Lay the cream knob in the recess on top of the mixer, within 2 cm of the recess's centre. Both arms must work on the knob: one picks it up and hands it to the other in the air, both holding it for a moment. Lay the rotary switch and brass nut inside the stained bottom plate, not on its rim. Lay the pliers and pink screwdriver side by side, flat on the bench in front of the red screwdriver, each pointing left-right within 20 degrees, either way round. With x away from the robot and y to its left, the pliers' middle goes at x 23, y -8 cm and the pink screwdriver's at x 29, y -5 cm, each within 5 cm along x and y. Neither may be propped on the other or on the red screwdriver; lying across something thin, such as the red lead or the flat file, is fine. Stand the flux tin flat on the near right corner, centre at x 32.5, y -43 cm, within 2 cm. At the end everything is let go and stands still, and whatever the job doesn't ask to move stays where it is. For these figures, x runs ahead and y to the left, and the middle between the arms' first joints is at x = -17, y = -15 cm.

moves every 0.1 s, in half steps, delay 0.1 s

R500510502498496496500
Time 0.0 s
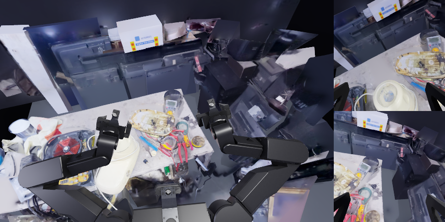C550 R539656387493531595595473516099e612658328 L432662379495537593594532492099e366658312

R500518504499490492500
R505544510495484488500
R513556513493480485500e537536460
R517566513491478483500e539534455
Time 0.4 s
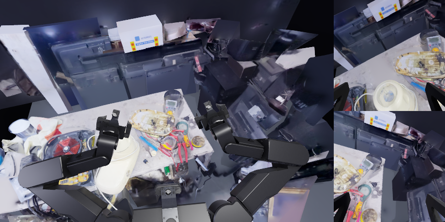C550 R537662388485534593590465527099e615661326 L432662379495537593594532492099e366658312

R519566517493478480500
R518574523487478479500
R520576525487478479500
R520568525489480481500
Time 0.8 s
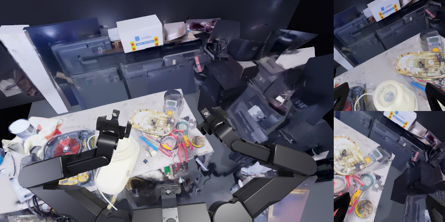C550 R537675391471541587574452547099e621667319 L432662379495537593594532492099e366658312

R524572526489480481500
R520572525489478479500
R524574528489482479500
R520570529491480481500
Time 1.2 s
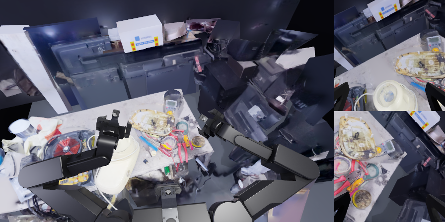C550 R538687393463551578557446562099e623670317 L432662379495537593594532492099e366658312

R520572527489478479500
R522572530489480479500
R518568529491480479500
R510572527492476477500
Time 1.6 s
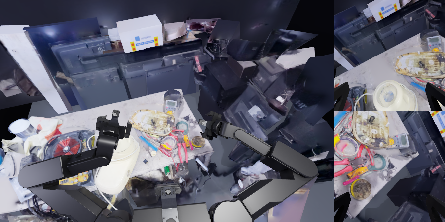C550 R540703398458562566531442575099e622671319 L432662379495537593594532492099e366658312

R508572525489476479500
R512572527489478479500
R512570527492476477500
R510572525490476477500
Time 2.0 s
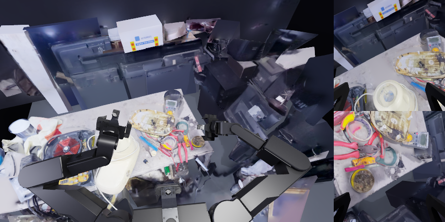C550 R541717401457573554505442582099e618671325 L432662379495537593594532492099e366658312

R508572525489478479500
R508572525489478479500
R508572523490476477500
R508572523492476477500
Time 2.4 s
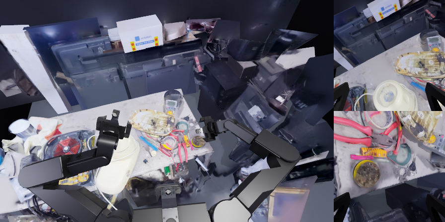C550 R542731405461582541478449583099e612672334 L432662379495537593594532492099e366658312

R506572522491476479500
R509576519489476479500
R509578519490476477500
R505548512491488487500
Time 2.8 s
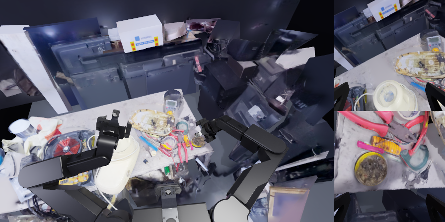C550 R543745409468590530454458578099e604673343 L432662379495537593594532492099e366658312

R503544508493490487500
R507548509495484486500
R506554506493484485500
R502548502491486487500
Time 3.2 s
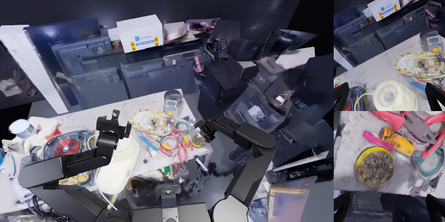C550 R544754411474594523441466573099e598674349 L432662379495537593594532492099e366658312

R506536502493490487500
R508530505497492490500
R504526500497492492500
R504524498494494494500
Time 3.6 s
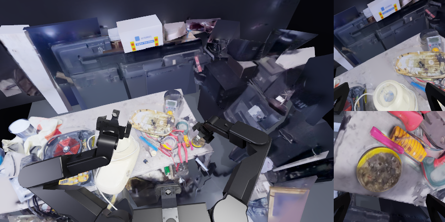C550 R544759412479596519433472569099e593675353 L432662379495537593594532492099e366658312

R502518498496496496500
R504516500498496494500
R506518498496494494500
R502522498494492494500
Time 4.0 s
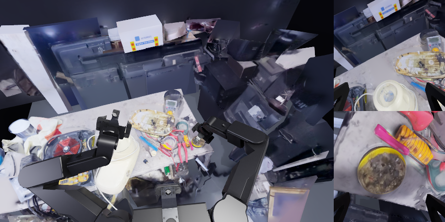C550 R544762412483597516429476566099e590675355 L432662379495537593594532492099e366658312

R502516500498496494500
R504510498
R504506496
R502506496
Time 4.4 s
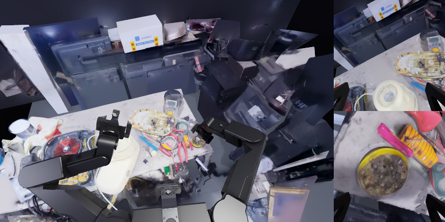C550 R544764413485598515426479564099e588675357 L432662379495537593594532492099e366658312

R504506496
R504506496
R504504496
R504502498
hold
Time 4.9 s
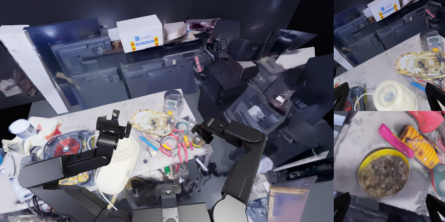C550 R544765412485598515426479564099e588675357 L432662379495537593594532492099e366658312

hold
R497524492
R495542486
R495540480
R495532488
R494524498
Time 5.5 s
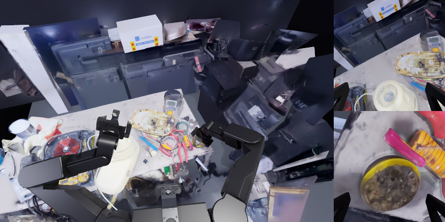C550 R544772410486598514426480564099e588680357 L432662379495537593594532492099e366658312

R498522498
R498514502
R491506509
R483502513500498500500
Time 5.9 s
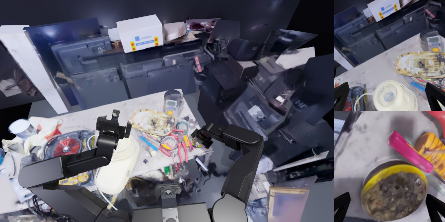C550 R544775410485598514427480565099e587682358 L432662379495537593594532492099e366658312

R483502511498498498500
R491500509
R495502508495500492500
R500504504489500485500
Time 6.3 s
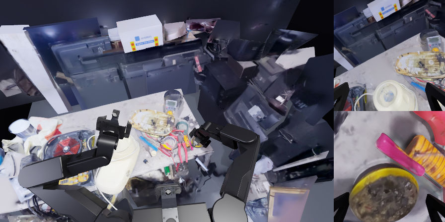C550 R542776411486598512426482565099e583682360 L432662379495537593594532492099e366658312

R493504510491498485500
R493502512491498485500
R503500510493500485500
R503498514495500488500e473506510
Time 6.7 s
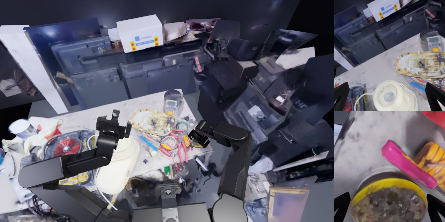C550 R541779410496600502425496566099e575682363 L432662379495537593594532492099e366658312

R501492512498500494500e490506505
R491494509
R490498501
R490496501
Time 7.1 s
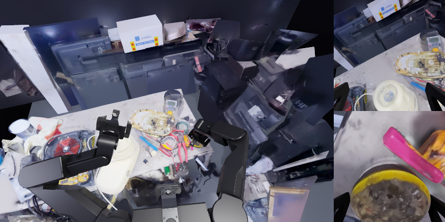C550 R543779411502600500425502566099e573683365 L432662379495537593594532492099e366658312

R490496501
R490496501
R494496502
R496498500
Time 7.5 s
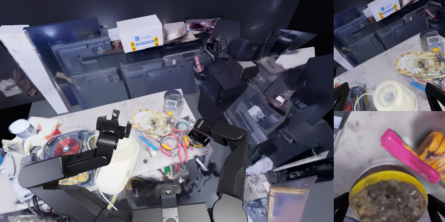C550 R543779411501600500425501566099e573683365 L432662379495537593594532492099e366658312

hold
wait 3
R498500500500500500477
R500500500500500500477
R498500500500500500487
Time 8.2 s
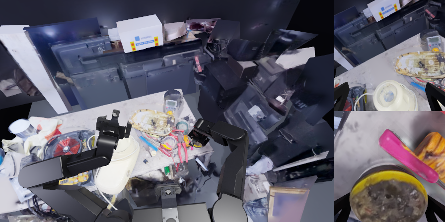C550 R542778411501600500425501566090e573683365 L432662379495537593594532492099e366658312

R500500500500500500487
R498500500500500500487
R502480498
R504460496
R527462488
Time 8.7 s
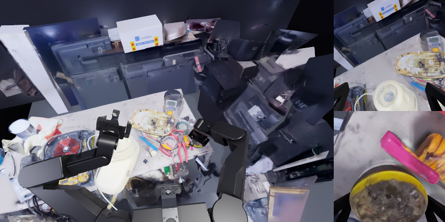C550 R542778410501600499425502566090e574683364 L432662379495537593594532492099e366658312

R545466485
R545482483
R533494482
R525498484
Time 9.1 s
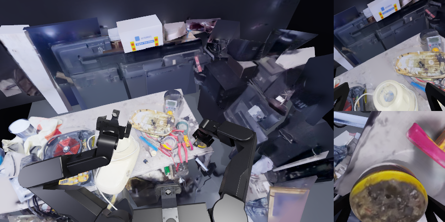C550 R549774407500600499426501567090e581680361 L432662379495537593594532492099e366658312

R525498486
R529496492
R520502497e519508491
R512508497e512512495
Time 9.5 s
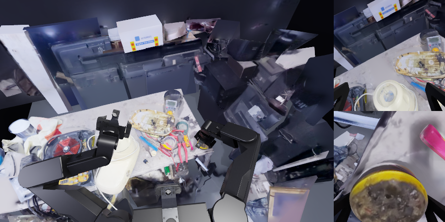C550 R552774405501600500425500566090e584680359 L432662379495537593594532492099e366658312

R507514492
R509518491
R508514497
R508514499
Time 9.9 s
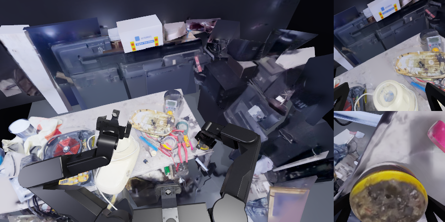C550 R553777405500600500425500566090e585682359 L432662379495537593594532492099e366658312

R510514499
R508508499
R510504501
R510504501
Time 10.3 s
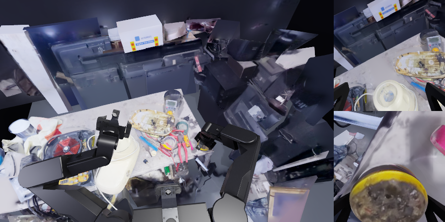C550 R552778404500600500425500566090e585683359 L432662379495537593594532492099e366658312

R510502501
R510504501
R510502501
R508502501
R506502500
R506502500
R504502500
hold
hold
R504502500
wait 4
R502500500500500500514
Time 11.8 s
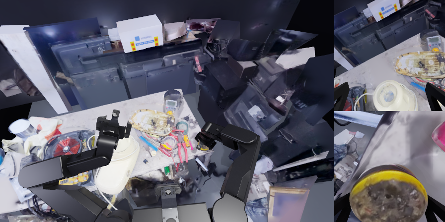C550 R553778405500600500425500566090e585683359 L432662379495537593594532492099e366658312

R502500500500500500510
R502500500500500500508
R498496502
R496496502
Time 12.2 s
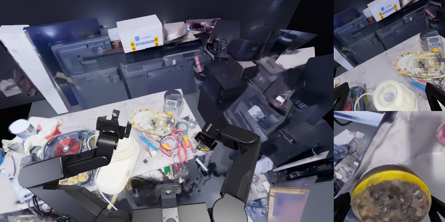C550 R553779404500600500425500566098e585683359 L432662379495537593594532492099e366658312

R496496502
R496496502
R496472500
R496450500
R466424498502508502494
R435414488502520502494
R411434488504518506487
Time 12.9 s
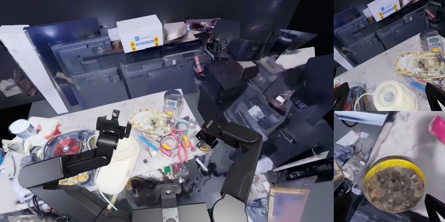C550 R553770403504600499431504572095e586679358 L432662379495537593594532492099e366658312

R410454490503518508491e475482510
R419474484500518504495e459466517
R443482488501516492492
R435480490502520498492
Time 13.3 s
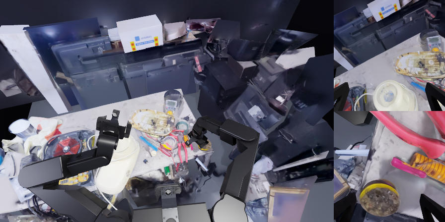C550 R536762399500600499443501582081e582676360 L432662379495537593594532492099e366658312

R433492485502518496500
R457496485
R451498477498504500491
R436498476500514500491
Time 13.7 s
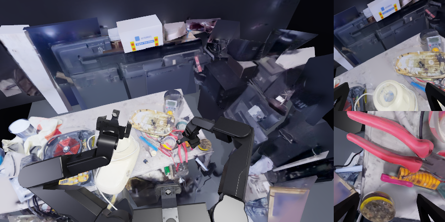C550 R526760398500600500457500590073e574672362 L432662379495537593594532492099e366658312

R422498469500512498495
R440496472e479512509
R448496472498504500492e487518507
R432500475498518506492
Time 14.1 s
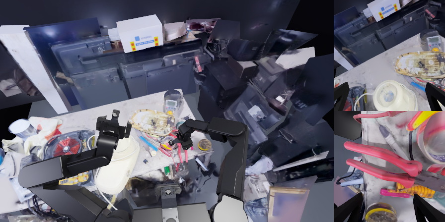C550 R515760396503600502467499594064e568671365 L432662379495537593594532492099e366658312

R420504463496516504495
R434504465
R438504464496502502491
R434504467498516502491
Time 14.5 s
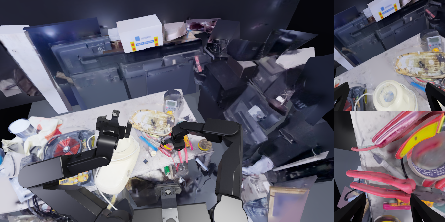C550 R504760393502600501480499598056e563673366 L432662379495537593594532492099e366658312

R416502460498514502495e459522513
R435502459496502504500e469520510
R436506462494504506492
R434504469496516502492
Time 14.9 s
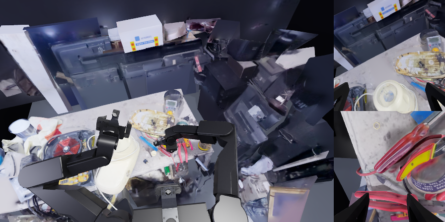C550 R494761390502600502489498599049e558676368 L432662379495537593594532492099e366658312

R418504464498514502495
R434504465498504504500
R456514471496506504491
R465522478496514502491
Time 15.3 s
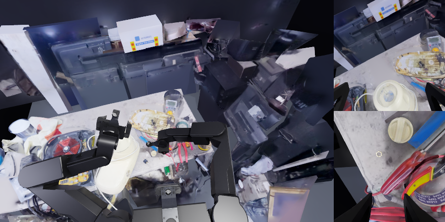C550 R482762387502600502503498600038e549678369 L432662379495537593594532492099e366658312

R464526473496512502495
R462520473496508502500
R471514480496506502500
R479512485498504504500
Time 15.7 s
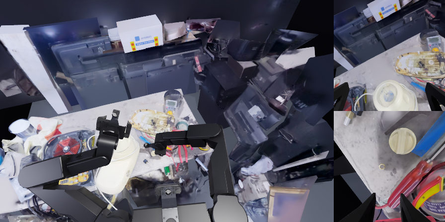C550 R478766385502600501513498599031e545682370 L432662379495537593594532492099e366658312

R485514489498504504500e486504501
R489514491498504502500e486504501
R493516491498504498500
R490514495498504500500
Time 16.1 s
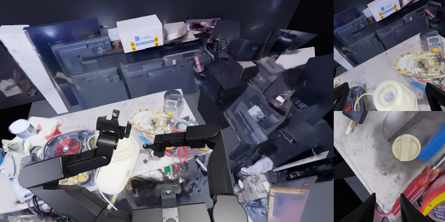C550 R476768384500600501516499599031e544683370 L432662379495537593594532492099e366658312

R494516494498504500500
R495512492
R495506492
R495504492
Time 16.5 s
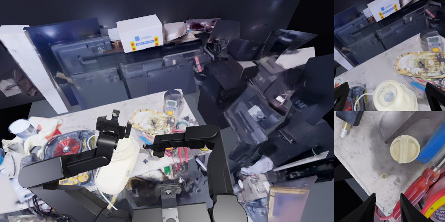C550 R476770384501600501519499598031e543684370 L432662379495537593594532492099e366658312

R493504491
R493506491
R495504492
R500502496
hold
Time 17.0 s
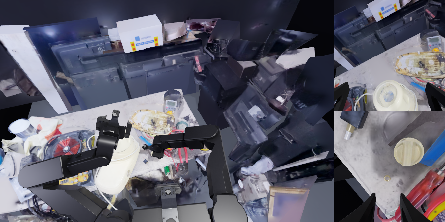C550 R475771383501600501519499598031e542685370 L432662379495537593594532492099e366658312

hold
R496516500
R492528501
R494528502
R496522504
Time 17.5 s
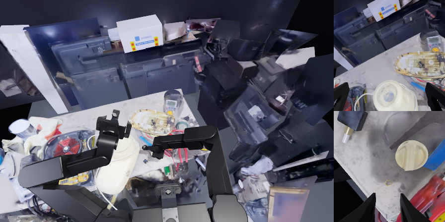C550 R474774382500600499519501598031e541686370 L432662379495537593594532492099e366658312

R495516508
R496516506
R498516504
R500514506
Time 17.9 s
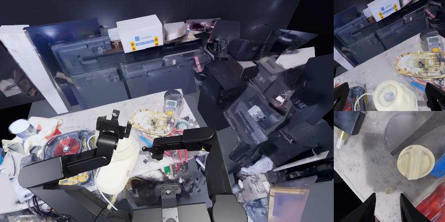C550 R473777382500600499519501598031e540689370 L432662379495537593594532492099e366658312

R500510506e504518500
R498512504e504520500
R494512500
R498506506
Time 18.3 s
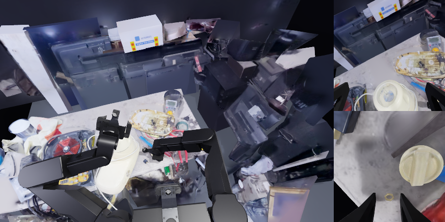C550 R474780382502600500519500598031e539692370 L432662379495537593594532492099e366658312

R498506506
R498504506
R498506506
R498506506
R498504506
R498506506
R498506506
R498504506
R498506506500502502468
R498506506500502502468
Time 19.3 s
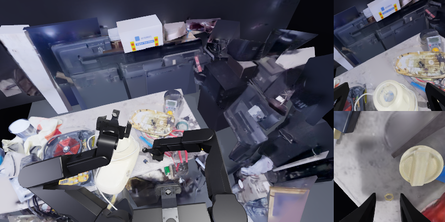C550 R474780382502600500519500598031e539692370 L432662379495537593594532492099e366658312

R498504500500500500483
R498504496500500500490
R496504496500500502490
R496504496500498502490
R498504496
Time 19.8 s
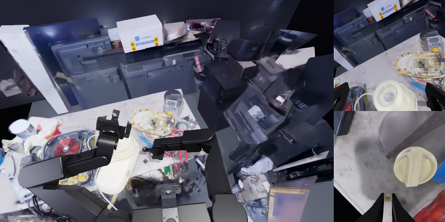C550 R474780384501600500520500598010e539692370 L432662379495537593594532492099e366658312

R498504496
R498504496
R498504496
R498504496
R498504496
R498504496
R498504496
R498480498
R498456500
R496422528503510508490
R496394556511518517490
R502386584517524521490
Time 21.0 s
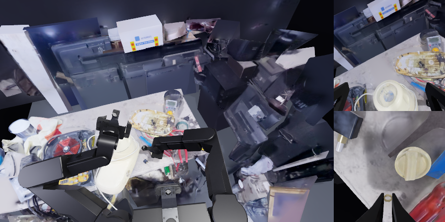C550 R473774385498600500524501597010e541689370 L432662379495537593594532492099e366658312

R502396584515526521490
R499426578513524519490
R498444582513522517490
R508452585511524515490
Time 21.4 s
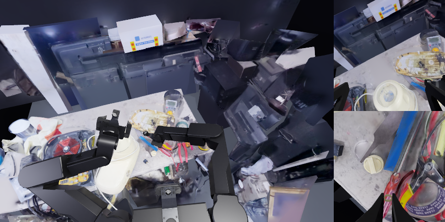C550 R472759399486599509538497592010e547683370 L432662379495537593594532492099e366658312

R510460591511524515490
R510468593511522515490
R510476593509522515490
R508482563507516511490
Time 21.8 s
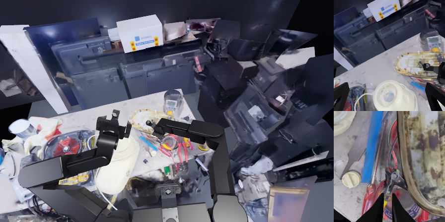C550 R473754414478596517551496586010e548683370 L432662379495537593594532492099e366658312

R502494556505516508490
R498498564505514512490
R500496582507520515490
R510492561505518508490
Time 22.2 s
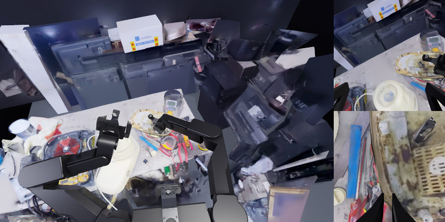C550 R473755426473593523559497581010e545685370 L432662379495537593594532492099e366658312

R508492559505516508490
R498494566507516513490
R499496570507518513490
R505494546506512506490
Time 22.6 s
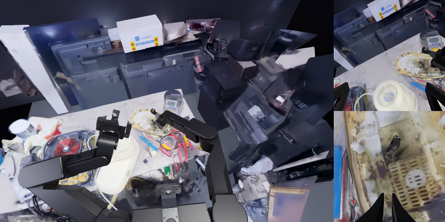C550 R473756437469590530567498575010e541688370 L432662379495537593594532492099e366658312

R507500539504512506490
R502504536504510506490
R498506526502508504490
R497508518
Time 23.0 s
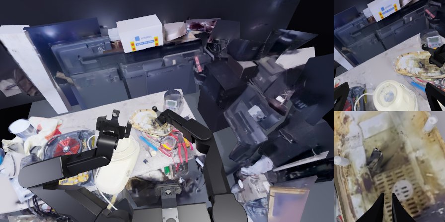C550 R473758444468589534571499570010e535691370 L432662379495537593594532492099e366658312

R499504518
R499506518
R499502512
R501500510
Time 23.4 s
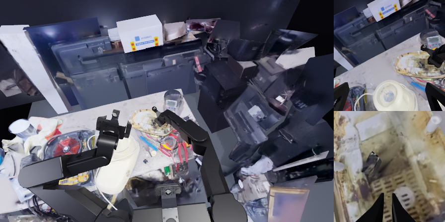C550 R472761445467588534572500570010e531693369 L432662379495537593594532492099e366658312

R501502510
R499506510
R497508510
R497502508
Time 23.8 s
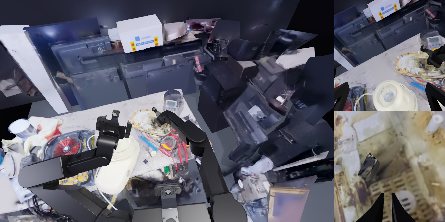C550 R472763446466588534572501570010e529694369 L432662379495537593594532492099e366658312

R503496510
R505490508
R505490508
R502490506
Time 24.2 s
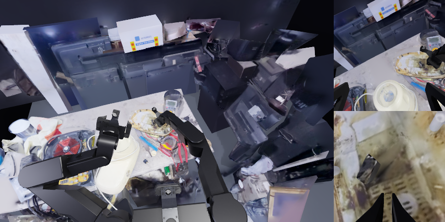C550 R471764447467588534572501569010e527695369 L432662379495537593594532492099e366658312

R504492506
R502492504
R500492504
R500494502
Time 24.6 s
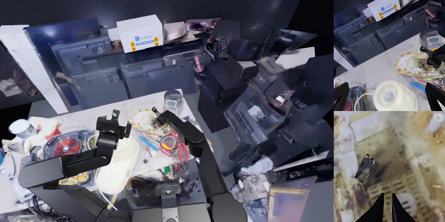C550 R472764447467588534572500569010e527695369 L432662379495537593594532492099e366658312

R500496502
R500496502
hold
R500496502
R500496502
R500496502
R500496502
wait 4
R500500500500500500518
R500500500500500500518
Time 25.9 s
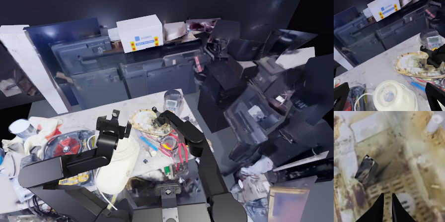C550 R472764447467588534572500569011e527695369 L432662379495537593594532492099e366658312

R498500498500500500515
hold
hold
hold
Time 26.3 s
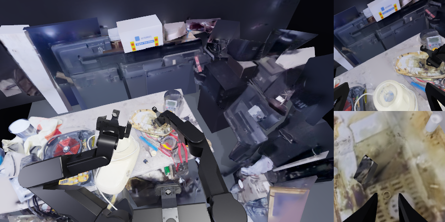C550 R472763447467588535573500569027e528694369 L432662379495537593594532492099e366658312

hold
R504476494
R507454488
R496446464502496502500
R484456441502494506500
R462474417497486508500
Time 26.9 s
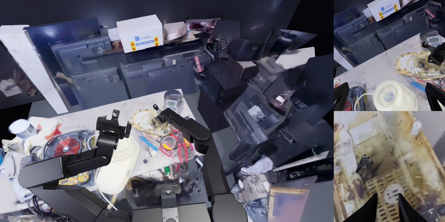C550 R475755446470587538575497566027e535690370 L432662379495537593594532492099e366658312

R452486413498488506500
R452488415500490506500
R454490411502490506500
R474496440500492504500
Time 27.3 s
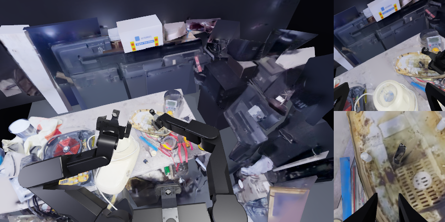C550 R468753432466586538573498569027e544688370 L432662379495537593594532492099e366658312

R476498438500492504506
R478498434502498504506
R474502414500492506500
R476504434500490504500
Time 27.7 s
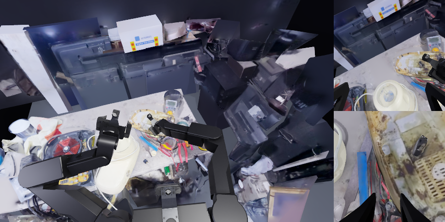C550 R464751421464585539572498569032e548688370 L432662379495537593594532492099e366658312

R482508437500492504500
R489516431
R486522411498494504500
R485522429498492504500e512532499
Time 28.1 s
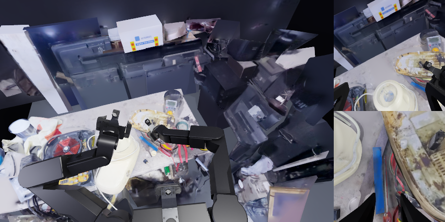C550 R461751411462583541571498570032e550689370 L432662379495537593594532492099e366658312

R491524429498492504500e512534497
R499526428
R496526412498494504500
R491522431498492504500
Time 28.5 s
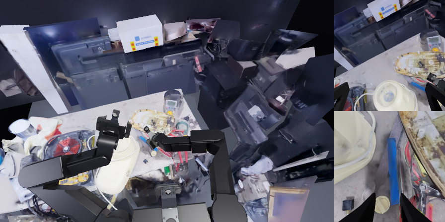C550 R460753399459581542570499571032e551694369 L432662379495537593594532492099e366658312

R497528430496492502506
R503530428500498500506
R498536408498494502500
R493530423496490502500
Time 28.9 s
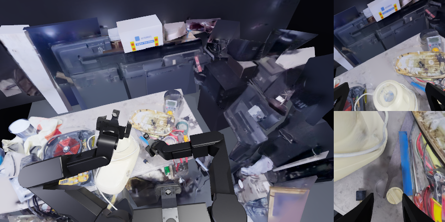C550 R459755389457579544570498571037e551697369 L432662379495537593594532492099e366658312

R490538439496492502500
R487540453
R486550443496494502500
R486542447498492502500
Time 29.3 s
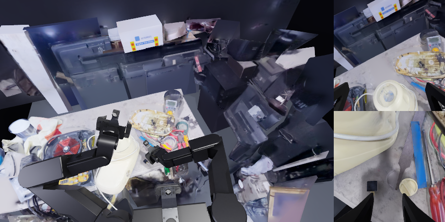C550 R458760380455578544568499573037e549703369 L432662379495537593594532492099e366658312

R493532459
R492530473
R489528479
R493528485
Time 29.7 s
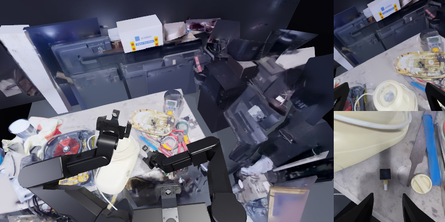C550 R456765376453577543567499574037e547707368 L432662379495537593594532492099e366658312

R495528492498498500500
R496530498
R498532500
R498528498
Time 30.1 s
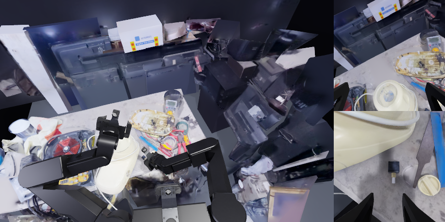C550 R455767375451577542565500576037e546709367 L432662379495537593594532492099e366658312

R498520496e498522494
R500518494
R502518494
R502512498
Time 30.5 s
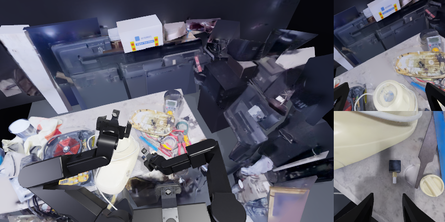C550 R454769374452577542565499576037e546711367 L432662379495537593594532492099e366658312

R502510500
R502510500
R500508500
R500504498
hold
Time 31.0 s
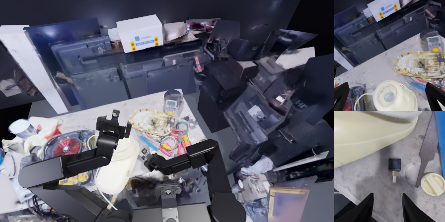C550 R455770374452577542565499576037e546712367 L432662379495537593594532492099e366658312

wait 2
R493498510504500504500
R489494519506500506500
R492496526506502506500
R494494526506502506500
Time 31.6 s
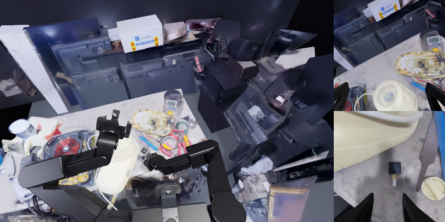C550 R453770376450575543565500576037e546713367 L432662379495537593594532492099e366658312

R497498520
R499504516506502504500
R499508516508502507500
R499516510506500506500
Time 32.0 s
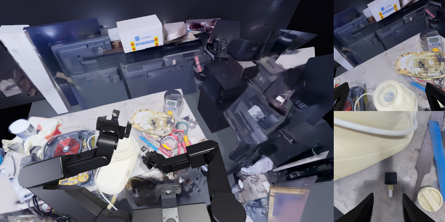C550 R451769379447571546565500576037e546714366 L432662379495537593594532492099e366658312

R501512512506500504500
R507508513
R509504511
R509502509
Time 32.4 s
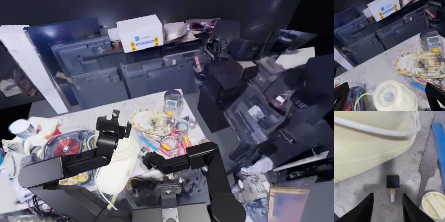C550 R450771379444569546565501576037e546716365 L432662379495537593594532492099e366658312

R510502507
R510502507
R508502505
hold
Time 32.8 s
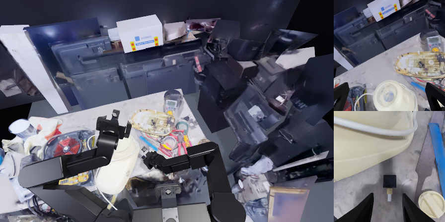C550 R451771380445569547565500576037e547716365 L432662379495537593594532492099e366658312

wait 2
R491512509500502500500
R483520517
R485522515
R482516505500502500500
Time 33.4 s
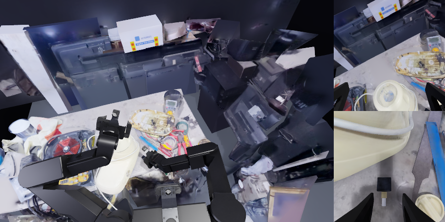C550 R451774383446569548566499575037e547717365 L432662379495537593594532492099e366658312

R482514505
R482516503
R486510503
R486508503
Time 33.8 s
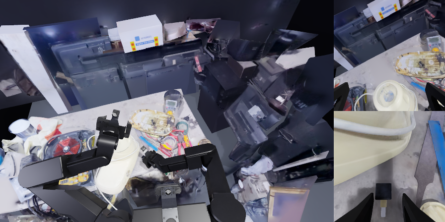C550 R449776385446568549567499574037e544719365 L432662379495537593594532492099e366658312

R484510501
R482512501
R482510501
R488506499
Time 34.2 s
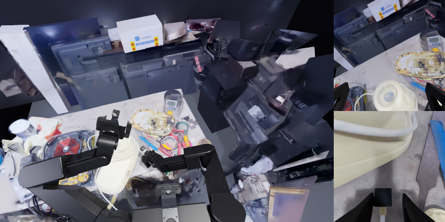C550 R447778386446568549567499574037e543719364 L432662379495537593594532492099e366658312

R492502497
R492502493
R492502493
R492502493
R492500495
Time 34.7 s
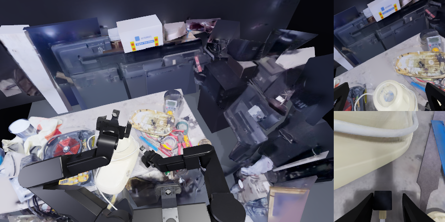C550 R447779387446568549567499574037e542720364 L432662379495537593594532492099e366658312

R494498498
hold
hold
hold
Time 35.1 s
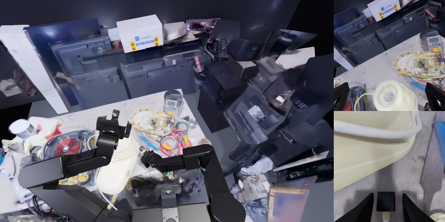C550 R446779386446568549567499575037e541720364 L432662379495537593594532492099e366658312

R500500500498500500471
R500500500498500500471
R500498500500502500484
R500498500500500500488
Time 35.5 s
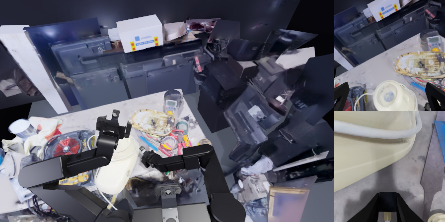C550 R446779386446568549567499574021e541720364 L432662379495537593594532492099e366658312

R498498498500498500488
R500498500500500500488
R502474502
R502448504
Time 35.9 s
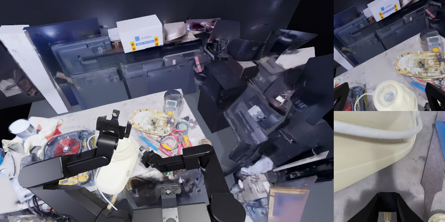C550 R446779386446568549567500575021e541720364 L432662379495537593594532492099e366658312

R514418527
R523394550504500504490
R547398577506504502490
R553410582504504502490
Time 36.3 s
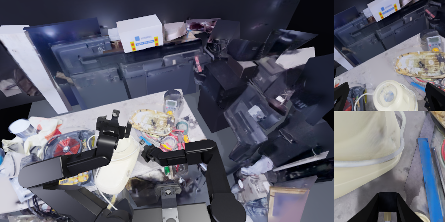C550 R449765392447569548567500574021e545711367 L432662379495537593594532492099e366658312

R551438576
R547458573
R551474574502508498490
R542480557502508498490
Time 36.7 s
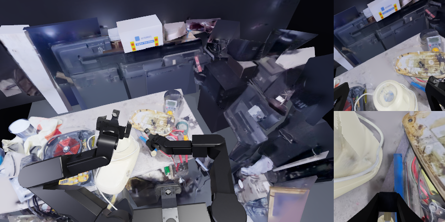C550 R456755404446569548567501574021e554702368 L432662379495537593594532492099e366658312

R540482559504506498490
R542488563
R557490580502508498490
R552488568502510498490
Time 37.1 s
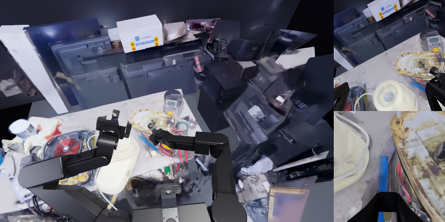C550 R461754413446569548567501574021e557700368 L432662379495537593594532492099e366658312

R550490564502508500490
R544494561
R559496578504508498490
R554494568504512498490
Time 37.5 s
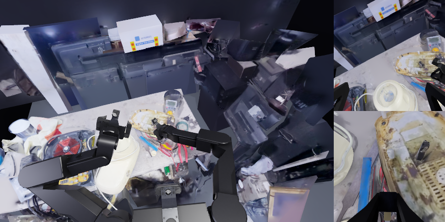C550 R468754423446569548568501574021e560699367 L432662379495537593594532492099e366658312

R550492564502510498490
R544492561
R555492576504508500490
R546488561504508500490
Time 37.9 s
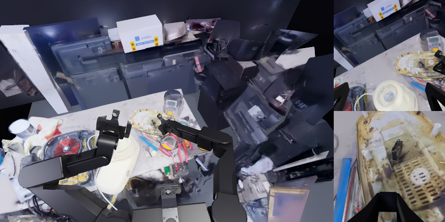C550 R474756431448570549569501573021e561698367 L432662379495537593594532492099e366658312

R535496550502506498490
R523500544
R525502546502506500490
R514506533
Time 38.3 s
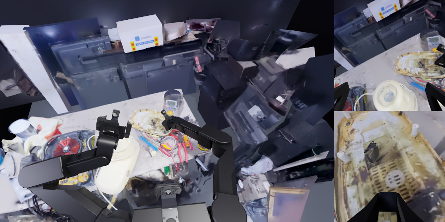C550 R481757440449570550571500571021e561698368 L432662379495537593594532492099e366658312

R504512524
R501514518
R501512510
R504516506
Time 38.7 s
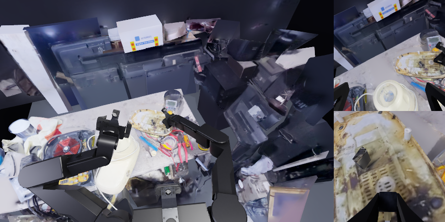C550 R482757446449569552572500570021e557698368 L432662379495537593594532492099e366658312

R502518506
R498520506
R498520504
R502518504
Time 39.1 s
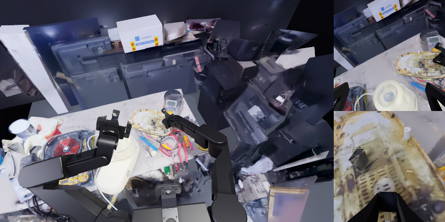C550 R481759447449568552572501570021e555699368 L432662379495537593594532492099e366658312

R504512504
R504508502
R502506500
R502504498
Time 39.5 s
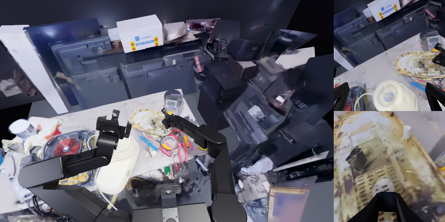C550 R481760447449568552572501569021e554700368 L432662379495537593594532492099e366658312

R502506498
R502506498
R502504498
R502504498
R502504498
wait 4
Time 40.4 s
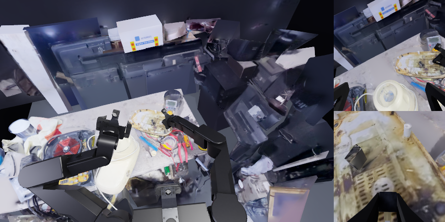C550 R481761447449569552572501569021e554700368 L432662379495537593594532492099e366658312

hold
R500500500500500500517
R500500500500500500517
R500500500500500500513
hold
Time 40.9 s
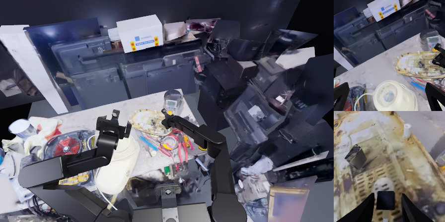C550 R481761447449569552572501569036e554700368 L432662379495537593594532492099e366658312

hold
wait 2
R507480492
R511460487
R499448462498502498500
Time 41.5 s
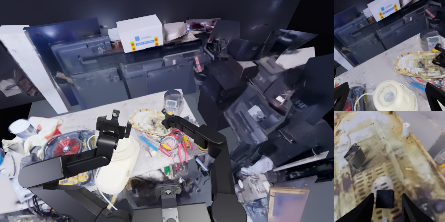C550 R482761447450569552573500569036e554700368 L432662379495537593594532492099e366658312

R484438447496504498500
R460442435494496500500
R453462431492498499506
R453472431490504497506
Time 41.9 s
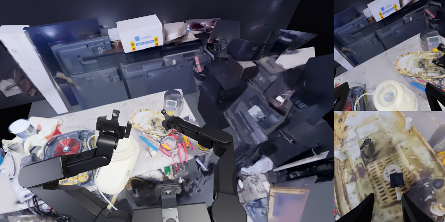C550 R483755438457574552577499564037e561696368 L432662379495537593594532492099e366658312

R449476426490504497500
R449478424490502497500
R445484418490500495500
R449488418490500495500
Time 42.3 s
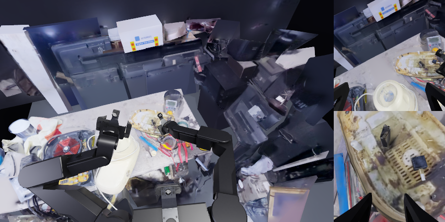C550 R479754428464579549582501558041e560695368 L432662379495537593594532492099e366658312

R455494419488500495507
R461500419490502495507
R465502421490502495500
R466510417488500495500
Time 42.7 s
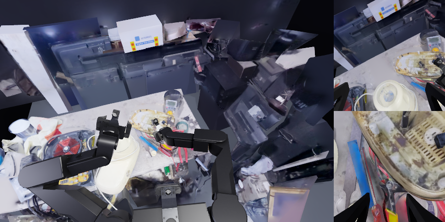C550 R473755412472585545586501551047e554695369 L432662379495537593594532492099e366658312

R467516418488502495500
R472520416486502495500
R471532424486502495506
R476532440488502495506
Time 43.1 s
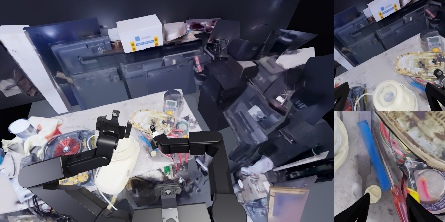C550 R469757401478588541589501546048e549696369 L432662379495537593594532492099e366658312

R481530453488502495500
R484524463490502495500
R486518469492500497500
R489512479
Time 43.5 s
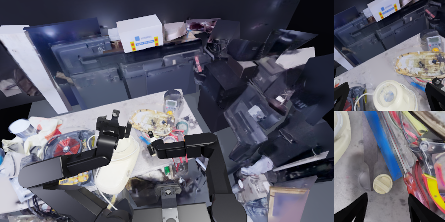C550 R466763392483592536590500543053e543700369 L432662379495537593594532492099e366658312

R495514488494502498500
R497514492494502498500
R491518491494502498500
R496520500494504498500
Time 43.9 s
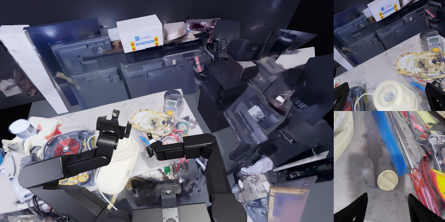C550 R465765390483592534590500543053e542701369 L432662379495537593594532492099e366658312

R498520502494504498500
R498518502494504496500
R498512500
R496504498e494510498
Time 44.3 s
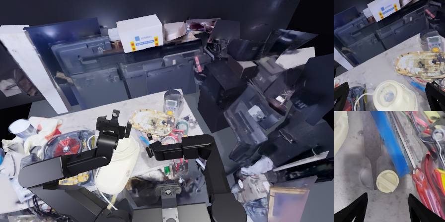C550 R465768390486594532591500541053e540703369 L432662379495537593594532492099e366658312

hold
R496502500
hold
R498496504
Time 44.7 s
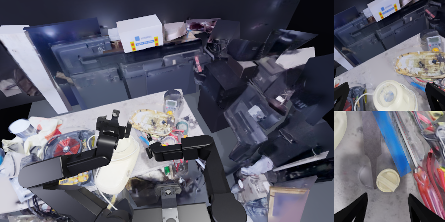C550 R465770389487594531591499542053e539704369 L432662379495537593594532492099e366658312

R498494504
R498496504
hold
hold
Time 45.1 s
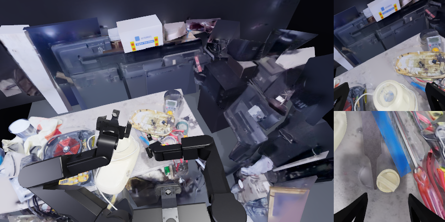C550 R465769390487594531591499541053e540704369 L432662379495537593594532492099e366658312

hold
hold
R498516504
R495528508
R500530504
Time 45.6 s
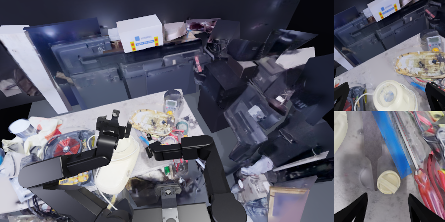C550 R464770390486594531591500541053e539705369 L432662379495537593594532492099e366658312

R502530504
R500524506
R502526504
R502522502
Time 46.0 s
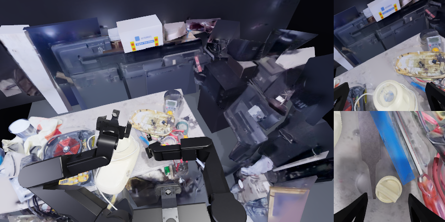C550 R464774392486594530591500541053e538707368 L432662379495537593594532492099e366658312

R502520502
R500520504
R500522502
R500522500
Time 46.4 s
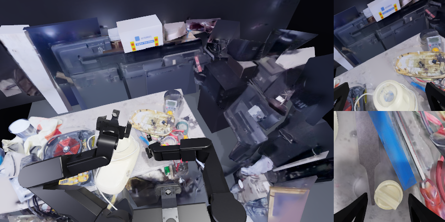C550 R463776393486594530591500541053e538709368 L432662379495537593594532492099e366658312

R502516500
R502510498
R504508498
R502508498
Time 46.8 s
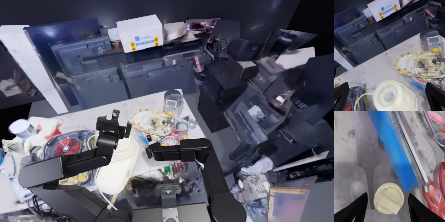C550 R463778393486594530592500540053e537710367 L432662379495537593594532492099e366658312

R502508496
R502508498
R502508496
R502506498
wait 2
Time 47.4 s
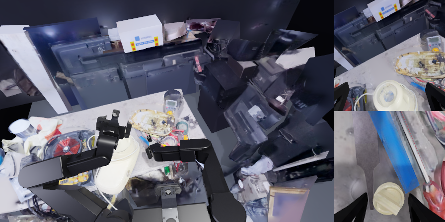C550 R463779393486594530591500541053e537710367 L432662379495537593594532492099e366658312

hold
R502500500500500500471 L504504502500504498500
R500500500500500500471 L510508503500510496500
R502476498500500500480 L516518505501518492500
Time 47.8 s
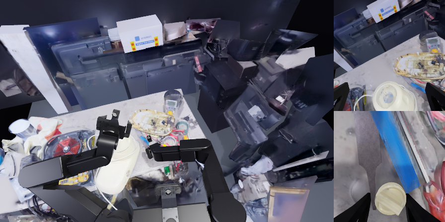C550 R463779393486594530591500541045e537710367 L433662380498537593594532490099e365658312

R502450498500500500480 L516526507501522488500e479534485
R504424498497500516481 L516530505499524488494e477540480
R500406500496500532490 L518522503503524490493
R508402501491504540490 L522530505499526486493
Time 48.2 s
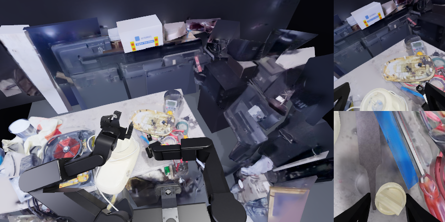C550 R464772392483594528592505539036e541708368 L437666382517535592593526474095e362665310

R508410495489502539500 L520530507499526486500
R505418490489500541500 L513524511501524486495
R509430487487502541500 L507524517501522486500
R511434489487502539500 L507524518499520486495
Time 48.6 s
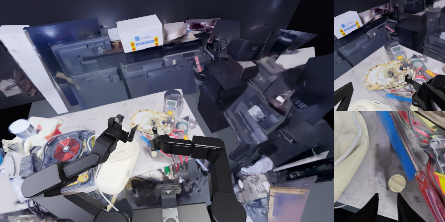C550 R465757392459589522588532535024e556710366 L445671382540531586586519453088e359674308

R509426491487502541500 L507526518497520486500
R510420495489502541500 L511524519499522486495
R512418495489504539500 L507526520499520486500
R514416497489504539500 L504526522499520486495
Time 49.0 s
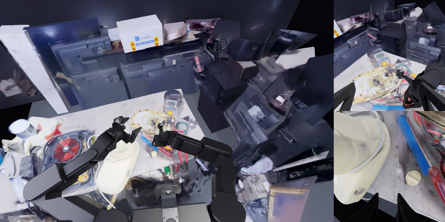C550 R466746391439578515578555530024e565716362 L450675383558526577577514438082e358679307

R510410497491502540500 L506524522499520488500
R512442499496502524500 L495516522497508492500
R512442499496502524500 L499516520497510492500
R510426497492502532500 L513518513501520488500
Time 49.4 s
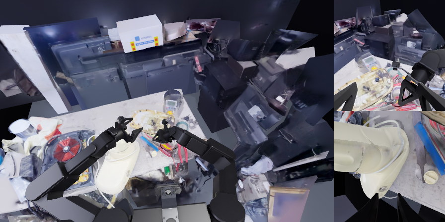C550 R468732391423562511563574522024e571722358 L453679385572521567566509426078e358683307

R512434501496502526500 L507520518497512490500
R512434501496502526500 L510522523497514492493
R512424495492502534500 L521520513499524488493
R514412499491504540500e484554477 L520532523497524486494
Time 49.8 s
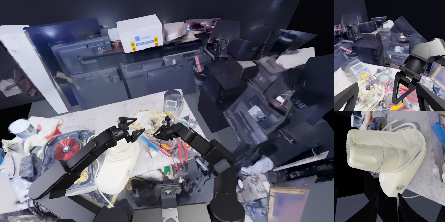C550 R470721392413548510549586515024e571727356 L457682385582515555555507416073e359686310

R510412497491502541500e467558478 L518534527497524486500
R503414492491500541500 L518534527497522488495
R509426493492500536500 L514532527497516492500
R510438497496502526500 L508530523496512494500
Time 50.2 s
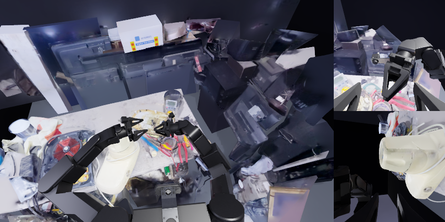C550 R471707393403524509525597506024e567736352 L462685386593506537537503407066e362691316

R507450492497500522500e457534489 L507524518498510496500
R505454490499500520500e453534491 L507524518498508496500
R503454490499500520500 L509520515498506496500
R509462491501500514500 L507520513496504498500
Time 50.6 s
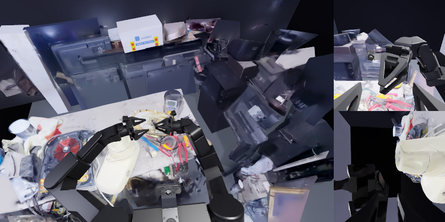C550 R472700394401513510513599502024e560742350 L464687388595503530530502405065e364693320

R510466495501500512500 L505518508498504498500
R505472490501498510500e472514496 L505516510498504498500
R503474490501500510500e468516494 L505518510
R503470492499500512500 L505516510496504500500
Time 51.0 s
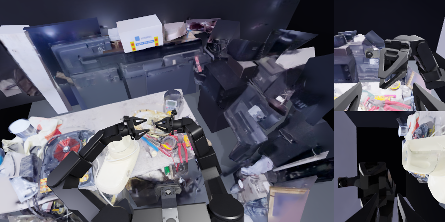C550 R472696394401507510507600500024e556743350 L465689389597501526526502403065e366694322

R509470491501500512500 L506516506
R510474495503500510500 L503516510498502498500
R505480490502498506500 L502512506
R505486490e490502499 L501514508
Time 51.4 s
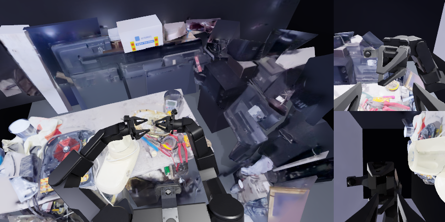C550 R473694394401502511502600498024e553745349 L466689389597500523523502403065e367695324

R505484492 L502510506
R504484494506500504500 L502510504
R507488492 L502510502
R506492494 L500506502
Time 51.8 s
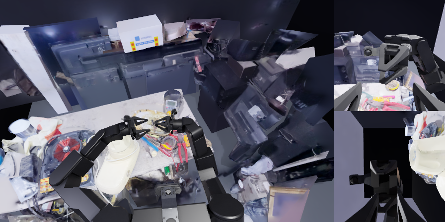C550 R473693393401501510501600499024e552745349 L466690390597500523523501403065e367695324

R504496496
hold
hold
hold
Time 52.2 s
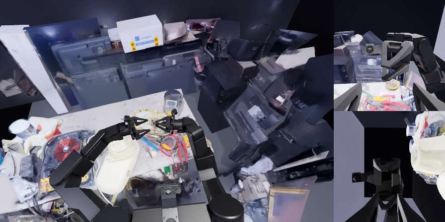C550 R473692393401500510500600500024e553745349 L466691390597500523523501403065e367695324

hold
R506508500506496496500
R512516501510490495500
R524538508517486487500
R525554514521482483500
R525566522519482481505
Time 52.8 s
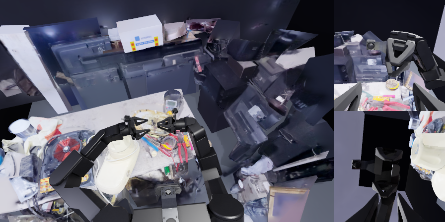C550 R476693390400501499501599515024e559744348 L466691390597500523523501403065e367695324

R521564521519482483505
R515564519519480483505
R515562519521480483500
R511562521521482483500e541460513
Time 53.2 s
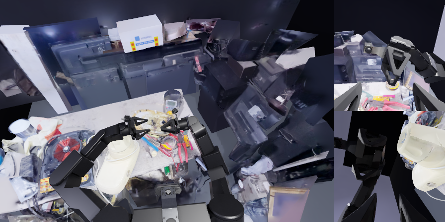C550 R481703390402512483505594535030e568741348 L466691390597500523523501403065e367695324

R509558521521482483500e541452519
R508560523523480480505
R502556524523480484505
R493558522521480485505e504456526
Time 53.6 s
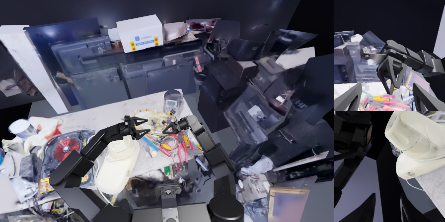C550 R483714391408526471506583555033e573735350 L466691390597500523523501403065e367695324

R485556519521480485500e502448530
R491558519523480480500
R496560524523484482500
R489560519521482485505
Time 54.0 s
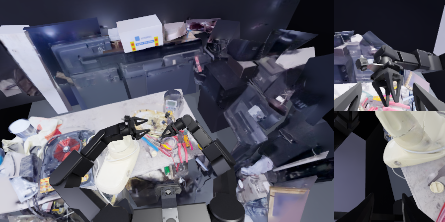C550 R481724392417540463502570571036e571728355 L466691390597500523523501403065e367695324

R479556513523478486505e476450532
R481552517525480486505e479438537
R493554522525480480500
R494558524523482482500
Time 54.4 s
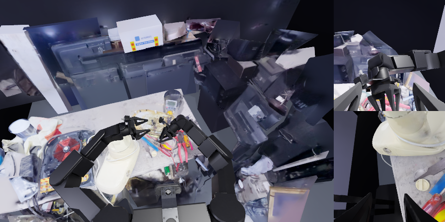C550 R478735392428555458493554584042e566722360 L466691390597500523523501403065e367695324

R483560515523480484500
R481554513525480486505e460452527
R489550517527480486505e464446526
R497554520530480478505
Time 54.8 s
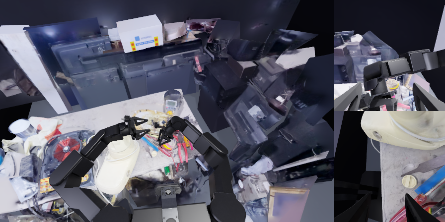C550 R475746393439568459481538591045e559718363 L466691390597500523523501403065e367695324

R487552513525482484500
R480550505525480486500
R483548507525480486500e457466515
R484546505523480488500e461464513
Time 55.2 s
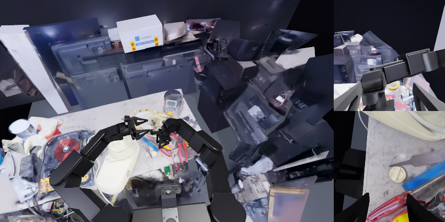C550 R473755394452581466470522593048e552714365 L466691390597500523523501403065e367695324

R495540512525482482500
R489522507517490491500
R486516503512492495506
R492520503512490495506e484494503
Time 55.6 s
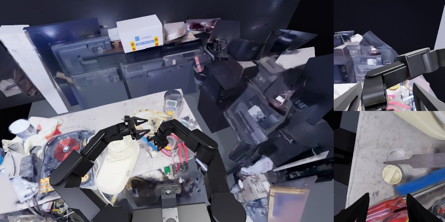C550 R470763394465590475458509590049e546711367 L466691390597500523523501403065e367695324

R486520495508492497500e484496503
R494518500509492493500
R494512500508492495500
R492510499508494497500
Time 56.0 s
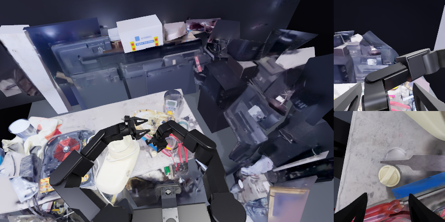C550 R469767394468592479453504588054e544711367 L466691390597500523523501403065e367695324

R492512497506494496500
R490512495506492498500
R488506495504494500500
R490500495e494488504
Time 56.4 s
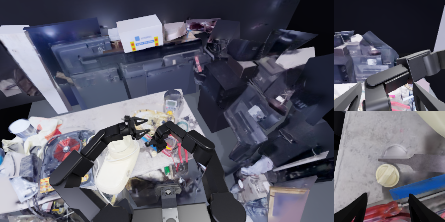C550 R468770394472595483449500586054e542712367 L466691390597500523523501403065e367695324

R496498500e498484504
R506500504502498494500
R503492508
R503492508
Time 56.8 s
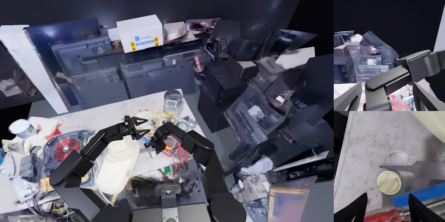C550 R467770393470594481449501586054e541712367 L466691390597500523523501403065e367695324

R502496504
hold
hold
hold
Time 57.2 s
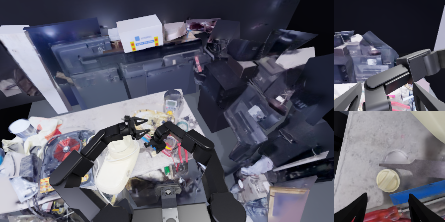C550 R467770393471594482448501586054e541711367 L466691390597500523523501403065e367695324

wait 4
R494516498
R490528495
R488526493
R489528489
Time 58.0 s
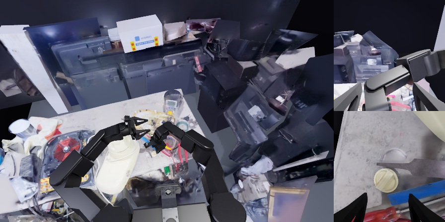C550 R466771394472595484448500585054e540711367 L466691390597500523523501403065e367695324

R493530491e494506498
R493528491e494500500
R504526496
R498518498
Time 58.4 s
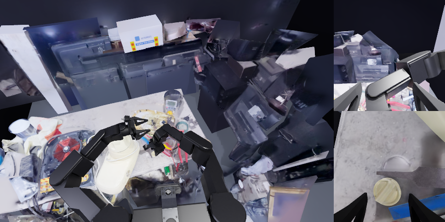C550 R465775392471594482448500585054e539713367 L466691390597500523523501403065e367695324

R496518498
R494520496
R494522496
R496520494e494500500
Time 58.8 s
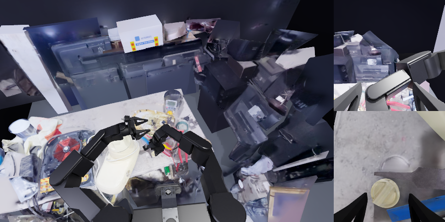C550 R464777392471594483448499585054e538713367 L466691390597500523523501403065e367695324

R499516492e498498500
R504512496
hold
hold
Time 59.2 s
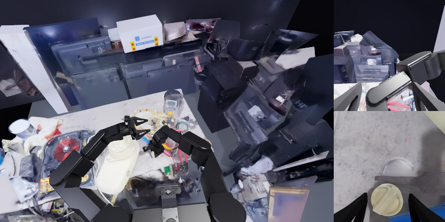C550 R464779391471594482448501585054e537713367 L466691390597500523523501403065e367695324

R502502502500502500471
R500502502500502500471
R500502500500500500483
R502502500500500500487
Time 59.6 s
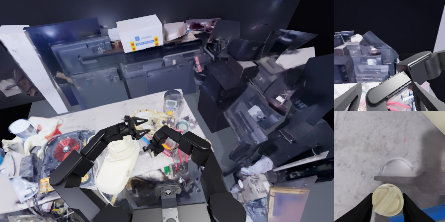C550 R464779391471594482448500586038e537713367 L466691390597500523523501403065e367695324

R500500500500502500487
R502500500500502500487
hold
hold
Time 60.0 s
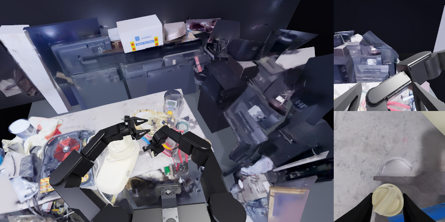C550 R463779392471594483449500586038e537713367 L466691390597500523523501403065e367695324

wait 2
R502476500
R502450500
R504438500494506504490
R504434500485514509490
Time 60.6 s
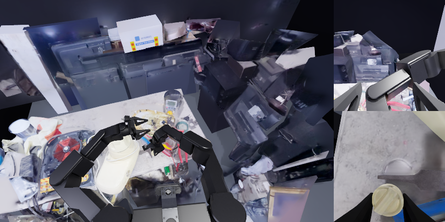C550 R464776391471594481450502587038e539712367 L466691390597500523523501403065e367695324

R512450501479518509490
R516458499475520508490e532474504
R516458501478522506490
R516454499480520507490
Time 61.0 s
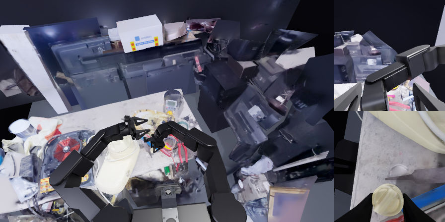C550 R464763390457585469465516592038e545707368 L466691390597500523523501403065e367695324

R512456495477520508490
R509462493475520508490
R509460491477518508490
R509460493477518510490
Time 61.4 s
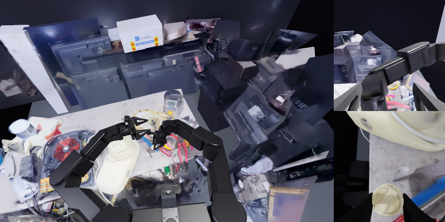C550 R466754391445575462480532593038e552705368 L466691390597500523523501403065e367695324

R509456493475520512490
R507456492475520510490
R507450490475518512490
R505448488475520514490
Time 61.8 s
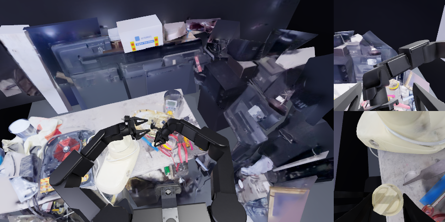C550 R467745391433563460493549587038e560704367 L466691390597500523523501403065e367695324

R505448490475520512490
R507448486475518512490
R505448488475520514490
R505444488475520514490
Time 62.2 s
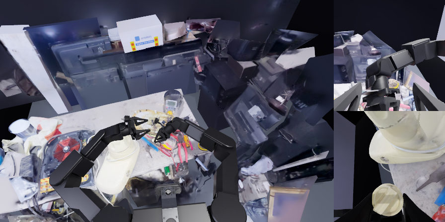C550 R468735391422549462503565576038e568704365 L466691390597500523523501403065e367695324

R507446488475520512490e540532479
R505442488475518514490e536542478
R503438484473518518490
R505440490475520514490
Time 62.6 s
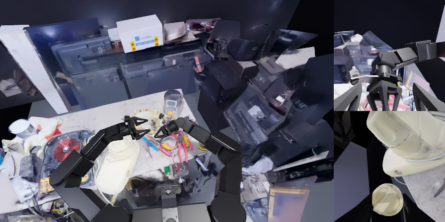C550 R470724392412535468510580560038e575708361 L466691390597500523523501403065e367695324

R509440493477520514490e526534478
R507444490477520514490e520546477
R501446486475520518490
R503446484475518514490
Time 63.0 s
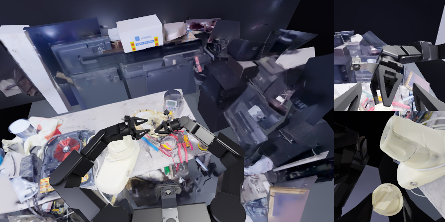C550 R471713393404521480511591540038e580714357 L466691390597500523523501403065e367695324

R507440490479520515490e496562478
R505440488477520516490e480580477
R495444484477516518490
R493444482485512517490
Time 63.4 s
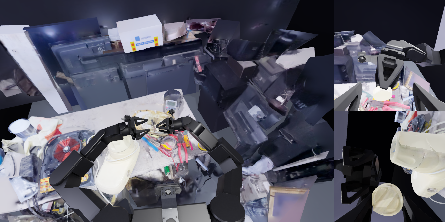C550 R473705395401512495510598519038e580724353 L466691390597500523523501403065e367695324

R499454486489510513490
R499464488489508511490e462544491
R495472488489506509490e458542493
R495472492493506510490
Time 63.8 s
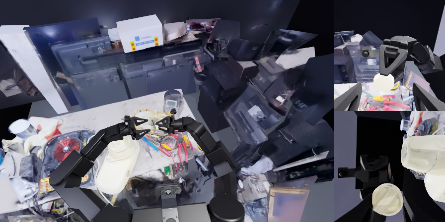C550 R474698394400506502506599508038e575731352 L466691390597500523523501403065e367695324

R499476492495506508490
R500480494496506506490e462530495
R497480490494504506490e450536495
R491474485493504510490
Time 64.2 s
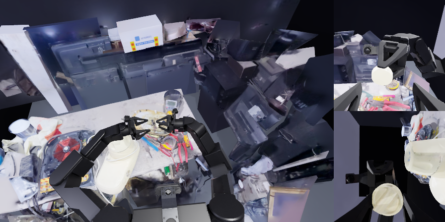C550 R474695395401504510504600501038e569736351 L466691390597500523523501403065e367695324

R497480488498500506490
R501490492e486510497
R500496496e488510497
R498496496
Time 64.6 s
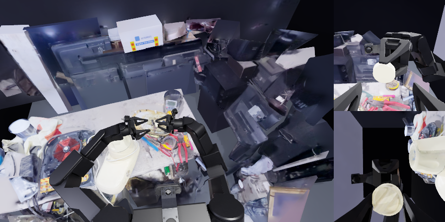C550 R474692394401501510501600499038e564739351 L466691390597500523523501403065e367695324

R496498494
R498498494
R498498494
R498498496
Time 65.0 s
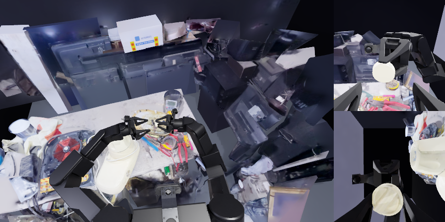C550 R473692394401501510501600499038e563739351 L466691390597500523523501403065e367695324

hold
hold
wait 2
L516500507
L527498512
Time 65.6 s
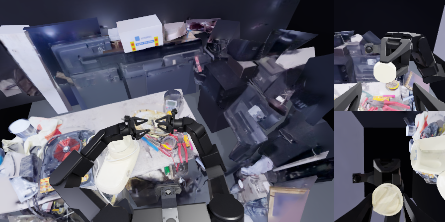C550 R473692393400500510500600499038e563740351 L466691390597500523523501403065e368696325

L528500508
L520502507
L513500511
L518500507
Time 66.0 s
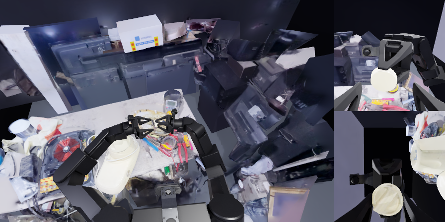C550 R473692393401500510500600499038e563740351 L471691391597499523523500403065e370696328

L514498505
L510498507
L512496507
L516498507
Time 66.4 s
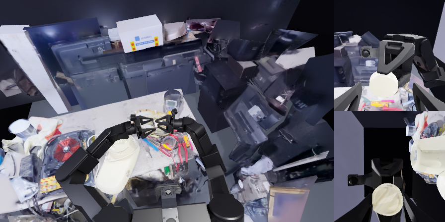C550 R473692393401500510500600499038e563740351 L473691391597499522522500403065e371697329

L516498505
L508498505
L502496502
L500496504
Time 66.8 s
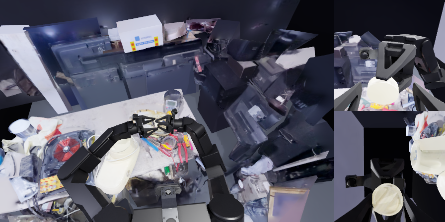C550 R473692393401500510500600499038e563740351 L476691392597499522522500403065e373697331

L500496504
L500498504
L500498504
hold
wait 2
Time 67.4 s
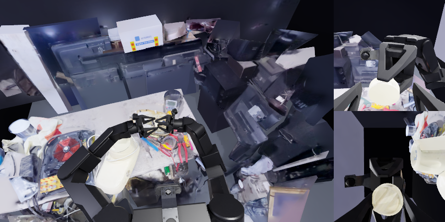C550 R473692393401500510500600499038e563740351 L476691392597500523523500403065e373697331

hold
L500500500500500502461
L500500500500500500461
L500498500500500500476
L500500498500500500489
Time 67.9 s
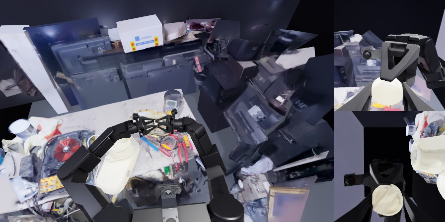C550 R473692393400500510500600499038e563740351 L475691393597501524524501403038e373697331

L500498498500500500489
L500498496500500500489
L500498496
L500500496
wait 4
L500498496
L500498496
L500498496
L502500496
R500500500500500500521
R500500500500500500521
R500500500500500500515
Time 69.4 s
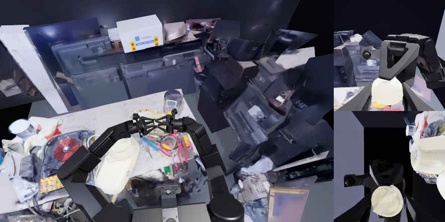C550 R473692393400500510500600499048e563740351 L476691393597501523523501403038e373697331

L496502506
L495502508
L495502508
L496502506
R524502498 L496502506
R550504495 L496500506
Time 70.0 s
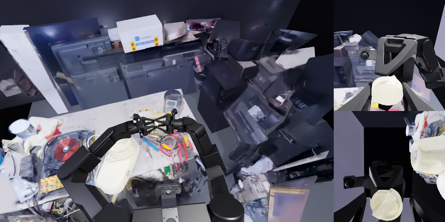C550 R473692393400500510500600499057e564740350 L476691392597501523523501403038e373696331

R572520497501502488500e542510479 L486502503495498508490
R578536501502504476500e549498481 L476502498493498514490
R546516497501502486500 L476494498497498510490
R544528499503500478500 L464492496497498518490
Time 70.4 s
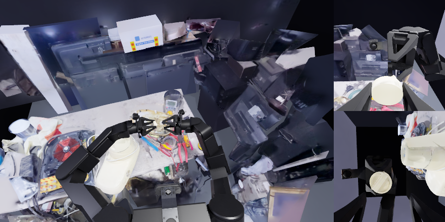C550 R485696393401509509509600499057e571740348 L473692392597507524524499403038e371694330

R550544501502500466500 L454500493490498529490
R556554508503502456506e558458500 L438492500492494536490
R546542507505500458506e544454505 L436490502492494536490
R524542498502496464505 L439496506492494534490
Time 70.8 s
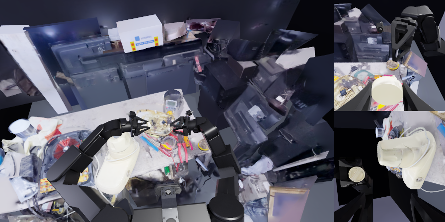C550 R495705394405530511530595499059e581735346 L466692391593526524525498403038e368688326

R536558504503498458500 L437500508490494533490
R543566513501500458500 L437498508488494533490
R537568515501500460500 L439494510492494532490
R523546512500500474500 L459492507495496518490
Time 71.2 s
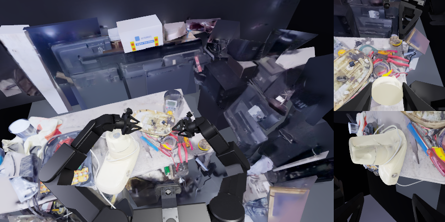C550 R500716394418556509556583503063e589724347 L452693392581555523529497404038e366678323

R525550514498502476505 L463496508495496518490
R531562520500502470505 L454506505490496525490
R531558518498502474500 L462494505493496520490
R531560520498504472500 L459494507495496522490
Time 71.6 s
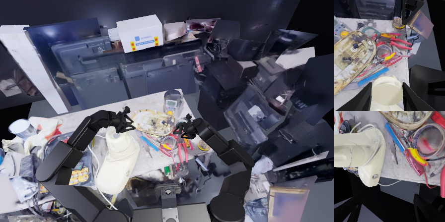C550 R504727395429570508570571504067e592719348 L444694392570568521531496405038e367674322

R531566522500504466500 L454504503490498527490
R525552516498502474500e507460511 L466500506495496520490
R529554516498502474500e503460512 L467500508495496520490
R537562521498502464500 L460508503490498529490
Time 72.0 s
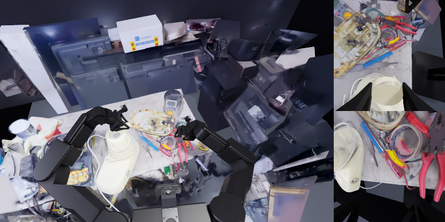C550 R507738397443582508582557505067e592714350 L435695393557580518534497406038e367669321

R529550518498504474500 L473502508493498520490e516454503
R523552516498502476506 L478500506495500518490e518446503
R525564518500502468506 L462508503492498530490
R517558513498502474500 L472508506493496522490
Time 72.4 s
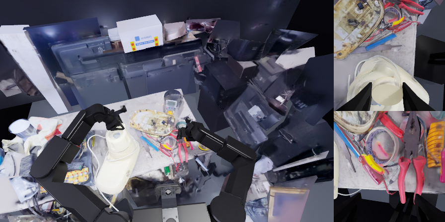C550 R512749400460591510592539505071e591709353 L427697393541590514536498407038e369662322

R507548511498500476500 L476512506493498522490
R513544515500502472500e468472526 L470512504492500526490e525454510
R509540513500502476500e468472526 L474508506495500522490e528446506
R507526511499502482500 L474504506495498522490
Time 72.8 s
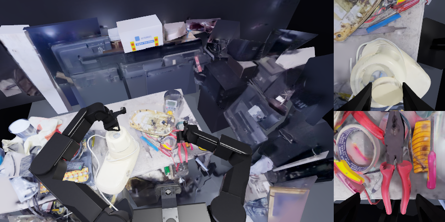C550 R513758401476597509597524505072e586707356 L421701394528596509538498407038e372658323

R509518509499502488500 L480508505493498518490
R507514511501502490500 L484512503493498514490
R507508511501504492500 L488506503497500512490e526462506
R505508508501502492500 L490504503497500512490e530454504
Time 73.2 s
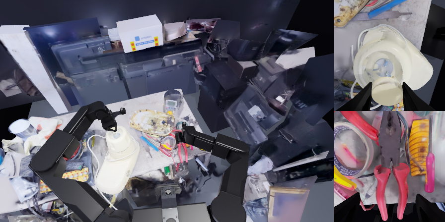C550 R513763401484598509599515505072e582705359 L415703394515599505540499408038e375653324

R505504508500502494500 L492496503497500510490
R507500509 L498498504500500504490
R509498511 L492506501497498508490
R507498509 L490508501495500510490e520478507
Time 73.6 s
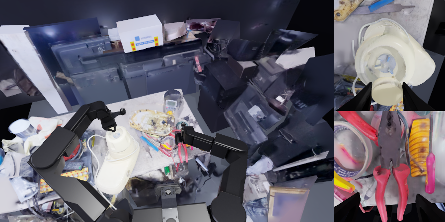C550 R513764401486599509599513505072e581704360 L413703394510599504540500408038e378648324

R507500509 L494504502497500508490e522476507
R508500507 L498494504500500506490
R506500506e500486502 L504492502
R504500502e500488502 L504494502
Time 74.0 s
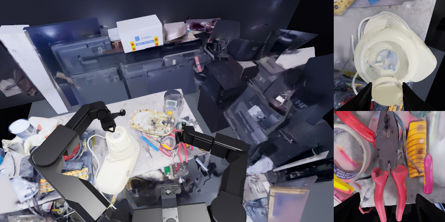C550 R514764402487599509599513505072e581704360 L411705394506600502541500409038e380646325

R504498502 L506496502
L506496502
L504496500
hold
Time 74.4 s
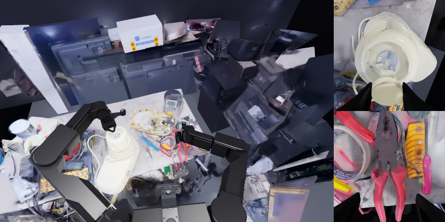C550 R514763403488599509599512505072e580703360 L412705395505600502540500408038e381646325

hold
hold
hold
L504518500
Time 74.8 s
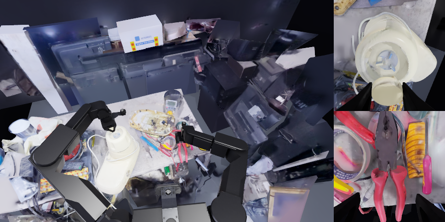C550 R514763403488599509599512505072e580703360 L412704395505600502540500408038e381646325

L508536503
L504534498
L507542492
L507544492
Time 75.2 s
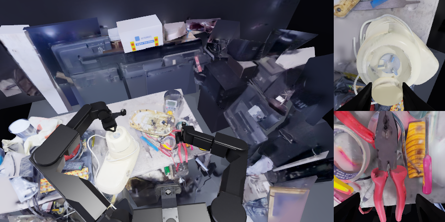C550 R514763402488599509599512505072e580703360 L413706396506600504541501409038e381646326

L507540492
L505536490
L503532492
L503534492
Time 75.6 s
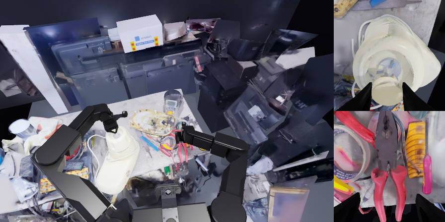C550 R514763402488599509599512505072e580702360 L413710396506600504541501409038e380648327

L503534492
L503532492
L503532490e488524503
L501528490e488524501
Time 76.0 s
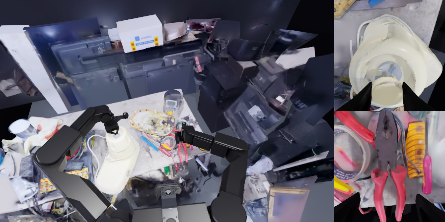C550 R514763402488599509599512505072e580702360 L414713396506600504540501408038e380649328

L503522490
L499512492
L498508494
L498510494
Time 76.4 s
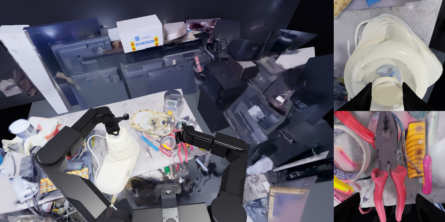C550 R514763402488599509599512505072e580702360 L414716396506600503540500408038e380651328

L498510494
L498510494
L500508496
hold
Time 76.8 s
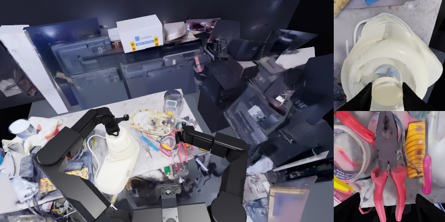C550 R514763402488599509599512505072e580702360 L414717395506600503540500408038e379652328

hold
R498520504500496500500 L500502498500500500514
R495538508500492500500 L500502498500500500510
R500550506498494498500 L500486500500500500507
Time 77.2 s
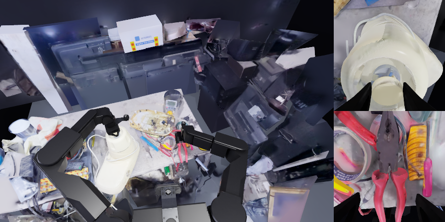C550 R513764403487599510599512506072e580702360 L414717395506600503540500408040e379652328

R496558498496496498500 L498466502
R494550496 L498438502
R494540496 L494420506
R494530496 L493426512508498499500
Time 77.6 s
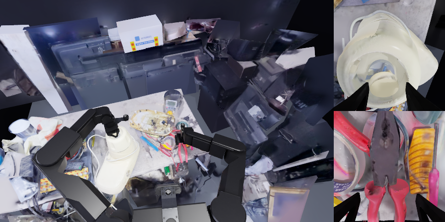C550 R513771405487599509599512509072e579706360 L414715393505600499539497408047e379651327

R494520496 L487444507506496498500
R494512494 L486454499
R496510494 L486452501e507470484
R496510494 L484456503504496498500e507470484
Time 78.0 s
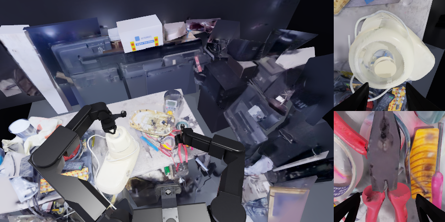C550 R513774405487599509599512509072e578708360 L412704392505600501538499408047e379647324

R496510494 L480464503504496502500
R496510494 L490476505
R496508494 L492478503
R496504498 L490474501
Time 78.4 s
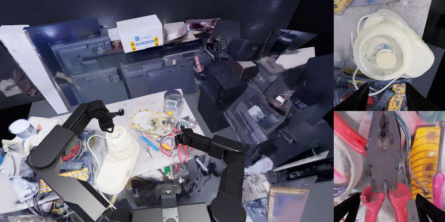C550 R513775405488599509599512509072e578708360 L410701392505600502538500408047e379644323

L488470501
L486470503504496498500
L486474503502494498500
L488480503502494498500
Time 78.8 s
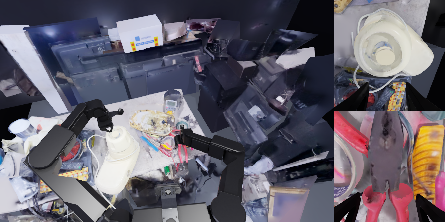C550 R513775405487599509599512509072e578708360 L410699391505600502538500407047e379643322

L490482505
L490484505
L490484505
L492484505
L492484505
L494488504
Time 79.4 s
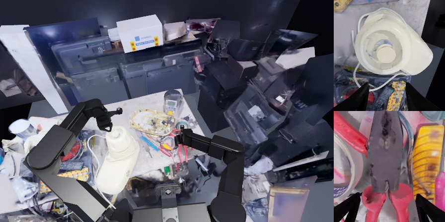C550 R513775405488599509599512509072e578708360 L409697391505600502539500408047e379643321

L496496502
hold
hold
hold
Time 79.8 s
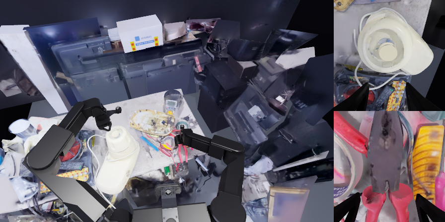C550 R513775405488599509599512509072e578708360 L408696392505600503540500408047e379642321

hold
R500500500500500502472
R500500500500500502472
R502502498500500500483
R502502498500500500483
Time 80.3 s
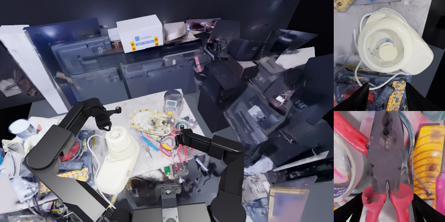C550 R512775405487599509599512510062e578708360 L408696392505600503540500408047e379642321

R502502498500500500483
R502476496
R502454494
R493434489502492500490
R481418491506486500490
R465426486508472499490
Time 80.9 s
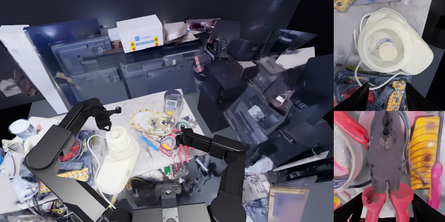C550 R513771402489599506599511510062e578706360 L408696392505600503540500408047e379642321

R459448479508460497490
R462466473506458494490
R458468473506458494490
R452466475508458495490
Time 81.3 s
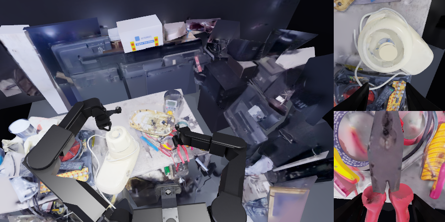C550 R508765398490599505594508533062e577699362 L408696392505600503540500408047e379642321

R451466477506458494490e471448516
R452470475506458494490e467446516
R455472477506458494490
R452480475506458496490
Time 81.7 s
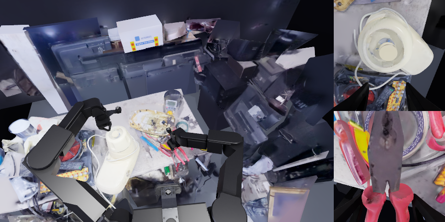C550 R501763394493600504584504555062e573693365 L408696392505600503540500408047e379642321

R450484475506460494490
R446484470506458494490e451458515
R444484472506458494490e445454514
R448484474507460492490
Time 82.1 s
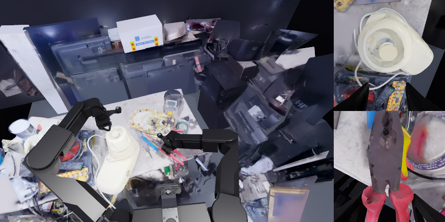C550 R492763388494600504565501576062e565690367 L408696392505600503540500408047e379642321

R449490477506460494490
R453492479506460494490
R457492485507464492490
R455492491509466493490e439464506
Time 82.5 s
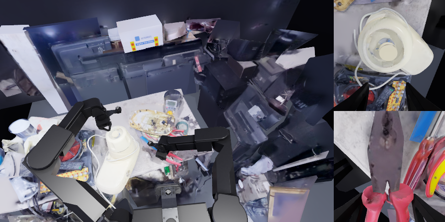C550 R481764380497600504536498593062e554687369 L408696392505600503540500408047e379642321

R451492491508464495490e436462504
R454494493509462493490
R456500495508466495490
R458510501508478497490
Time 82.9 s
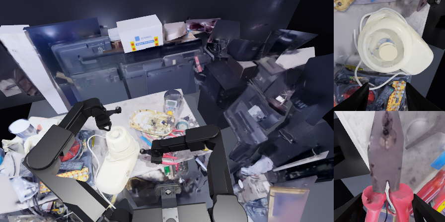C550 R471766375500600505509495599062e543684370 L408696392505600503540500408047e379642321

R464514504506488496490
R476512506504494498490
R483516507
R489518507
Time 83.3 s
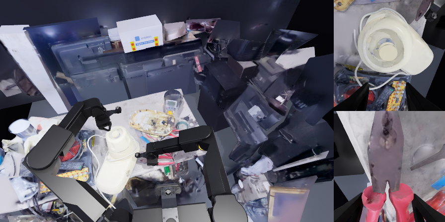C550 R465770374500600508500492600062e535685370 L408696392505600503540500408047e379642321

R489516507
R490512505
R493502508
R495502508
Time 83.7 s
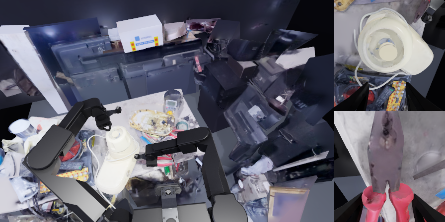C550 R464774374500600508501492600062e533688370 L408696392505600503540500408047e379642321

R496504506
R496508506
R498510504
R498506506
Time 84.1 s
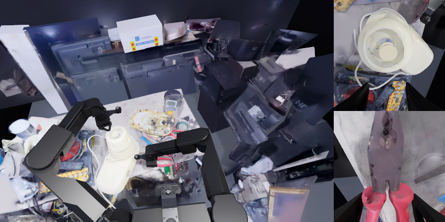C550 R463776375500600508501492600062e532689370 L408696392505600503540500408047e379642321

R498498506
R498494506
R498494506
R498494506
R498494506
R498496506
R498496504
R498496504
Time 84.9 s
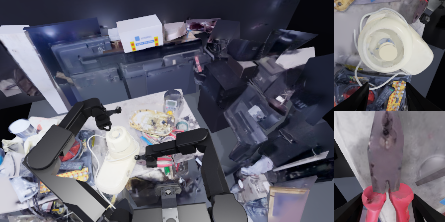C550 R463777375500600508501492600062e531690370 L408696392505600503540500408047e379642321

R500496502
R500498502
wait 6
R500498502500500500514
R500498502500500500514
R500500502500500500512
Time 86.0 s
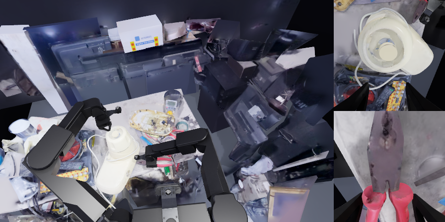C550 R463777375501600509500491600063e531690370 L408696392505600503540500408047e379642321

R500504498
R500504496
R500504496
R500504496
R502478498
R502450498
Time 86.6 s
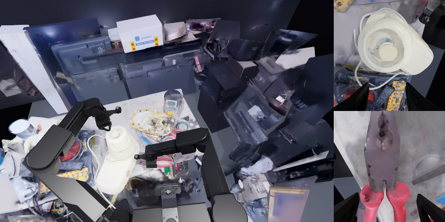C550 R463776375501600509500491600075e531689370 L408696392505600503540500408047e379642321

R520436507500512504500
R535430516502522506500
R565456520500528506493
R567472519500532506493
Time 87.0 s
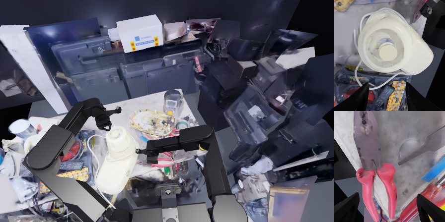C550 R468766379501599511513489599074e537684370 L408696392505600503540500408047e379642321

R546486503498520504495
R542484505498518506495
R549478509500526506495e553480494
R545480509500520504500e544478495
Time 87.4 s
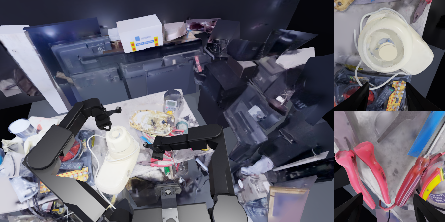C550 R478764383500599511532490594065e548682370 L408696392505600503540500408047e379642321

R551482513500520504495
R557490510498530506495
R550494503498522504500
R552492506500522504496
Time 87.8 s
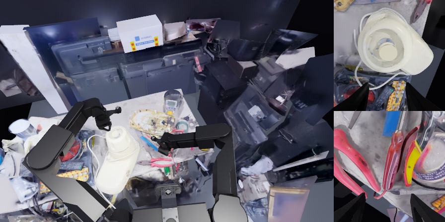C550 R488761388500599512551490586059e557680368 L408696392505600503540500408047e379642321

R552490504500528506495
R540492497498518506500
R550496503498522506495
R554496502499528508500
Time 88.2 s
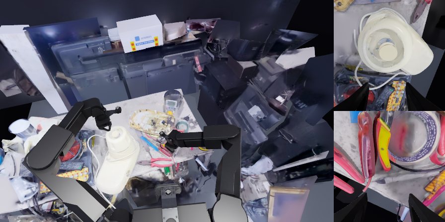C550 R498759392500599514565490575053e566680366 L408696392505600503540500408047e379642321

R542498495498520506500
R553506494496522506495
R553506494497528508495
R545506491496520506500
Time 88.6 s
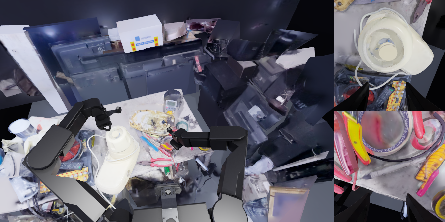C550 R506758394499599515577491563047e573680364 L408696392505600503540500408047e379642321

R553508494498522504500
R555508494498528506500
R545508489496520506500
R549514493498520506491
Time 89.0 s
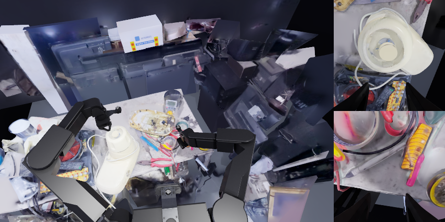C550 R519759396499599516589493545045e582683360 L408696392505600503540500408047e379642321

R538514495500522506491
R541518491498522506495
R527512490496512504500
R517514491496512504500
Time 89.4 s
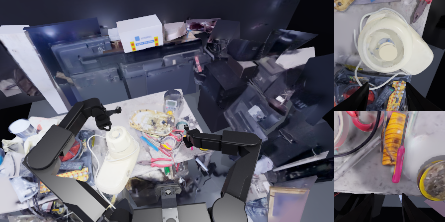C550 R527762397499599517595495531036e588686357 L408696392505600503540500408047e379642321

R512518495500516504500
R513522493498516504500
R513520491496512504500
R514512499498512504500
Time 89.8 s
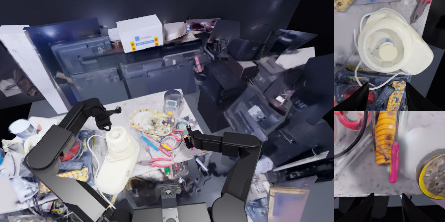C550 R529765397499599517597497523036e589689357 L408696392505600503540500408047e379642321

R514514499498514504494
R512518501500514504494
R510520497498512502500
R510516497496510502500
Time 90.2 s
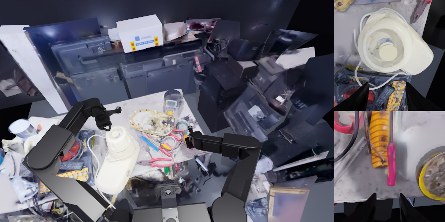C550 R530767397499598518599499516030e590691356 L408696392505600503540500408047e379642321

R506508498
R504504498
R502504496
R502504496
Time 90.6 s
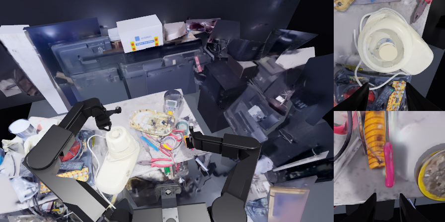C550 R530768398499599517599499513030e590692356 L408696392505600503540500408047e379642321

R504504496
R502504498
R504502498
hold
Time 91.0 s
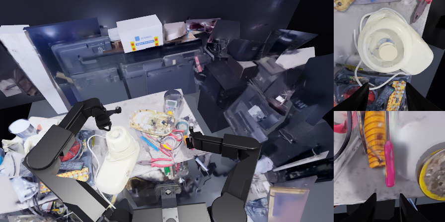C550 R530768397498599516599500513030e590693356 L408696392505600503540500408047e379642321

hold
hold
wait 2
R500518502500496500500
R502532506500492500500
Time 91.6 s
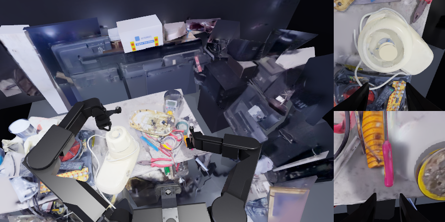C550 R530769397498599516599500513030e590693356 L408696392505600503540500408047e379642321

R506532504
R508526507502498498500
R504524506502496498500
R504526502
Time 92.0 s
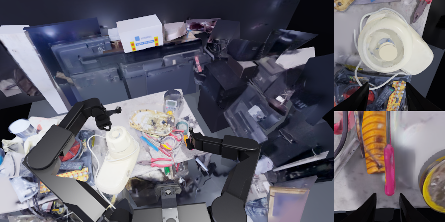C550 R530773398496598517599502516030e590696356 L408696392505600503540500408047e379642321

R504520502
R502518502
R500518502
R498522502
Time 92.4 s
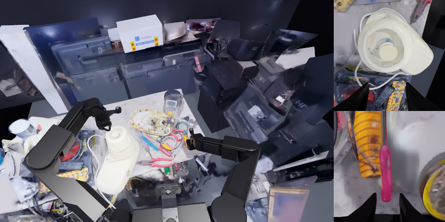C550 R531776399496599517599501515030e590697355 L408696392505600503540500408047e379642321

R496522502
R494516500
R496508500
R496504500
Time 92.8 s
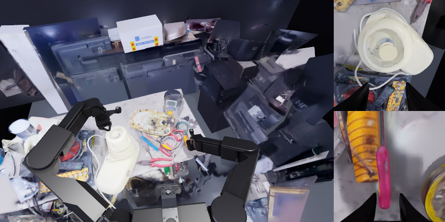C550 R532779399496599516599501515030e590699356 L408696392505600503540500408047e379642321

R496504500
R496504500
R496504500
R496502500
hold
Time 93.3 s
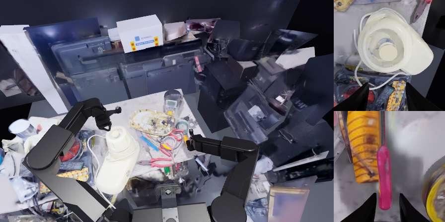C550 R531779399497599516599501516030e589699356 L408696392505600503540500408047e379642321

hold
hold
R498500502500498500476
R498498502500498500476
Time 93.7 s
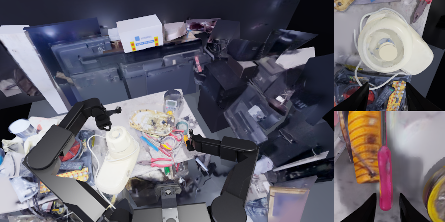C550 R531779399497599517599500516030e589699356 L408696392505600503540500408047e379642321

R500498500500500498489
R502500500500500500494
R500500500500498500494
R502500498500500500494
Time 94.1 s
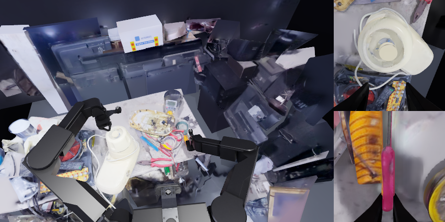C550 R531779399497599517599500517012e589699356 L408696392505600503540500408047e379642321

R502476500
R502452498
R486430497502490502490
R473424490502482502490
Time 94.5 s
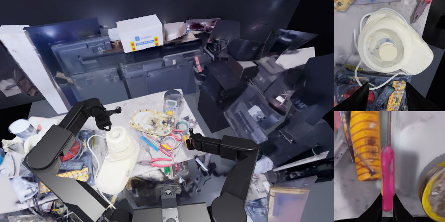C550 R531775400498599516599499517012e589696356 L408696392505600503540500408047e379642321

R459444481502470502490
R449460477502460502490
R452472473500460500490
R446472474500460500490
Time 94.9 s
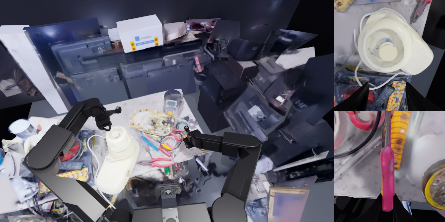C550 R525765397494599515593500536012e589689357 L408696392505600503540500408047e379642321

R441474478502458502490
R443478480502458502490
R445484480500462500490
R441486484502462500490
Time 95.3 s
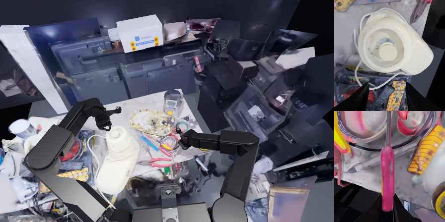C550 R515762394490599513579500561013e585685359 L408696392505600503540500408047e379642321

R437488490502460502490
R438492494500462500490
R444496504502466498490
R439498508504466500490
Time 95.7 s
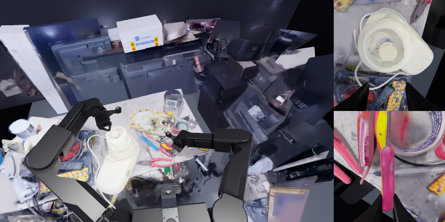C550 R504761390486599509561501580013e579684362 L408696392505600503540500408047e379642321

R441500506502466500490
R443502508502466500490
R443502510502466500490
R443500512502466500490
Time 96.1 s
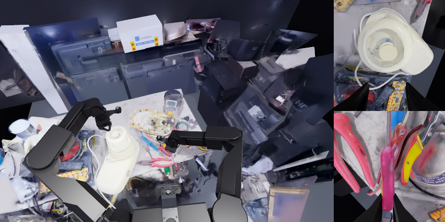C550 R491763389484599504533501595013e567684366 L408696392505600503540500408047e379642321

R441500512504466500490
R439502512504468500490e441508512
R445508510502468500490e443512510
R447514508500470502490
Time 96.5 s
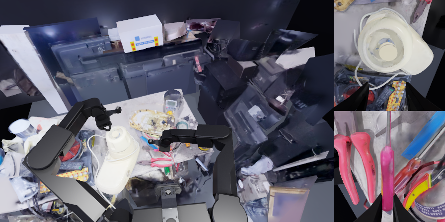C550 R480764389485599501505500600013e556685369 L408696392505600503540500408047e379642321

R455530507500484504490
R464540506500496502490
R478536499
R486534497
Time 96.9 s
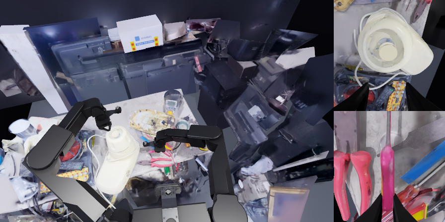C550 R471769390484599500493499600013e547688370 L408696392505600503540500408047e379642321

R490528499
R492528497
R492524495
R494514496
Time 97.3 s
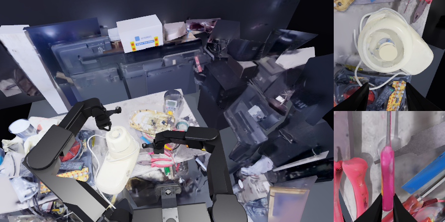C550 R470773390484599500494499600013e544691370 L408696392505600503540500408047e379642321

R496514498
R496516498
R496522496
R496522494
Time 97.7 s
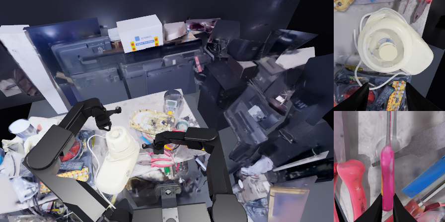C550 R470776390484599500494499600012e543692370 L408696392505600503540500408047e379642321

R496516496
R498508496
R496504496
R496504496
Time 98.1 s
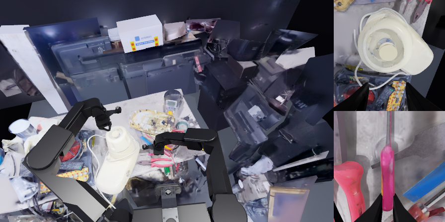C550 R470778390484599500494499600012e543694370 L408696392505600503540500408047e379642321

R496504496
R496504496
R496504496
hold
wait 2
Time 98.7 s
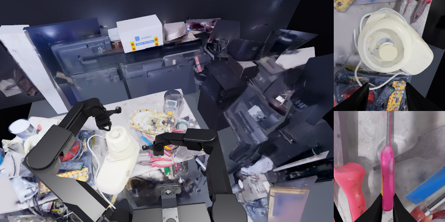C550 R469778390484599499494500600012e543694370 L408696392505600503540500408047e379642321

hold
R500498500500500500514
R500500500500500500510
R500500500500500500508
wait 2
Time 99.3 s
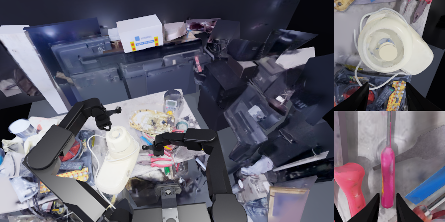C550 R469778390484599499494500600021e543694370 L408696392505600503540500408047e379642321

hold
R500480500
R500460500
R508430497
R514400495
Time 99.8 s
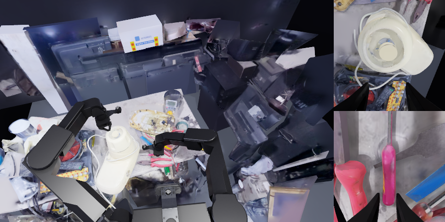C550 R470776389485599498494501600021e544692370 L408696392505600503540500408047e379642321

R537394490
R551404481
R554416474
R550418473
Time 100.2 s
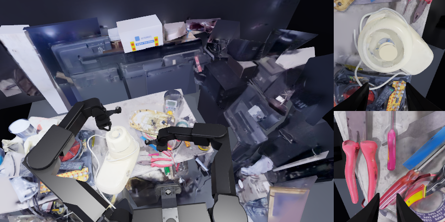C550 R476761389485599499495500600021e552683369 L408696392505600503540500408047e379642321

R536434476
R527450482
R511472485
R505482490
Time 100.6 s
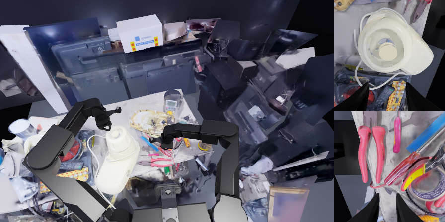C550 R484750386484599499495500600021e562676367 L408696392505600503540500408047e379642321

R501486492
R500486494
R501486492
R500486494
R502488496
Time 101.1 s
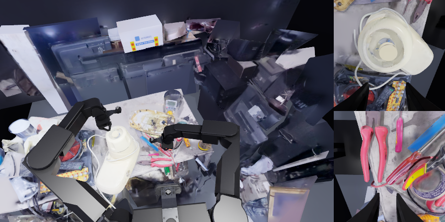C550 R484749385484599499494500600021e563675367 L408696392505600503540500408047e379642321

R502494500
hold
hold
hold
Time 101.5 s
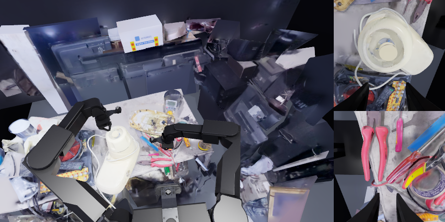C550 R485748385484599499494500600021e564674366 L408696392505600503540500408047e379642321

hold
hold
hold
hold
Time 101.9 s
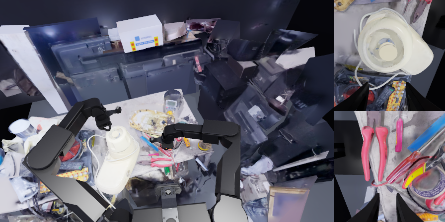C550 R485748385484599499494500600021e564674366 L408696392505600503540500408047e379642321

hold
hold
hold
hold
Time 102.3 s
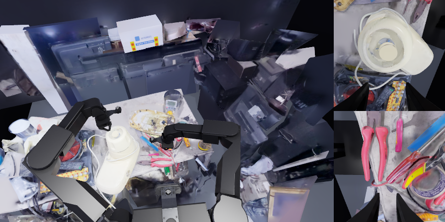C550 R485748385484599499494500600021e564674366 L408696392505600503540500408047e379642321

hold
hold
hold
hold
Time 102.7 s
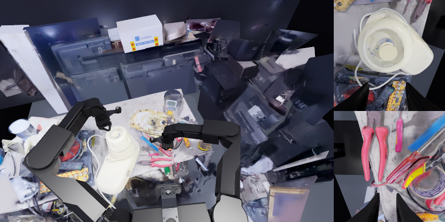C550 R485748385484599499494500600021e564674366 L408696392505600503540500408047e379642321

done
